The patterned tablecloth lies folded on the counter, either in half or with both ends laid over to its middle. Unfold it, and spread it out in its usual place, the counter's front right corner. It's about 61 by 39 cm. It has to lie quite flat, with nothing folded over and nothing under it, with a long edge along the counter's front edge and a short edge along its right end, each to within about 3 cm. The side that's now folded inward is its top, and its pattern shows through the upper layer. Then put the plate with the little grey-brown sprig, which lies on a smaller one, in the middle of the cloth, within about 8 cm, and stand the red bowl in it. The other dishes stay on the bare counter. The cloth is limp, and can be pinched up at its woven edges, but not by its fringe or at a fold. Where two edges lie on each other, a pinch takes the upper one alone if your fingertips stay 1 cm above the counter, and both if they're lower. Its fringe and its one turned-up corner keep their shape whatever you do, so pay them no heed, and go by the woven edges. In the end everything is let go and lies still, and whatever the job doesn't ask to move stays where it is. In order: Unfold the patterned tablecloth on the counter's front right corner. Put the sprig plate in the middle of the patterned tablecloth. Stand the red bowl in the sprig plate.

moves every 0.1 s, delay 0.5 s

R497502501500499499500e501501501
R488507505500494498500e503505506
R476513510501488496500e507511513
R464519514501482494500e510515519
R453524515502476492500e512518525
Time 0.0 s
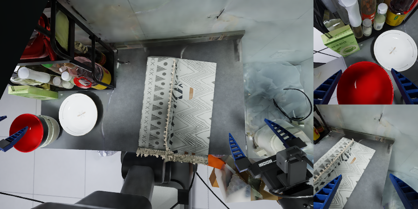C580 R547625240465556575592503540102e544582129 L345628240521582554593499464102e345590142

R445526516504471490500e514520531
R440527515505468487500e514521537
R437527513506464485500e515520542
R437526509508460483500e515518547
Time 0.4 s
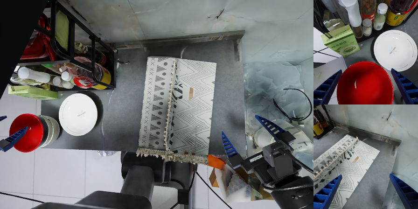C580 R541629242460558571586499550102e545585132 L345628240521582554593499464102e345590142

R443526505509458480500e513514550
R450525502510457478500e512511552
R458523502512457477500e510506552
R469522501513457476500e508501551
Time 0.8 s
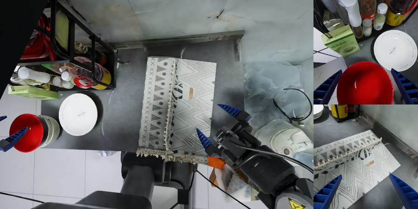C580 R519641247444564553556482581102e550592145 L345628240521582554593499464102e345590142

R481520501513458475500e507497549
R492517504513460475500e505494546
R500514507512463476500e504491543
R507510510511466477500e503489539
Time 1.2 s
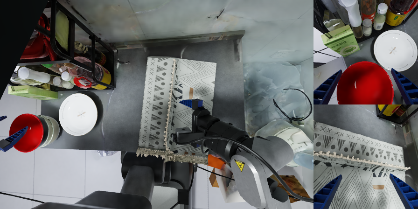C580 R498653248441576527492461592102e555598165 L345628240521582554593499464102e345590142

R512507512510470478500e502488533
R514504513509476481500e501489527
R513501512507481485500e501490521
R510500509505486488500e500492516
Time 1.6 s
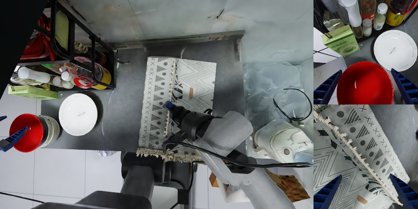C580 R492662249461591514430461559102e557597184 L345628240521582554593499464102e345590142

R506499506503492493500e500495510
R502499502501497498500e500497504
hold
hold
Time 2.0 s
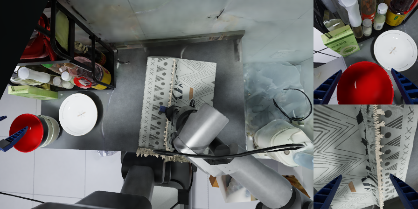C580 R497665254483597516404480520102e557593196 L345628240521582554593499464102e345590142

hold
hold
R499500500500499500460
R499500500500499500460
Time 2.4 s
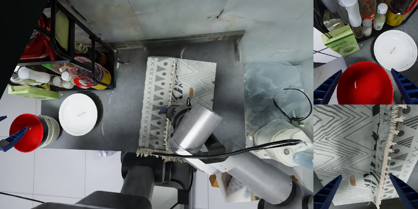C580 R500664256489598518401487510102e557591200 L345628240521582554593499464102e345590142

R500500500500500500460
R500500500500500500460
R500500500500500500468
R500500500500500500484
hold
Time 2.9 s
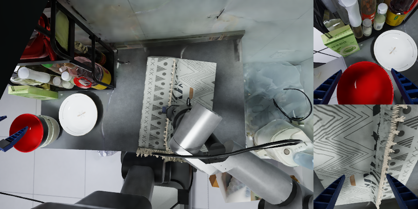C580 R500664256489598518401487510079e557590200 L345628240521582554593499464102e345590142

hold
hold
hold
hold
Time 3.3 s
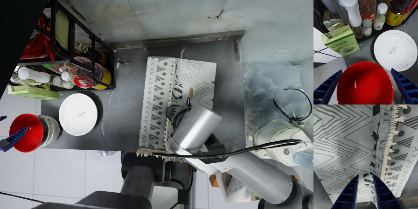C580 R499664256489598518401487510027e557590200 L345628240521582554593499464102e345590142

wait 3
R500506501
R499512502
R499515501e499497507
R499516500e500495509
R501515502
R500512502
R499510501
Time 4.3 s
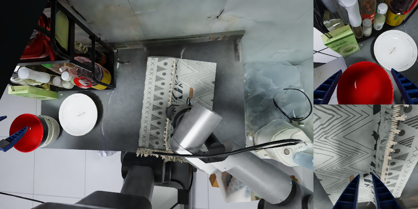C580 R499666257489598519401487509025e557590200 L345628240521582554593499464102e345590142

R500509500e499497506
R500509499e500496507
R502509500
R501505501499500499475
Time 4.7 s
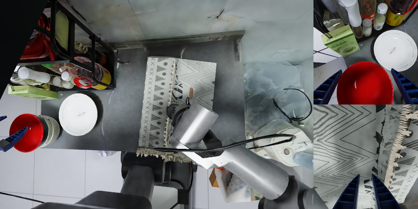C580 R499672257489598518401487510025e557590202 L345628240521582554593499464102e345590142

R500502500499500499475
R499500500500500500488
hold
hold
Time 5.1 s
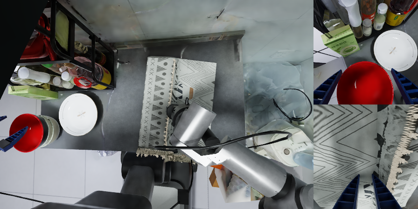C580 R499675257489598518401487509025e556590203 L345628240521582554593499464102e345590142

hold
R501495500
R502489500
R503485500
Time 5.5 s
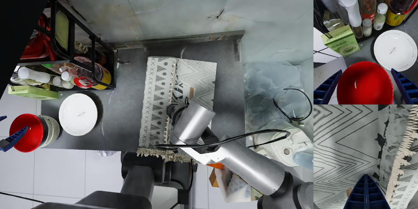C580 R499676258490598518401488509000e556590203 L345628240521582554593499464102e345590142

R503484502
R503484502e506484507
R503487502e506484508
R502493502
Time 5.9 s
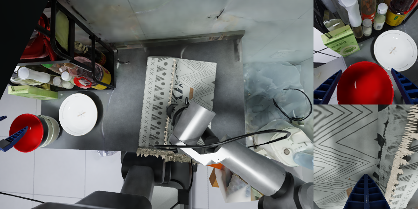C580 R499675257489598518401488510000e556589203 L345628240521582554593499464102e345590142

R500498501
hold
hold
R498503500500500498531
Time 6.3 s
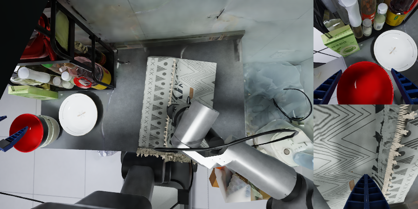C580 R500669257489598518401487510000e558585204 L345628240521582554593499464102e345590142

R498506500500500497531
R496507499500500498522
R498506500500500498500
R498506500e497497509
R499506500500500498500e497495511
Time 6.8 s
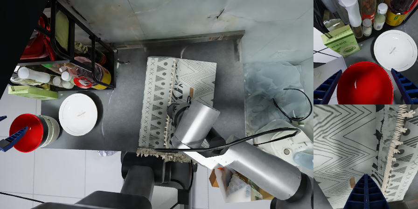C580 R500668258490598518401488510004e559584205 L345628240521582554593499464102e345590142

R501505501500500497500
R500504501
R498503501500500498500
R499504500
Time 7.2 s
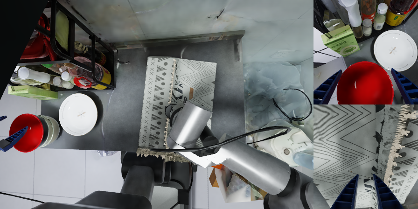C580 R499671257493598518401491510031e557586207 L345628240521582554593499464102e345590142

R499502500e499495508
R501503500e500492508
R502503502
R501504501
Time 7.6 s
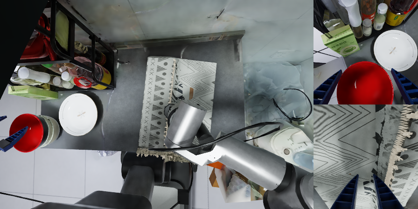C580 R499672257495598518401494510031e556585210 L345628240521582554593499464102e345590142

R500503501
R499502500
R500503500
R500504500e499496505
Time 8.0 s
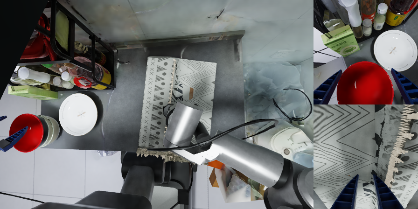C580 R498674257496598518401494510031e555584212 L345628240521582554593499464102e345590142

R500505499e499496506
R502503501
R502502501
hold
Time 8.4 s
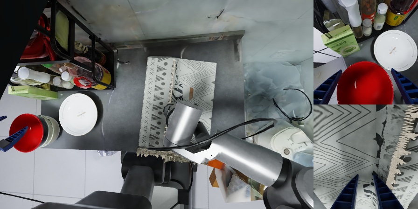C580 R498674258496598518401495510031e555584212 L345628240521582554593499464102e345590142

hold
hold
hold
hold
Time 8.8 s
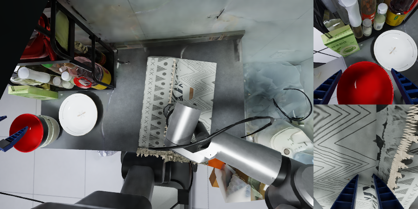C580 R498676257496598518401494510031e555583213 L345628240521582554593499464102e345590142

hold
R500500500500500500470
R500500500500500500470
R500500500500500499483
R500500500500500500492
R499500500500500500492
R499500500499500500492
hold
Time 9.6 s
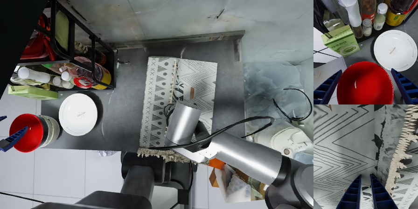C580 R498676257496598518401494510013e555583213 L345628240521582554593499464102e345590142

hold
hold
hold
R501494500
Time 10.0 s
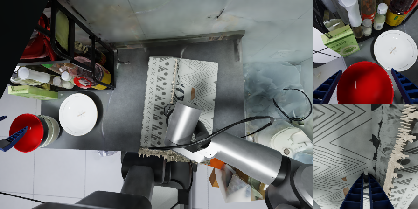C580 R498676258497598518401495510009e555583213 L345628240521582554593499464102e345590142

R502488500
R503485500
R503485500
R503485500
R503488501
R502494501e503490503
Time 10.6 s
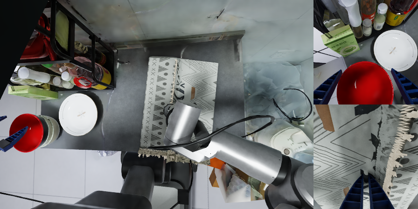C580 R498675257497598517401495510009e555583213 L345628240521582554593499464102e345590142

R501498501e502492503
hold
hold
hold
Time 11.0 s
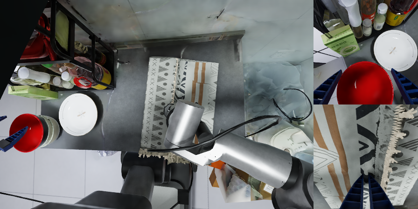C580 R499669257497598517401495510009e556579214 L345628240521582554593499464102e345590142

hold
R505498499e504496496
R516493497499500501492e511487490
R530486496498499502492e519475482
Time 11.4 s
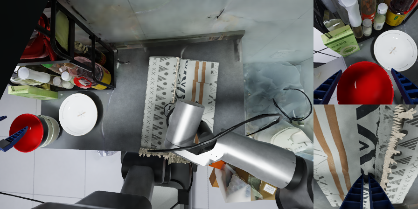C580 R499668258497598518401495510009e557577214 L345628240521582554593499464102e345590142

R542477496498500501492e524465476
R547469497499500501492e523457472
R545464497500499501492e519452470
R542461498502499500492e514451470
R533463499503498500492e508455473
R524470500503498499492e503464480
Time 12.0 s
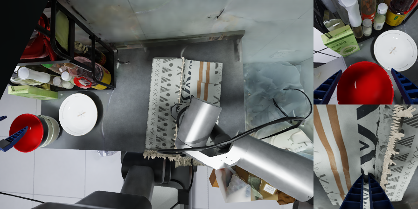C580 R507664256494599515401493508009e562569210 L345628240521582554593499464102e345590142

R515481500e501478488
R506492500e500491495
hold
hold
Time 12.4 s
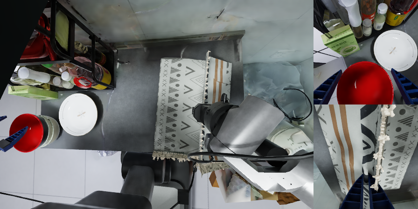C580 R523649256492598515401491506009e569552199 L345628240521582554593499464102e345590142

hold
hold
R503502501e500500499
R512509503500499500492e501503498
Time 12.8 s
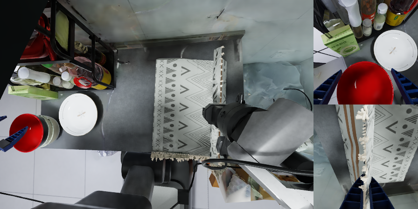C580 R529642256492598517400492505009e570543194 L345628240521582554593499464102e345590142

R525518504499498500492e502507497
R538526504499498499492e502510496
R550531502499499498492e502512494
R557533497499500497492e503513493
R560532493500500496492e502512492
R557528488499500495492e502511492
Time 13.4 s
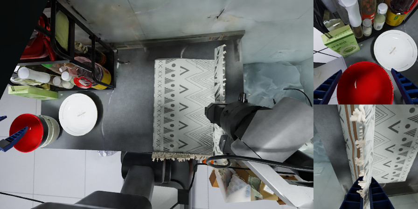C580 R532644257492598517400491502009e570544194 L345628240521582554593499464102e345590142

R548522487499500495492e501509493
R530514491500500497492e501506495
R512506495e500503498
R502502498
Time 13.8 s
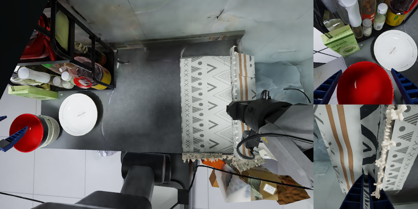C580 R551656259494598518400494498009e571548191 L345628240521582554593499464102e345590142

hold
hold
hold
hold
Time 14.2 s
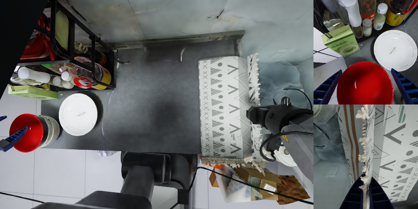C580 R568663256499598517400500496009e572551189 L345628240521582554593499464102e345590142

R494500500
R488498500499500501492
R484497501499500502492
R485496503
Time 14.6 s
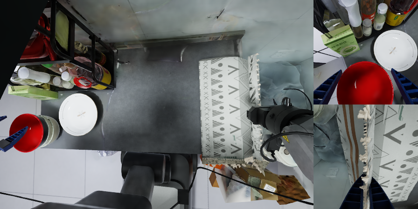C580 R568663255499598518400500497009e572551189 L345628240521582554593499464102e345590142

R485496502500500502492
R484497502
R485497502
R487497502501499501492
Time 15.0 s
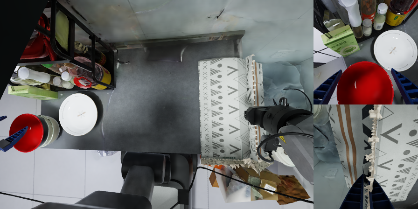C580 R565663255499599517400499497009e572551189 L345628240521582554593499464102e345590142

R487498501
R487500501500500501492
R485501500
R484500501
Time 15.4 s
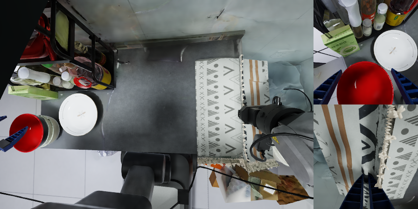C580 R559662255497599516400497498009e572551189 L345628240521582554593499464102e345590142

R484500501
R484501501500500501492
R486501500
R487501500
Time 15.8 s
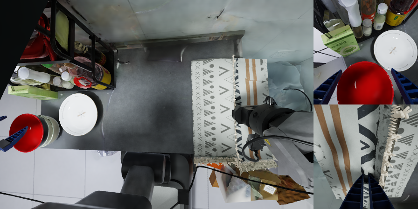C580 R554661256495598517400495498009e572552190 L345628240521582554593499464102e345590142

R486501500
R484501500500499501492
R484502500
R485502500
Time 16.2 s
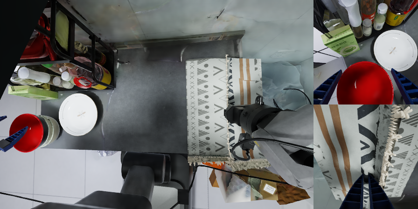C580 R548662256494598517400495499009e572553191 L345628240521582554593499464102e345590142

R484501501500500501492
R484501501
R489501500
R489501500
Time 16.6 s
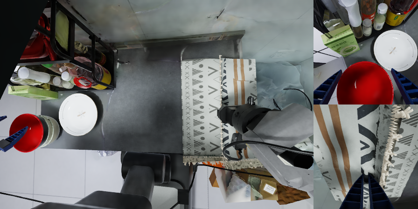C580 R543662256494598517400494498009e571556191 L345628240521582554593499464102e345590142

R487501500
R484501501500500501492
R484501501
R485501501
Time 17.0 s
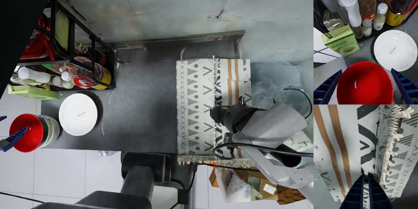C580 R537663256493598517400493499009e571559193 L345628240521582554593499464102e345590142

R484501500500499501492
R484501500
R490501500
R489501500
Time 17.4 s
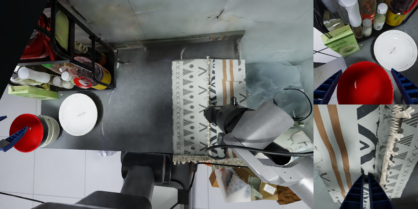C580 R532663256492598517400492499009e570561194 L345628240521582554593499464102e345590142

R487501501500500501492
R483500501
R485500501
R485501500
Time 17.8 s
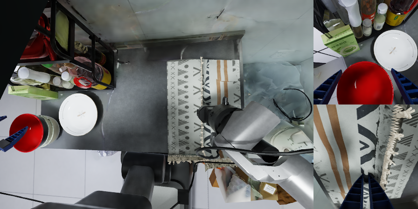C580 R526664256491598517400491499009e569565195 L345628240521582554593499464102e345590142

R484501500
R484500501
R489500501
R489500501500500501492
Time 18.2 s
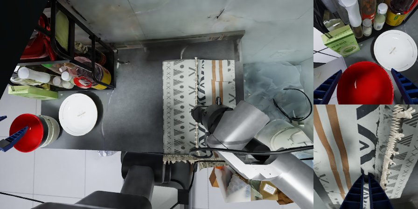C580 R521664256490598517400490499009e568568197 L345628240521582554593499464102e345590142

R488500500
R485499501
R484499501
R484499501
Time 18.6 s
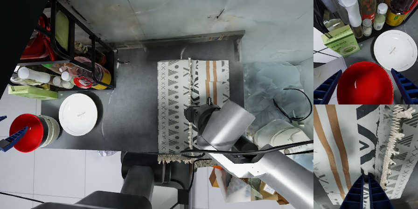C580 R515665256490598517400490499009e567572199 L345628240521582554593499464102e345590142

R485499500
R486499500500499501492
R489499501
R491499501
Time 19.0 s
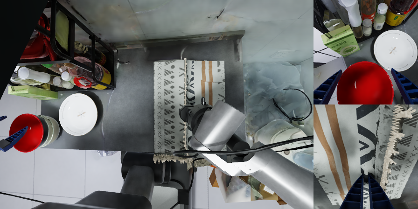C580 R510665256490598516401489500009e565574201 L345628240521582554593499464102e345590142

R490499500
R490499500
R491499501
R492499501e498497508
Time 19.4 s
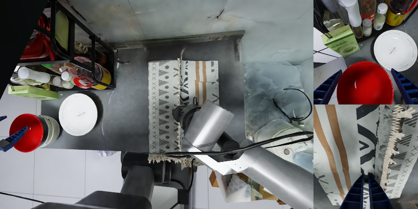C580 R505664256488598516401488499009e563578203 L345628240521582554593499464102e345590142

R492499501e499495508
R494498501
R495499501
R495499500
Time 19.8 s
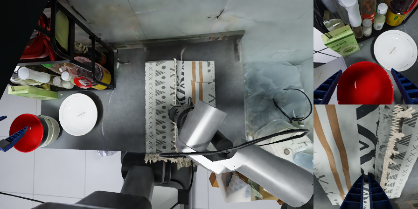C580 R501664256488598516401488499009e561579205 L345628240521582554593499464102e345590142

R495499500
R496499501
R496499501e500494505
R497500501e500493506
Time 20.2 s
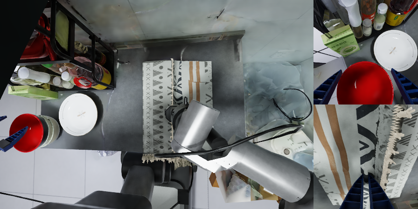C580 R498664256488598516401488499009e560579207 L345628240521582554593499464102e345590142

R497499501
R497499500
R497499500
R496500501501500501492
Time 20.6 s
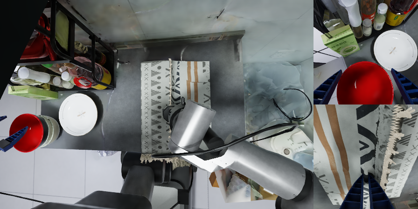C580 R496664256488598516401488499009e559580209 L345628240521582554593499464102e345590142

R496500501
R496500499e499495506
R496499499e498494507
R498499501
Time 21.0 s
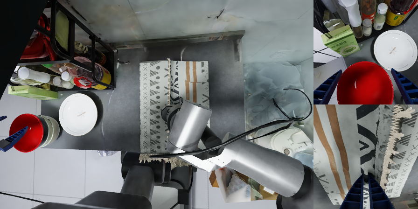C580 R495664256488598516401488499009e559579210 L345628240521582554593499464102e345590142

hold
hold
hold
hold
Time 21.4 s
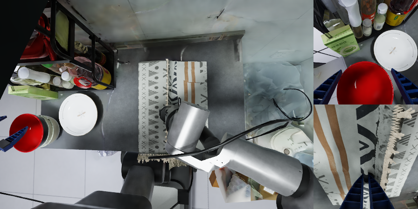C580 R493664255487598517401487499009e559578211 L345628240521582554593499464102e345590142

R504496501e502497499
R514485503499502500492e507491494
R526472505499503499492e514482488
R534461506500503499492e518474482
R536454504501502499492e519468479
R535451501502500498492e517466478
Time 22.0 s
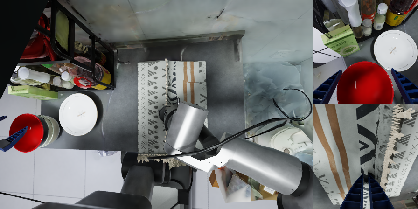C580 R493663256487598517401487499009e559577211 L345628240521582554593499464102e345590142

R529454498502498497492e513467481
R521463496501498497492e508473485
R513477497501499497492e504483491
R506491499e502492496
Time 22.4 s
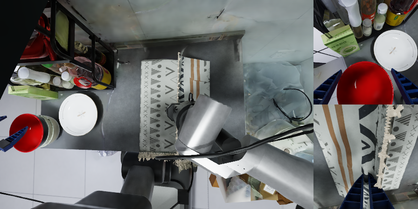C580 R503651257488598515401487502009e564570207 L345628240521582554593499464102e345590142

R501498499
hold
hold
hold
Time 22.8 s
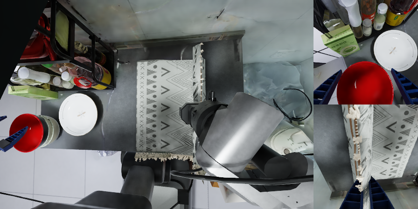C580 R513634256490598517400490499009e569558200 L345628240521582554593499464102e345590142

hold
R502500500e501499497
R507501501500499501492e502501493
R515502502e503503488
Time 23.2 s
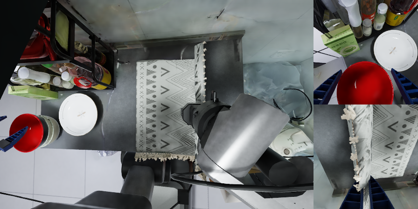C580 R513633256491598517400491499009e569557199 L345628240521582554593499464102e345590142

R523503503499501501492e504505484
R529504503e504505481
R535504502499502501492e504505477
R539503499e504503474
R542502498e503501474
R542501496e503499475
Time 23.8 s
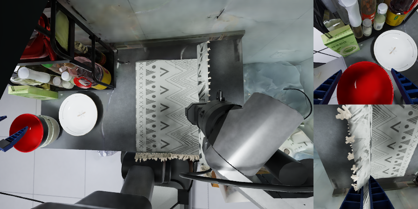C580 R517633257490598517400491497009e570557196 L345628240521582554593499464102e345590142

R538500495501502499492e502498478
R531500495e501497483
R519500496e500498490
R509500498e500500496
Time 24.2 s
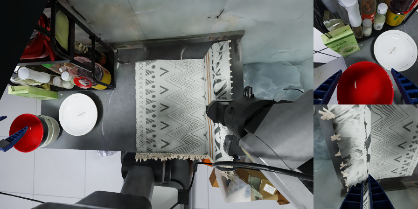C580 R531634258490598516401490497009e572558188 L345628240521582554593499464102e345590142

R502500500
hold
hold
hold
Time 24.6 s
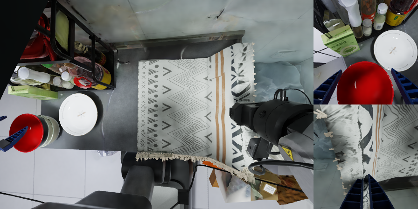C580 R545634256491598517400491498009e573558181 L345628240521582554593499464102e345590142

hold
R503507501e500502500
R509523504500500503492e499507502
R518544506500501506492e499514503
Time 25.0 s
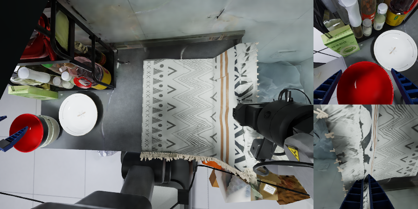C580 R546634256491598517400491499009e573558180 L345628240521582554593499464102e345590142

R527560503499502505492e498518505
R533565497e497519506
R532558491499501500492e497517504
R523538491e498510502
R510516495e499504501
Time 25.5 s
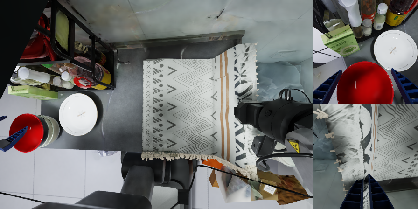C580 R548640258488598517401488498009e572560180 L345628240521582554593499464102e345590142

R503503500
hold
hold
hold
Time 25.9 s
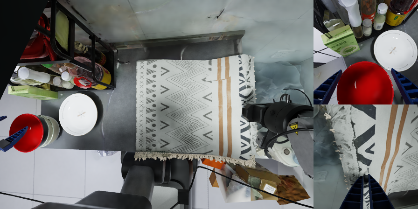C580 R560663257485597517401485499009e571566182 L345628240521582554593499464102e345590142

hold
R501505500500499498492
R502511500500499497492
R501515500500499497492
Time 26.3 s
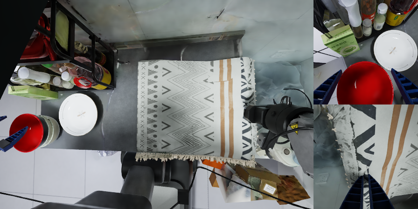C580 R562666256485598517401485499009e571567182 L345628240521582554593499464102e345590142

R502515500500499497492
R501511500
R501511500500500499492
R502513500500500498492
R501509500
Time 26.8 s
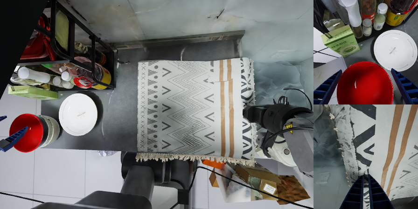C580 R563668256488598517401488498009e571569183 L345628240521582554593499464102e345590142

R500503500500500500528
R500500501500500500528
R500500501500500500521
hold
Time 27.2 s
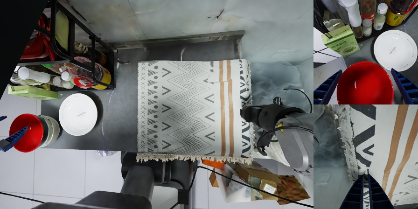C580 R564674256491598517400491498009e570572183 L345628240521582554593499464102e345590142

hold
hold
hold
R498494499
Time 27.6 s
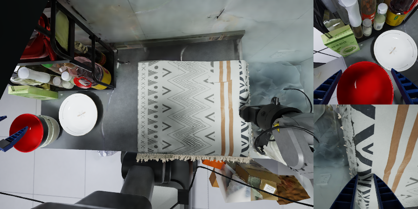C580 R564675257491598517400492498034e569573184 L345628240521582554593499464102e345590142

R497488499
R497485500
R497486500
R497489500
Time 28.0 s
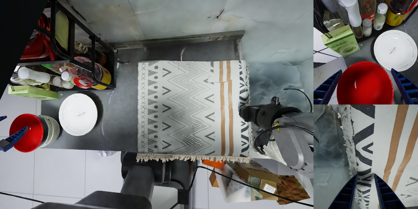C580 R564675257491598517400492498036e570573184 L345628240521582554593499464102e345590142

R497489500
R496487500
R496485500
R497485500
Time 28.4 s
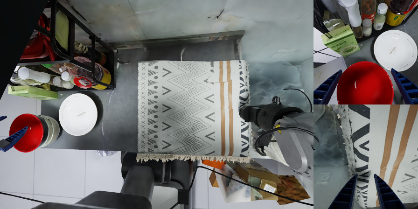C580 R562671256491598517400492498036e570570183 L345628240521582554593499464102e345590142

R498489499
R499495499
hold
hold
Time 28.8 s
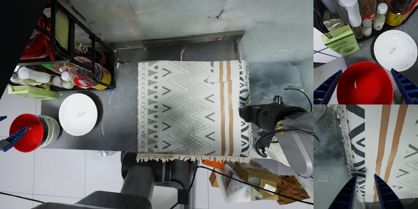C580 R561666257491598517400492498036e571567183 L345628240521582554593499464102e345590142

hold
R497501500e500500500
R489504500499501501500e499504502
R478508499498501502500e498509505
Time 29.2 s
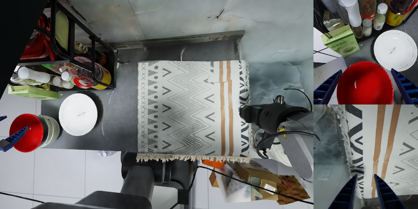C580 R560663256491598517400492497036e572564183 L345628240521582554593499464102e345590142

R466511499497501503500e497514509
R456513499496501503500e495517513
R447513500496500503500e493520517
R441512501496500503500e491521521
R438509502497499502500e489521524
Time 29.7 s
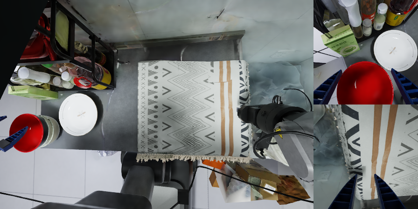C580 R557664256491598516400491499036e571565184 L345628240521582554593499464102e345590142

R436505503e487519527
R436501504e485517529
R438498504501497499500e483515531
R442495505502497498500e482513532
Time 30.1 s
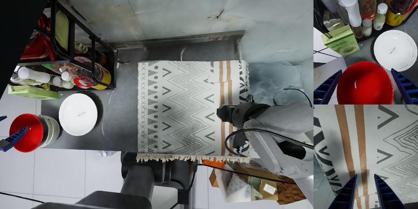C580 R540669254488599510401488503036e569572189 L345628240521582554593499464102e345590142

R446492504504497499500e482509531
R454490504505497499500e483506527
R461490503505497498500e484504525
R468491503505498499500e485502521
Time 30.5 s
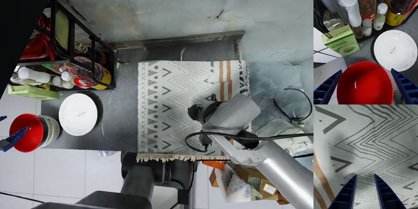C580 R515672254488599508401488504036e564579199 L345628240521582554593499464102e345590142

R476493502504498500500e489501515
R486495501e493500509
R494497501e496500505
R498499501
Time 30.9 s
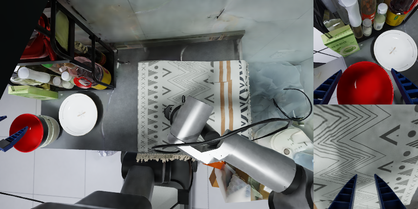C580 R496669255491599513400490502036e557583210 L345628240521582554593499464102e345590142

hold
hold
hold
R498506500501499498500
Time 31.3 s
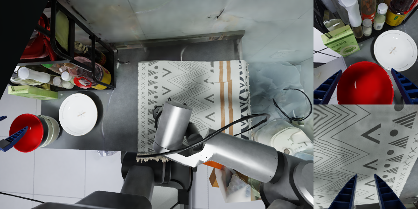C580 R488666256491598517400491500036e553583215 L345628240521582554593499464102e345590142

R496511500
R494514499499500498500
R496514500500500498500e491501510
R496513500500499498500e492498511
R498508501
R498506501
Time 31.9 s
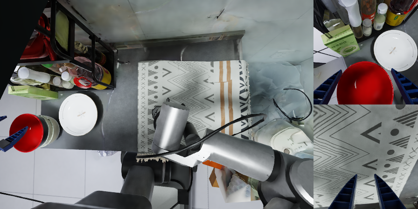C580 R487668256492598518400492499036e552584216 L345628240521582554593499464102e345590142

R499506501
R499508500e498497505
R500508499e498496506
R501504501
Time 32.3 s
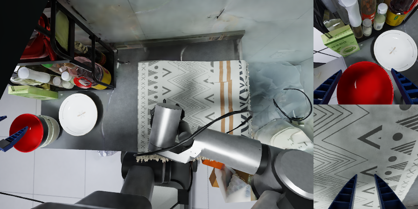C580 R486673255495598517400495498036e548585219 L345628240521582554593499464102e345590142

R501501501
R500500501500501500464
R500500501500500500464
R500500501500500500479
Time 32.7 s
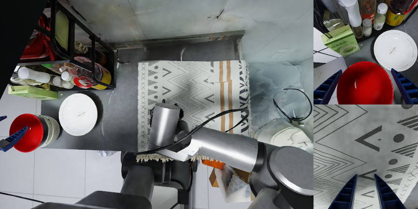C580 R485676256495598517400495498036e547586220 L345628240521582554593499464102e345590142

R500500500500500500488
R500500500500500500495
hold
hold
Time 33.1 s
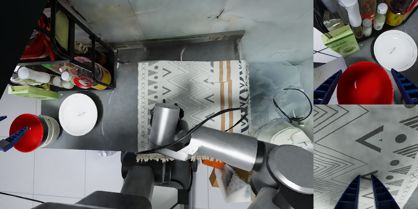C580 R485676256495598517400495498018e547585221 L345628240521582554593499464102e345590142

hold
R499494500
R498488500
R498485501
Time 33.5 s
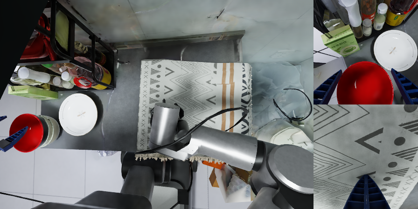C580 R485676256495598517400495498000e547585221 L345628240521582554593499464102e345590142

R499484501
R499484501e502484509
R499487502e501484510
R500493503
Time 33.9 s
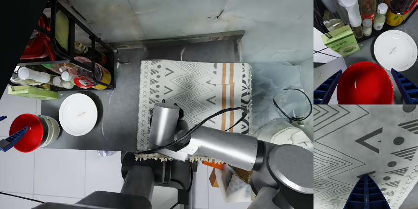C580 R485675255495598517400495498000e547584221 L345628240521582554593499464102e345590142

R500498501
hold
hold
hold
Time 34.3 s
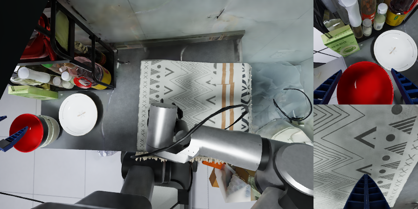C580 R484669255495598517400495499000e548581223 L345628240521582554593499464102e345590142

hold
hold
R500503499500500500535
R501506499500500500535
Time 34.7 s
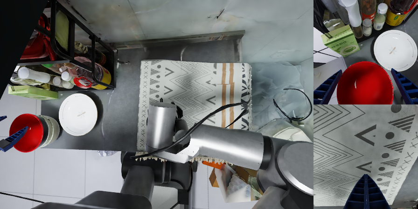C580 R484668256495598517400495498000e548579224 L345628240521582554593499464102e345590142

R501508499500500500525
R501508498500500500506
R501507498e499497503
R501506498e499495504
R502504501
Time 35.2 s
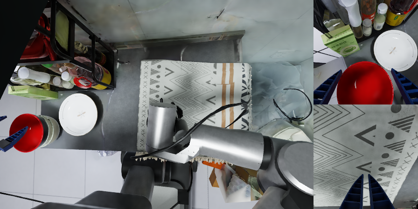C580 R484669256495598517400495498019e548579224 L345628240521582554593499464102e345590142

R502504501
R501504501
R501505499
R501505498
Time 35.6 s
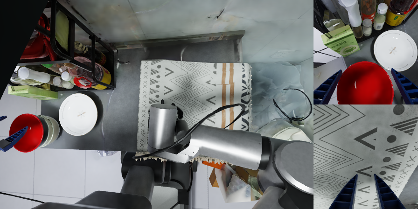C580 R484671255494598517400495498034e548579224 L345628240521582554593499464102e345590142

R501505498
R500504499
R500504499
R500505500e499498503
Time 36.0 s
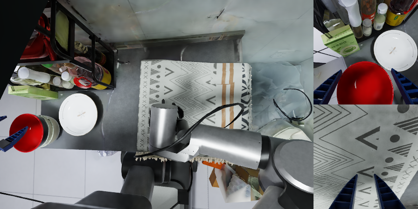C580 R485673255495598518400495498034e548579224 L345628240521582554593499464102e345590142

R500505500e499498503
R500504501
R499504500
R499503500
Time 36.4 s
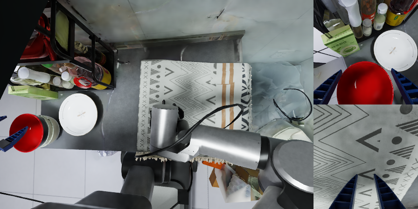C580 R485674255495598518400495498034e547579224 L345628240521582554593499464102e345590142

R500502499
hold
R500501499500500500466
R500501500500500500466
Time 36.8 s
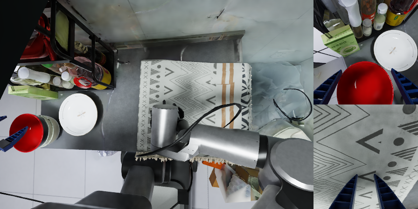C580 R485675255495598517400495498034e547579225 L345628240521582554593499464102e345590142

R500501500500500500480
hold
hold
hold
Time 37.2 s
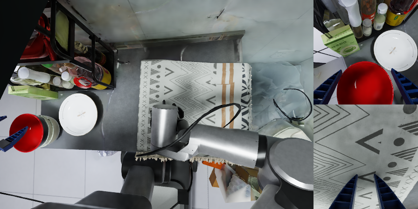C580 R485676255495598518400495498028e547579225 L345628240521582554593499464102e345590142

hold
hold
hold
hold
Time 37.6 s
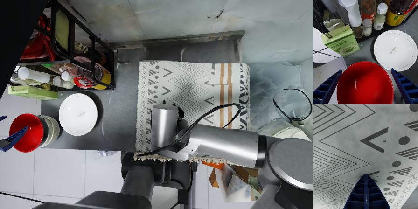C580 R485676255495598518400495498000e547579225 L345628240521582554593499464102e345590142

R499494497500501499514
R499489495500501497510
R498489497500500497507
R497495497500500497526
R498499496500501497526
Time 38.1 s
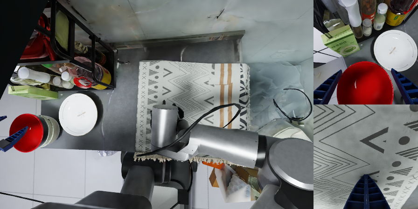C580 R485676255495598518400495498000e547579225 L345628240521582554593499464102e345590142

R497500496500501497515e490495511
R498499497500501497500e490492513
R499498498500500497500
R500499497500500497500
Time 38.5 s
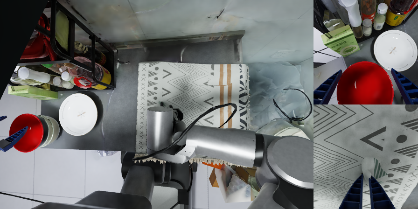C580 R485673253499598517400499500016e545579226 L345628240521582554593499464102e345590142

R499500496500500497500
R499500496500500497500e489492511
R499500497500500497500e489489513
R500500500
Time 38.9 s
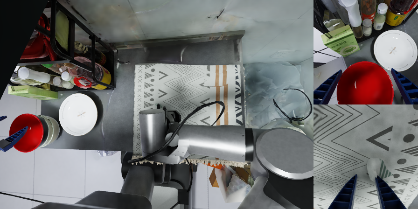C580 R485674252503598517400503501036e542578229 L345628240521582554593499464102e345590142

R500502501
R501503501
R500503501e496492506
R500503500e495490507
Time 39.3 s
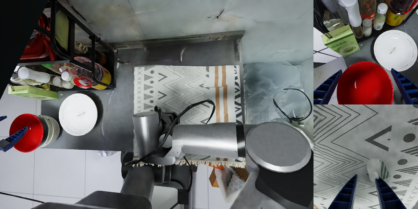C580 R485674250507598517400507502036e539578232 L345628240521582554593499464102e345590142

R501501502
hold
hold
hold
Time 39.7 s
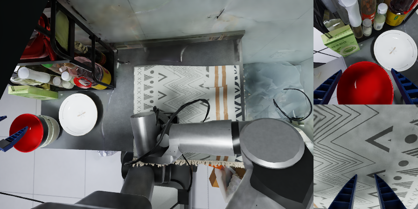C580 R484675250508598517400508502036e537576233 L345628240521582554593499464102e345590142

hold
hold
hold
hold
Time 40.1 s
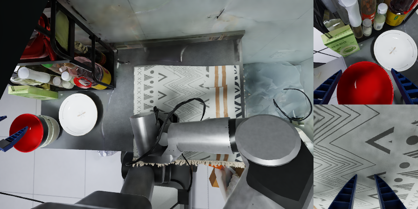C580 R485676250509598517400508501036e536575235 L345628240521582554593499464102e345590142

hold
hold
hold
hold
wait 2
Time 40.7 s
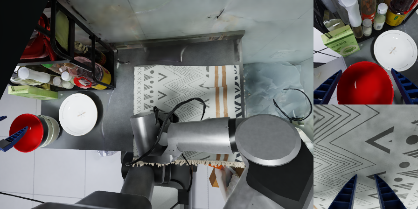C580 R485676250509598517400508502036e536574235 L345628240521582554593499464102e345590142

hold
hold
R500500500500500500464
R500500500500500500464
R500500500500500500478
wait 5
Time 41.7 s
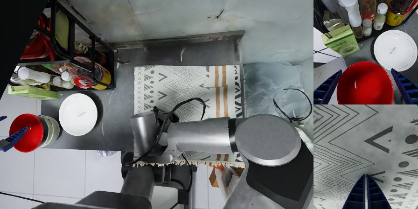C580 R484676250509598517400508502001e536574235 L345628240521582554593499464102e345590142

hold
hold
hold
hold
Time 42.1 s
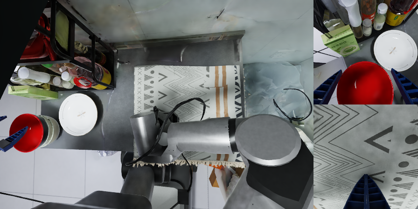C580 R484676250509598517400508502000e536574235 L345628240521582554593499464102e345590142

R500494500500500500514
R500488500500500500510
R501484502500500500507
R501488502e499484505
R499494496501500500520e497487506
R499497489501500500520
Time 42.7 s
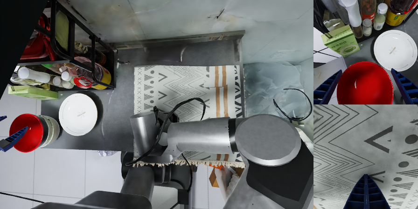C580 R484675250509598517400508502002e536574235 L345628240521582554593499464102e345590142

R497498485500499500511
R497498485
R498500488
R499501489499499501516e499495502
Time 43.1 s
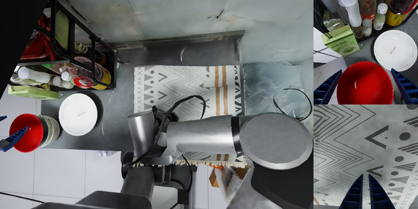C580 R484671250508598517400508502015e536570236 L345628240521582554593499464102e345590142

R499501489499499502516e501494501
R499500490500498503509
R499500491
R500501490500499502500
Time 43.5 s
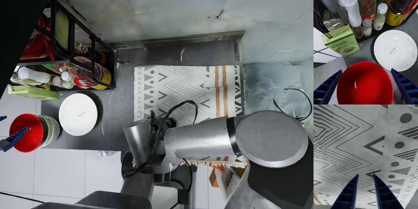C580 R483670245508598517400508502030e535570237 L345628240521582554593499464102e345590142

R499501491
R500501491499500502500
R500503495
R502505498
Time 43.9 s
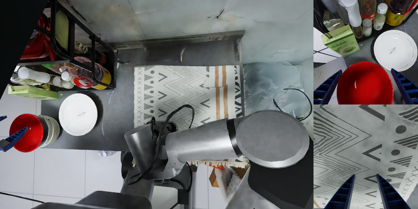C580 R483670241505598517400505501046e535569237 L345628240521582554593499464102e345590142

R501506499
R501505499
R500505499
R500505499
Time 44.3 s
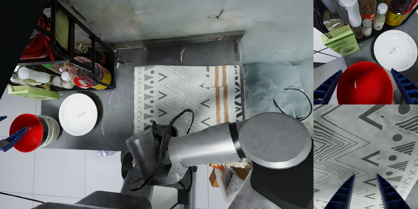C580 R482670238502599517400502500046e537570236 L345628240521582554593499464102e345590142

R500504499
R500504499
R500504499
R500503499
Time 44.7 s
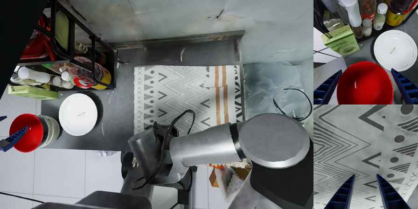C580 R482672238502599517400502500046e537571235 L345628240521582554593499464102e345590142

R500503499
R500504499e502508496
R500505499e502508496
R501504499
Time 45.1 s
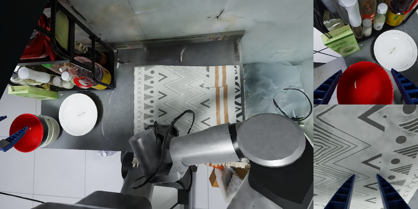C580 R482674238502599517400502500046e537572235 L345628240521582554593499464102e345590142

R500504500
R500503499
R500502499
hold
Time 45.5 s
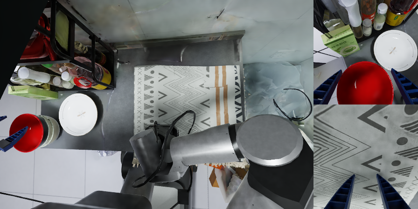C580 R482675238502599517400502500046e537573235 L345628240521582554593499464102e345590142

hold
hold
hold
hold
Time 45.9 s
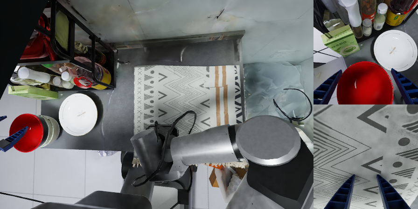C580 R482676238502599517400502500046e537574234 L345628240521582554593499464102e345590142

hold
R500500499500500500460
R500500500500500500460
R500500500500500500469
R500500499500500500488
R500500500500500500491
R500500500500500500492
R500500500500500500492
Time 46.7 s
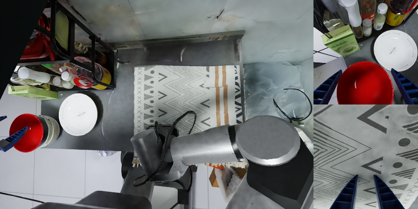C580 R482676238502599517400502500022e537574234 L345628240521582554593499464102e345590142

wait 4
R502495502
R504490505500499502492
R505487509501499503492
R506486510501500503492
R504486509
R505486510501500502492
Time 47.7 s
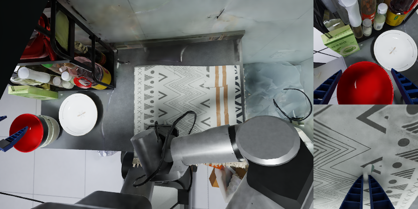C580 R482676238502599517400502500010e538574234 L345628240521582554593499464102e345590142

R504486510501500503492e514490491
R504488508501500503492e513492491
R502494504
R501498501
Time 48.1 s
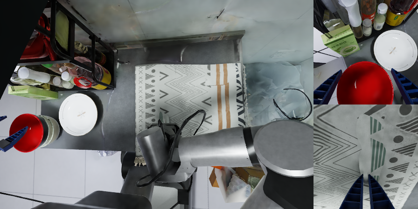C580 R484672240498599516400499499010e542569232 L345628240521582554593499464102e345590142

hold
hold
hold
R495495503e497497503
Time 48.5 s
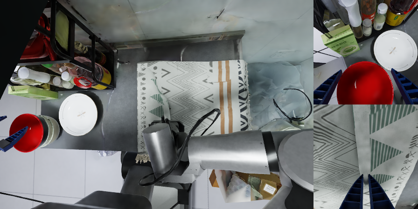C580 R486667243495598517400495498010e547565230 L345628240521582554593499464102e345590142

R484482508501501502492e490488510
R470466513501501503492e482476518
R461453514501500503492e475466522
R458445511502499503492e471458521
R462444504503498502492e470454516
R469450499503498501492e471455511
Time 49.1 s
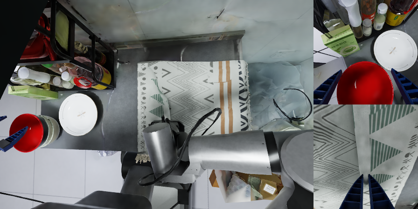C580 R485665243494598516400494499010e546563231 L345628240521582554593499464102e345590142

R478461496502497499492e476463506
R487475497e484476502
R494489500e493489500
R499497501
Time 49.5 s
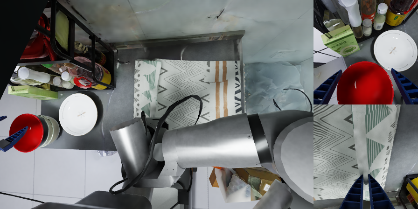C580 R470647244491598515400491501010e536551238 L345628240521582554593499464102e345590142

hold
hold
hold
hold
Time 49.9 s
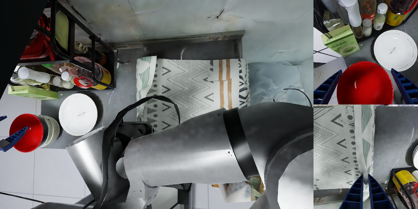C580 R463634243491598517400491499010e528538241 L345628240521582554593499464102e345590142

R481501503501501504492e491502504
R440503506501501513492e470506512
R410503503501499520492e455510515
R425502498500498516492e461509511
R467501496499499506492e481504505
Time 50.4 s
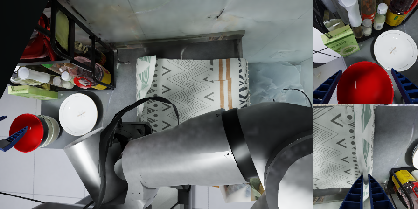C580 R463634243491598517400491499010e526538241 L345628240521582554593499464102e345590142

R493500500
hold
hold
hold
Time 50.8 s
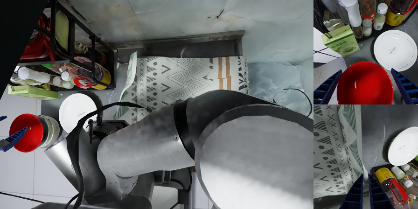C580 R438635243472594517404472499010e517540244 L345628240521582554593499464102e345590142

hold
R498509502e496508502
R493532506500501498492e487528505
R490560505499501496492e477552506
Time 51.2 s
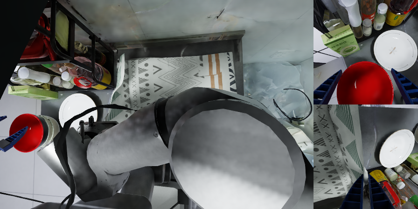C580 R433635242469594517405469499009e512541245 L345628240521582554593499464102e345590142

R489576498498500495492e473564502
R495576490498500494492e475562496
R495551488499500496492e483543494
R500524491e493520496
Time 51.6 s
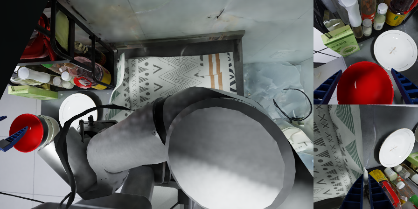C580 R432637244469594518405469499009e511544245 L345628240521582554593499464102e345590142

R501506497
hold
hold
hold
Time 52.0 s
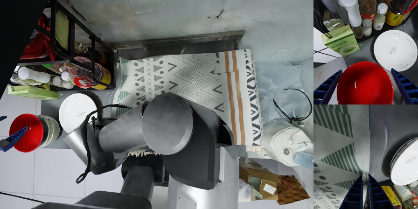C580 R427663244474595518403474498010e502564246 L345628240521582554593499464102e345590142

R498505499499501500492
R496509499
R495510498499502501492
R495509498
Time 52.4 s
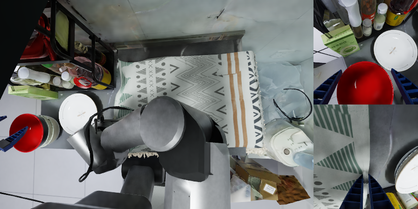C580 R427666242476595517403476499009e500568245 L345628240521582554593499464102e345590142

R496509498500501501492
R496508498500501501492e501514496
R497507497499502501492e502514496
R497505498
R496502499
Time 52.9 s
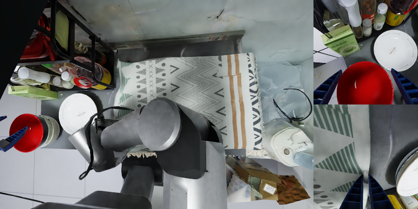C580 R426669243476595517403475501009e499571244 L345628240521582554593499464102e345590142

R494501500
R494500499
R495500499
R495500499e500506498
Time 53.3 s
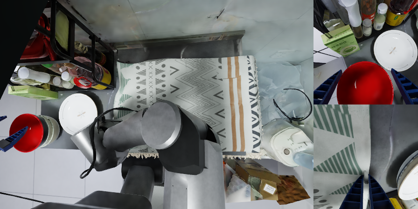C580 R424672242475595518403474503009e499575243 L345628240521582554593499464102e345590142

R496500500500501501492e501507498
R496500499
R496500499
R495500499
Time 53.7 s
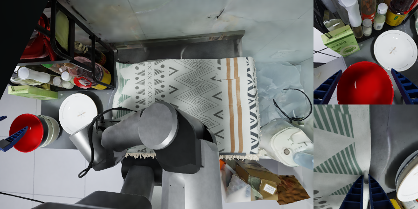C580 R423673242475595518404474504009e497576242 L345628240521582554593499464102e345590142

R496500499
R496500499
R496500500
R495500500500500501492
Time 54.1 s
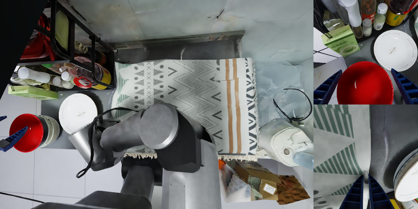C580 R421673242474595518404473504009e497577242 L345628240521582554593499464102e345590142

R495499500
R497499499
R498500499
hold
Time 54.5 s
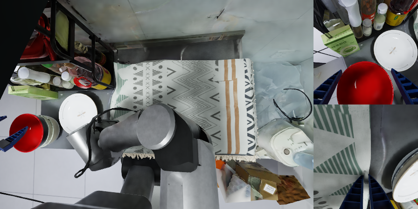C580 R420673242474595518404473505009e496578242 L345628240521582554593499464102e345590142

hold
R494502499500501499492
R489505499
R486506499500501498492
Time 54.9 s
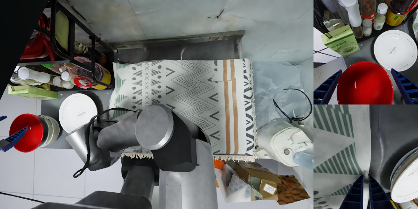C580 R419673242474595518404473505009e495578241 L345628240521582554593499464102e345590142

R491504500
R496501500500500499519
R500500502500500499519
R500500501500500499515
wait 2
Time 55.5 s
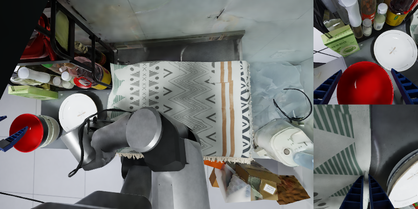C580 R415674242476595518403474506009e490579240 L345628240521582554593499464102e345590142

hold
hold
R502494500
R504488500
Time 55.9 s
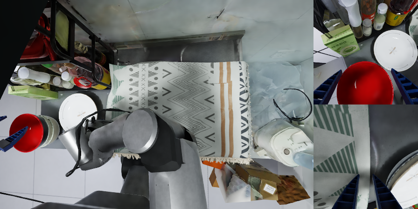C580 R414675242477596518403475506027e489579240 L345628240521582554593499464102e345590142

R504486501
R504486501
R504485501
R504485501
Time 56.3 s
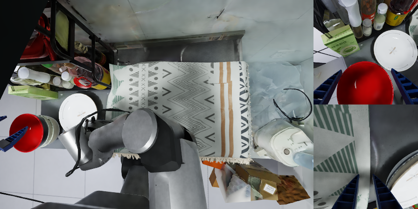C580 R414674242477596518403476506028e489579240 L345628240521582554593499464102e345590142

R504486501e508495503
R505486500e508494503
R503491499
R501496500
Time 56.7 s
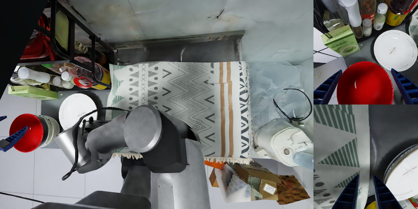C580 R416669241477596518403476506028e491576241 L345628240521582554593499464102e345590142

hold
hold
hold
R501501500499499501500e504500501
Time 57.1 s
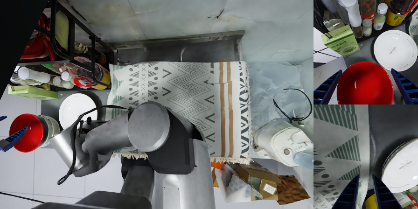C580 R417664242477596518403476506028e493573243 L345628240521582554593499464102e345590142

R500503499497497503500e509499501
R500506497494495505500e515499502
R500506496491494507500e521499502
R498504500491493510500e526499501
R497500505492494514500e529498500
R497495509494496516500e531497499
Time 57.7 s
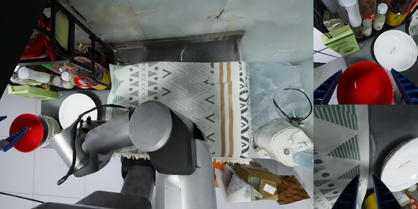C580 R417663242476595517403474505028e494573243 L345628240521582554593499464102e345590142

R498491515496497516500e530497498
R498488518498498515500e527497497
R500487521501500514500e524497497
R501489518502501511500e519498497
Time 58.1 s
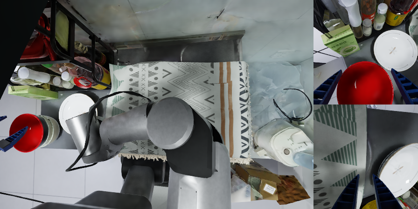C580 R415664240462593502407462498028e503572244 L345628240521582554593499464102e345590142

R503494512501501506500e512499498
R502498505e505500499
hold
hold
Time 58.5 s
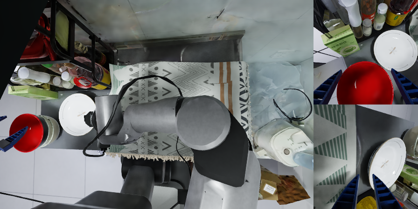C580 R413659246442582495419442496028e513570244 L345628240521582554593499464102e345590142

hold
hold
hold
hold
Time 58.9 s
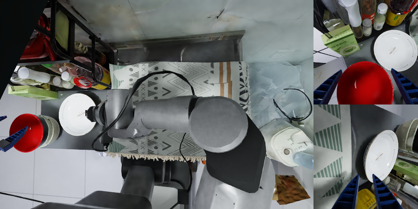C580 R414656250436577497423436496028e518570243 L345628240521582554593499464102e345590142

R496505500500500500508
R492509500500500500508
R489511498500500501505
R489511498
R490512498
R489511499
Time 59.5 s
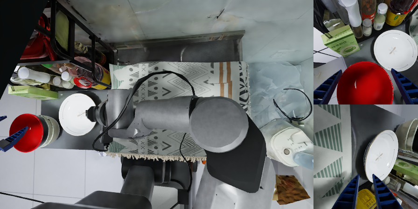C580 R413657250436577497423436496029e518570243 L345628240521582554593499464102e345590142

R489511499
R491509499
R492509498
R491510499
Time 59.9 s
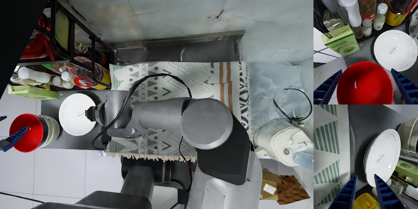C580 R410661250435576497424435496036e514574243 L345628240521582554593499464102e345590142

R493507498499499500465
R497502499499500500465
R499499501501500500479
hold
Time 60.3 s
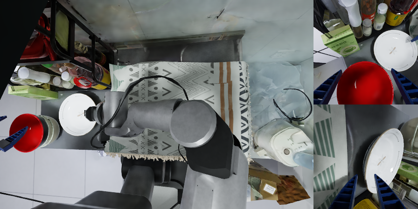C580 R406665250435576497424435496036e510577242 L345628240521582554593499464102e345590142

R499499499
R499499499
R500493498
R502487497
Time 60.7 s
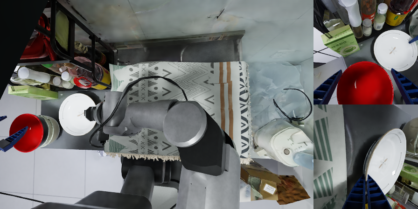C580 R405668250435576496424435497003e507578242 L345628240521582554593499464102e345590142

R502484499
R501482500
R502483500
R502483499
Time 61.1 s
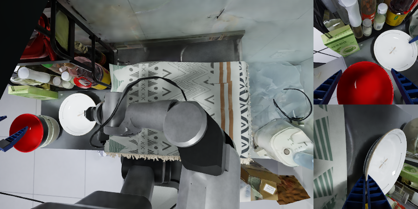C580 R405668249436577497424436496003e508578242 L345628240521582554593499464102e345590142

R502484499
R502484498
R503484497
R504484496
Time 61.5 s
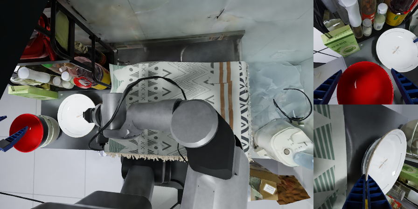C580 R407663248436577496423436497003e511576242 L345628240521582554593499464102e345590142

R504485496
R503485496
R503484496
R504484496
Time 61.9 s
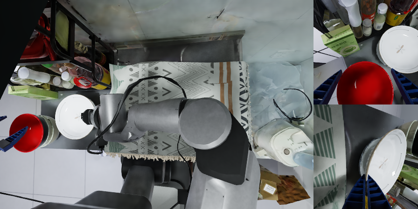C580 R409658247436577496423436497003e514573243 L345628240521582554593499464102e345590142

R502490499
R499495501
R498497502
R498497502
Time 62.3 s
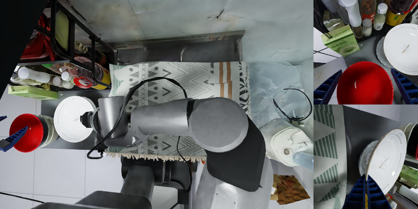C580 R411653244436577496423436497003e518570243 L345628240521582554593499464102e345590142

R498497502
R498497502
R498497501
R498498501
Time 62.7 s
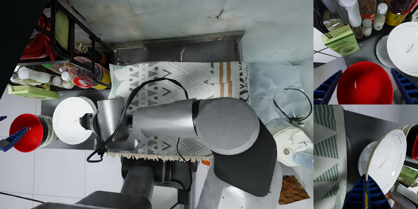C580 R412650243436577496423436497003e520569243 L345628240521582554593499464102e345590142

hold
hold
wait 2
R501500500e501500500
R505501501499500500498e504500499
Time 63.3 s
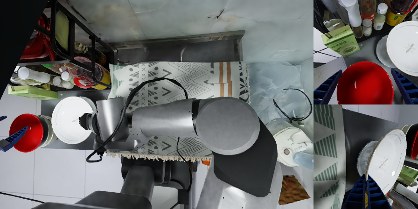C580 R412649244436576497424435496003e520569243 L345628240521582554593499464102e345590142

R511504502498501499498e508501497
R516506504e513503495
R522508504498501499498e517504493
R527509503496502499498e521504491
R530510504496502499498e523504489
R532510504496502499498e525504487
R536510503496503500498e528503485
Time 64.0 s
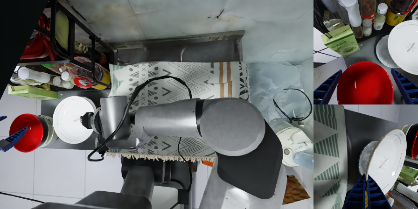C580 R414650245436576496424436497003e522569242 L345628240521582554593499464102e345590142

R540511502496503500498e530502482
R542511500495503500498e530502480
R543510499496504501498e530500478
R546509499497504501498e530498476
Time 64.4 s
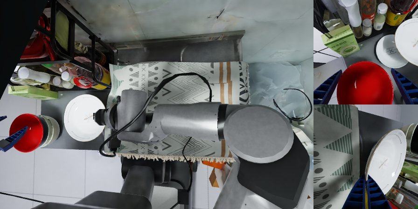C580 R425653246437577493423436500003e531570239 L345628240521582554593499464102e345590142

R546508497497504501498e529497474
R546507497497505501498e527495473
R547506496498505501498e526493472
R548505496499505501498e525491472
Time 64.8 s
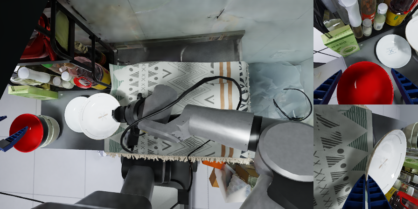C580 R440656248436576491423436505003e542571232 L345628240521582554593499464102e345590142

R547504495500506500498e522489472
R547503495500506500498e520487472
R545501493501505500498e517486473
R545501494501505499498e515485475
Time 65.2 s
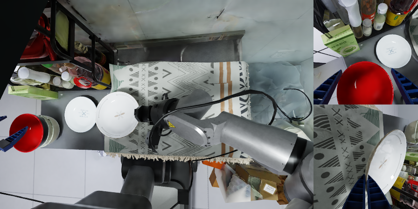C580 R458659248433574493425434510003e554569222 L345628240521582554593499464102e345590142

R542500494501505498498e513485476
R540500494502505498498e510484478
R537499493502504498498e508484480
R534499492501503498498e507485483
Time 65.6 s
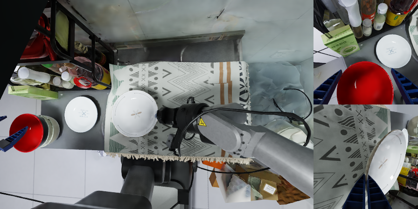C580 R477659248432573499427433514003e563564211 L345628240521582554593499464102e345590142

R529498493501503498498e505486485
R525498494501503498498e504488487
R520498494501502498498e503490490
R514499494e502492493
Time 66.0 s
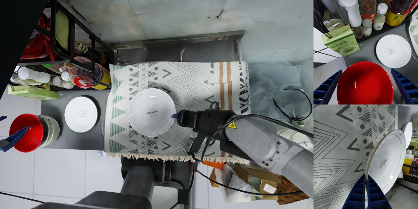C580 R493658248433574507427433515003e568558202 L345628240521582554593499464102e345590142

R507499495500500499498e501496496
R503500495e501498497
R500501495
R499501495
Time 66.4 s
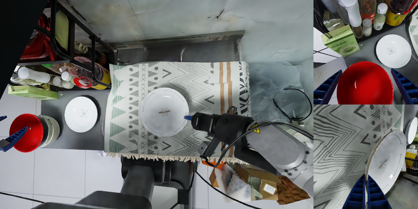C580 R505657247436576513426435516003e570553197 L345628240521582554593499464102e345590142

R499501495
R499501496
R500501496
R500500497
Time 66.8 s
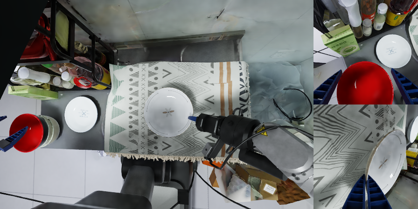C580 R508657247437577514425436515003e571551195 L345628240521582554593499464102e345590142

hold
hold
hold
hold
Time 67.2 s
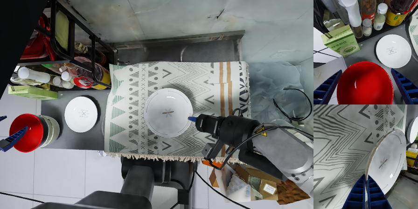C580 R508657246437577514425436515003e571551195 L345628240521582554593499464102e345590142

R500506500
R500512500
R500516500
R500516501
R500515501500501501498
R500515500
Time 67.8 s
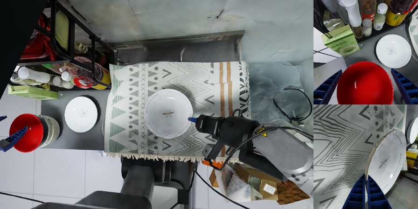C580 R508657246437577513425436515003e571551195 L345628240521582554593499464102e345590142

R500515500
R499512501
R499511502
R500511502
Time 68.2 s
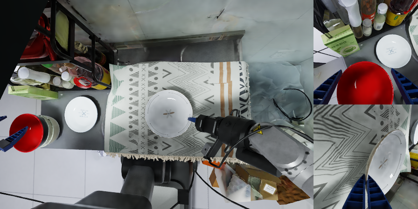C580 R508663245437577513425436515003e570556196 L345628240521582554593499464102e345590142

R500507502
R500502502500501500527
R500500502500501500527
R500500501500500500518
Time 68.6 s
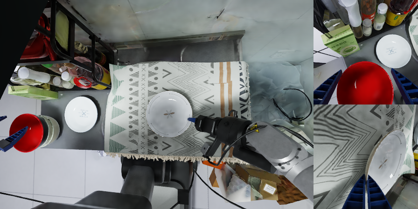C580 R508668245437576513425435516003e570560197 L345628240521582554593499464102e345590142

hold
hold
hold
hold
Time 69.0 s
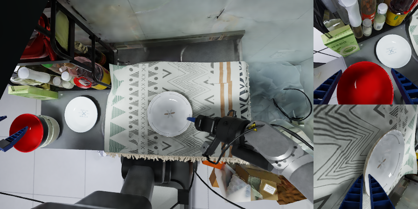C580 R508670245437576513426435516019e569562197 L345628240521582554593499464102e345590142

R504496500
R507491499
R510489498
R510489496
R510489496
R510489496
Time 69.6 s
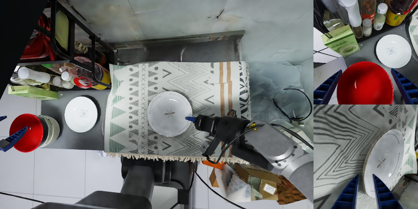C580 R508670245436576513426435516029e569562197 L345628240521582554593499464102e345590142

R509491496
R505495497
R501499498
hold
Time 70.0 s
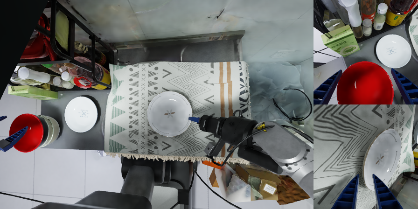C580 R511666245437576513426435516029e570558195 L345628240521582554593499464102e345590142

hold
hold
R505499499e500499498
R517496500e501499494
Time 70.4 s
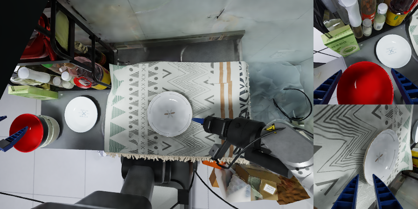C580 R514663245437576513425435516029e571555194 L345628240521582554593499464102e345590142

R534493502e502498490
R546489502e502496487
R548486500e502495487
R543485499e502495489
R529490498e501496493
R513496499e500498497
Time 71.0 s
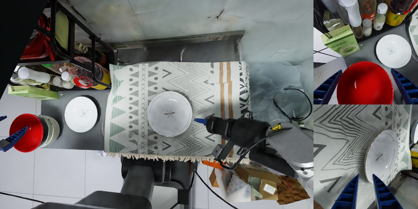C580 R518662244436576512426435516029e571555192 L345628240521582554593499464102e345590142

R503499499
hold
hold
hold
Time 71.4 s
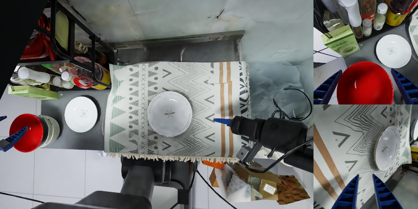C580 R534656245436576513426435516029e572554188 L345628240521582554593499464102e345590142

L492502498500496498500e502500497
L472509492498484493500e507500491
L450516482497472487500e512500484
L439520471498466485500e516500480
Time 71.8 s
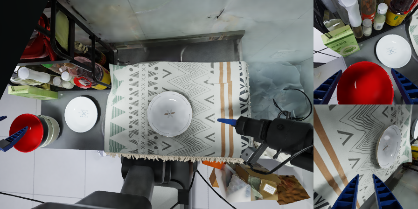C580 R536655245437576513426435516029e572553188 L345628240521582554593499464102e345590142

L441520466498467487500e516499481
L460515473498478491500e510499488
L484506488499491496500e504499495
L497501498
hold
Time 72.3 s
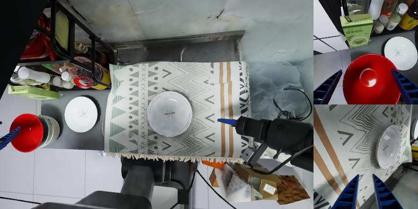C580 R536655244437576513426435516029e572553188 L332633235517580558599486491102e347590139

hold
hold
L501505501500500500460
L502511501500500500460
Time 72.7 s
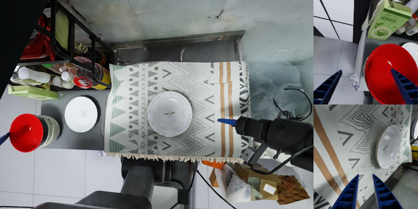C580 R536655244437576513426435516029e572553188 L318637226510580559596476517102e351590134

L503515501500500500460
L503515501500500500476e502496495
L503515501501500501489e501495495
L503514498
L503513499
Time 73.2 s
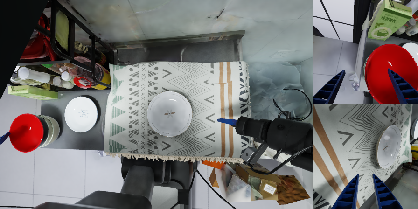C580 R536655244437576513426435516029e572553188 L319639227510580560596476517079e352590134

L503512500
L502507500500500500460
L501503500499500499460
L499501500500500500468
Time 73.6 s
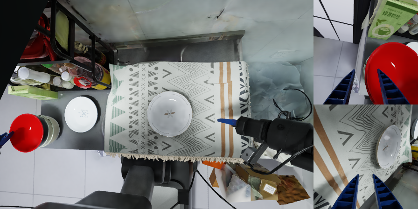C580 R536655244437576513426435516029e572553188 L320644227509579560596477517046e353590133

L500500500500500500487
L500500500500500500495
L500500500500500500495
L500500500500500500495
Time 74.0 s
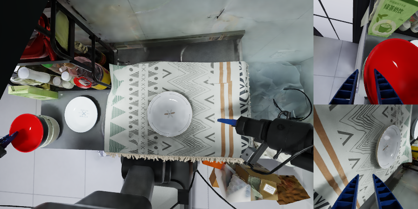C580 R536655244437576513426435516029e572553188 L321648227509579560596476517022e354592133

L500494500
L500488500
L500485501
L500484501
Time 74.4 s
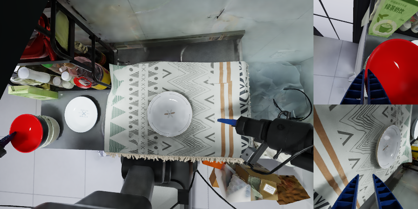C580 R536655244437576513426435516029e572553188 L321648227509579560596476517005e354591133

L500485500
L499485500
L499485500e493486497
L499484501e493485496
L499485500
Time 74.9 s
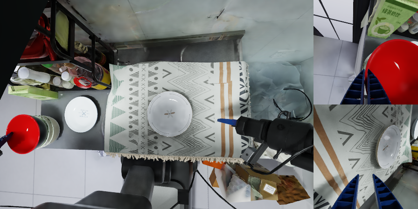C580 R536655244437576513426435516029e572553188 L321644227509579560596476517005e353590133

L500486501
L500492501
L500496500
hold
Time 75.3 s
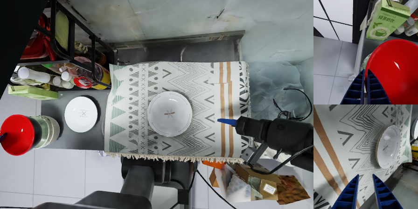C580 R536655244437576513426435516029e572553188 L321638227509579560596476517005e351586131

hold
hold
hold
L508500508501503499495e497501504
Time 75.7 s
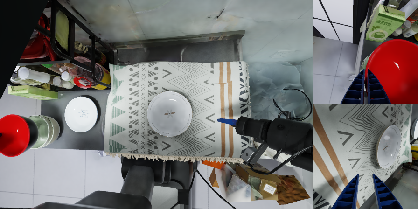C580 R536655244437576513426435516029e572553188 L321634227509579560596476517005e350584131

L533500526502512497495e490506515
L567497546504524496495e482512529
L598491556506534495495e476515543
L618484550508542496495e474513554
L626478533508547498495e474508562
L623476510507548501495e477501566
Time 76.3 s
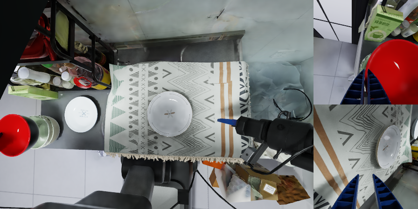C580 R536655244437576513426435516029e572553188 L324634229512579560596475513005e349584133

L609478489506547504495e481493566
L588483472505544507495e485486561
L563489463505539509495e489481552
L541495463503532509495e493479541
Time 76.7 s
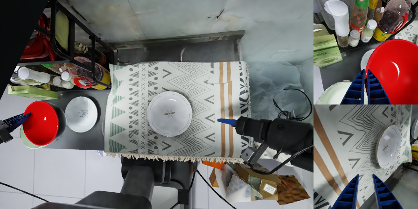C580 R536655244437576513426435516029e572553188 L364629250546573552588471463005e339588150

L523499470502523507495e496482530
L511500482502513505495e498488516
L504500493501505502495e499495507
hold
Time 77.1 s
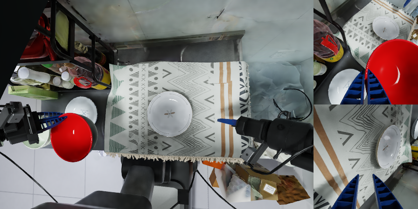C580 R536655244437576513426435516029e572553188 L406621245565574520548480415005e331585175

hold
hold
hold
L501501503499499500495e501501502
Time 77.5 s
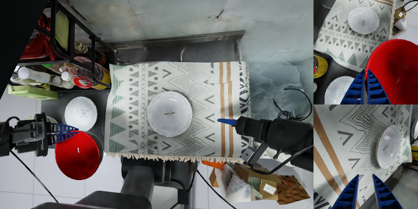C580 R536655244437576513426435516029e572553188 L415621235561579504524486404005e329579186

L503505508498495500495e503507505
L507510516498491499495e507515507
L513515522496488498495e512522511
L519518527495486497495e517527517
L526522530494485497495e522529522
L534525529493484498495e527530526
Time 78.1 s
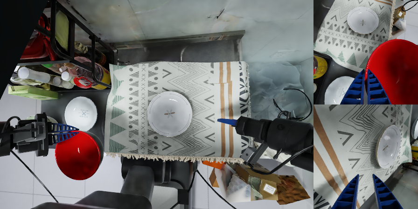C580 R536655244437576513426435516029e572553188 L415621235561579504525485404005e329580187

L542525527494485498495e532529530
L549525524495487499495e537526532
L554524520495488500495e541523534
L558521515497490501495e544518534
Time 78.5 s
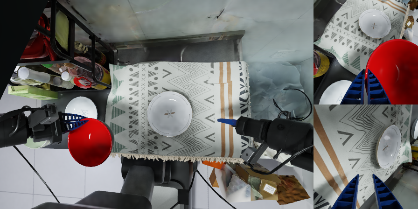C580 R536655244437576513426435516029e572553188 L420628245561578511543478412005e335589193

L559517511499492502495e545513532
L558513507501494502495e544508529
L554509503503495502495e541505524
L547505500505497501495e537502519
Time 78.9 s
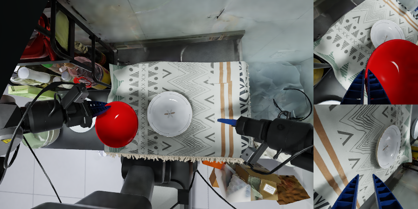C580 R536655244437576513426435516029e572553188 L437639257559579518562470427005e348600205

L539502499505498501495e530500515
L529501499504499500495e523499511
L519500499e514499507
L508499499e506499503
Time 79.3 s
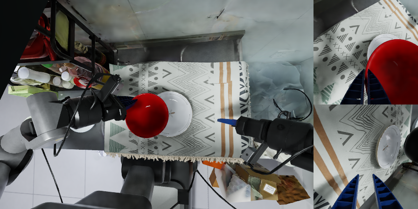C580 R536655244437576513426435516029e572553188 L459647263554581524572471437005e365605217

L503498500
L502498500
L501498500
L501498500
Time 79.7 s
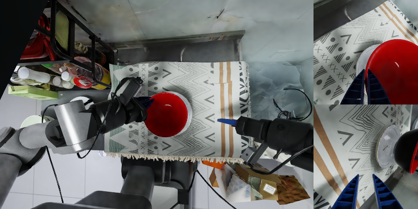C580 R536655244437576513426435516029e572553188 L473648263552580530574475438005e376605223

L502499500
L501499501
hold
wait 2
L500506500
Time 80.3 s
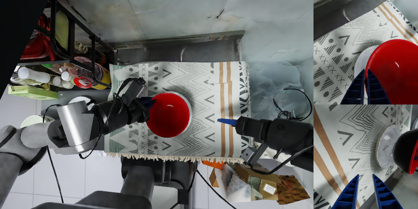C580 R536655244437576513426435516029e572553188 L474648263552580531574476437005e377605224

L500512500
L500516500
L500516500
L500516499
L499516499e499500499
L500514499e499500500
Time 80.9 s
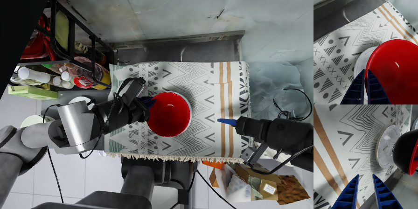C580 R536655244437576513426435516029e572553188 L475649263553579531574475437005e377605223

L498513501
L499513500
L499509499
L500503499500500501531
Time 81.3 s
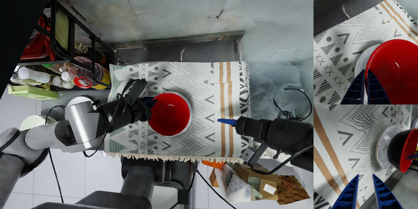C580 R536655244437576513426435516029e572553188 L475655263553579531574475437005e377607222

L500500499501500501531
L499501499500500501522
L499502499500500500505
L499502499
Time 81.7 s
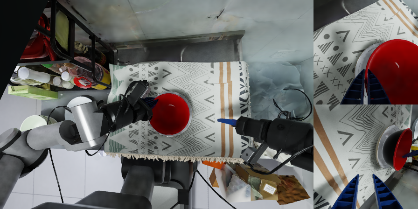C580 R536655244437576513426435516029e572553188 L475660264552579531574475437005e376607221

L498502500
hold
L498495501
L497489502
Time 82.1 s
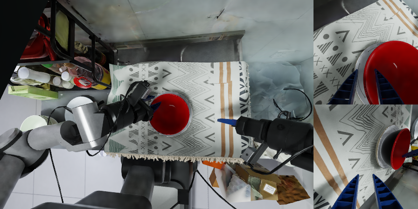C580 R536655244437576513426435516029e572553188 L475660263552579531574476437034e377608221

L498484503
L498484503
L498484503
L497485504
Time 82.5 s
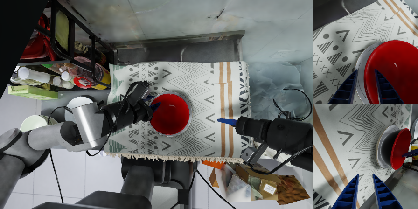C580 R536655244437576513426435516029e572553188 L475660263552579531574476437035e377607221

L498487504
L499492502
L500497501
hold
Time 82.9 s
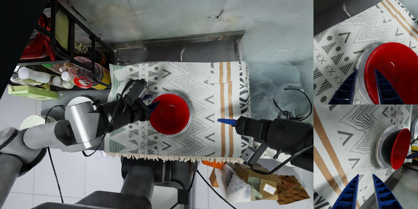C580 R536655244437576513426435516029e572553188 L474655264552580531574476437035e376606222

Le499496504
L497494499e497497502
L489481495e488492503
L480467487500499498500e476482506
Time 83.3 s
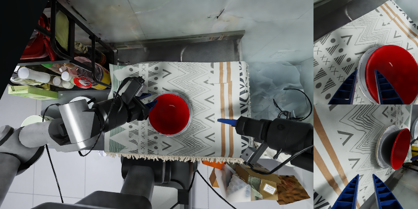C580 R536655244437576513426435516029e572553188 L473651265552579531574476437035e375604224

L473459482e468474508
L470461476501501500500e468471507
L473468476501502501500e474474504
L481481484e483482502
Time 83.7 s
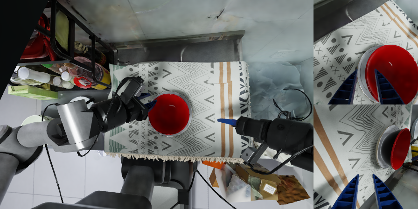C580 R536655244437576513426435516029e572553188 L472649264552580531574476437035e373602225

L492492494e494492502
L499498499
hold
hold
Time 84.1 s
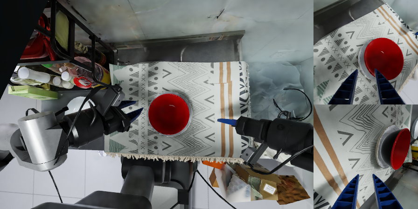C580 R536655244437576513426435516029e572553188 L461634255553579531574475438035e362594226

hold
hold
hold
hold
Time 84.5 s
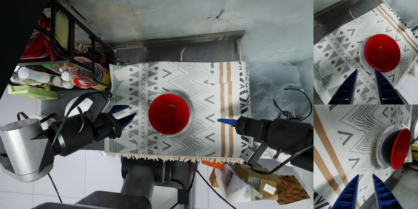C580 R536655244437576513426435516029e572553188 L458631252553579531574476437035e358590226

hold
hold
hold
hold
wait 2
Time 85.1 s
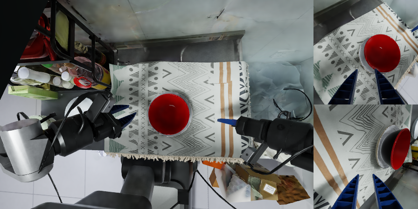C580 R536655244437576513426435516029e572553188 L458631252553579531574476437035e358590227

hold
hold
hold
hold
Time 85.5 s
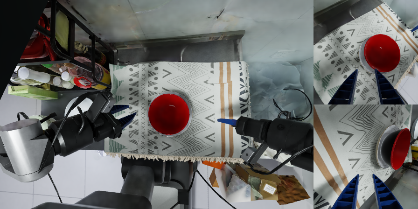C580 R536655244437576513426435516029e572553188 L458631252553579531574476437035e358590227

done
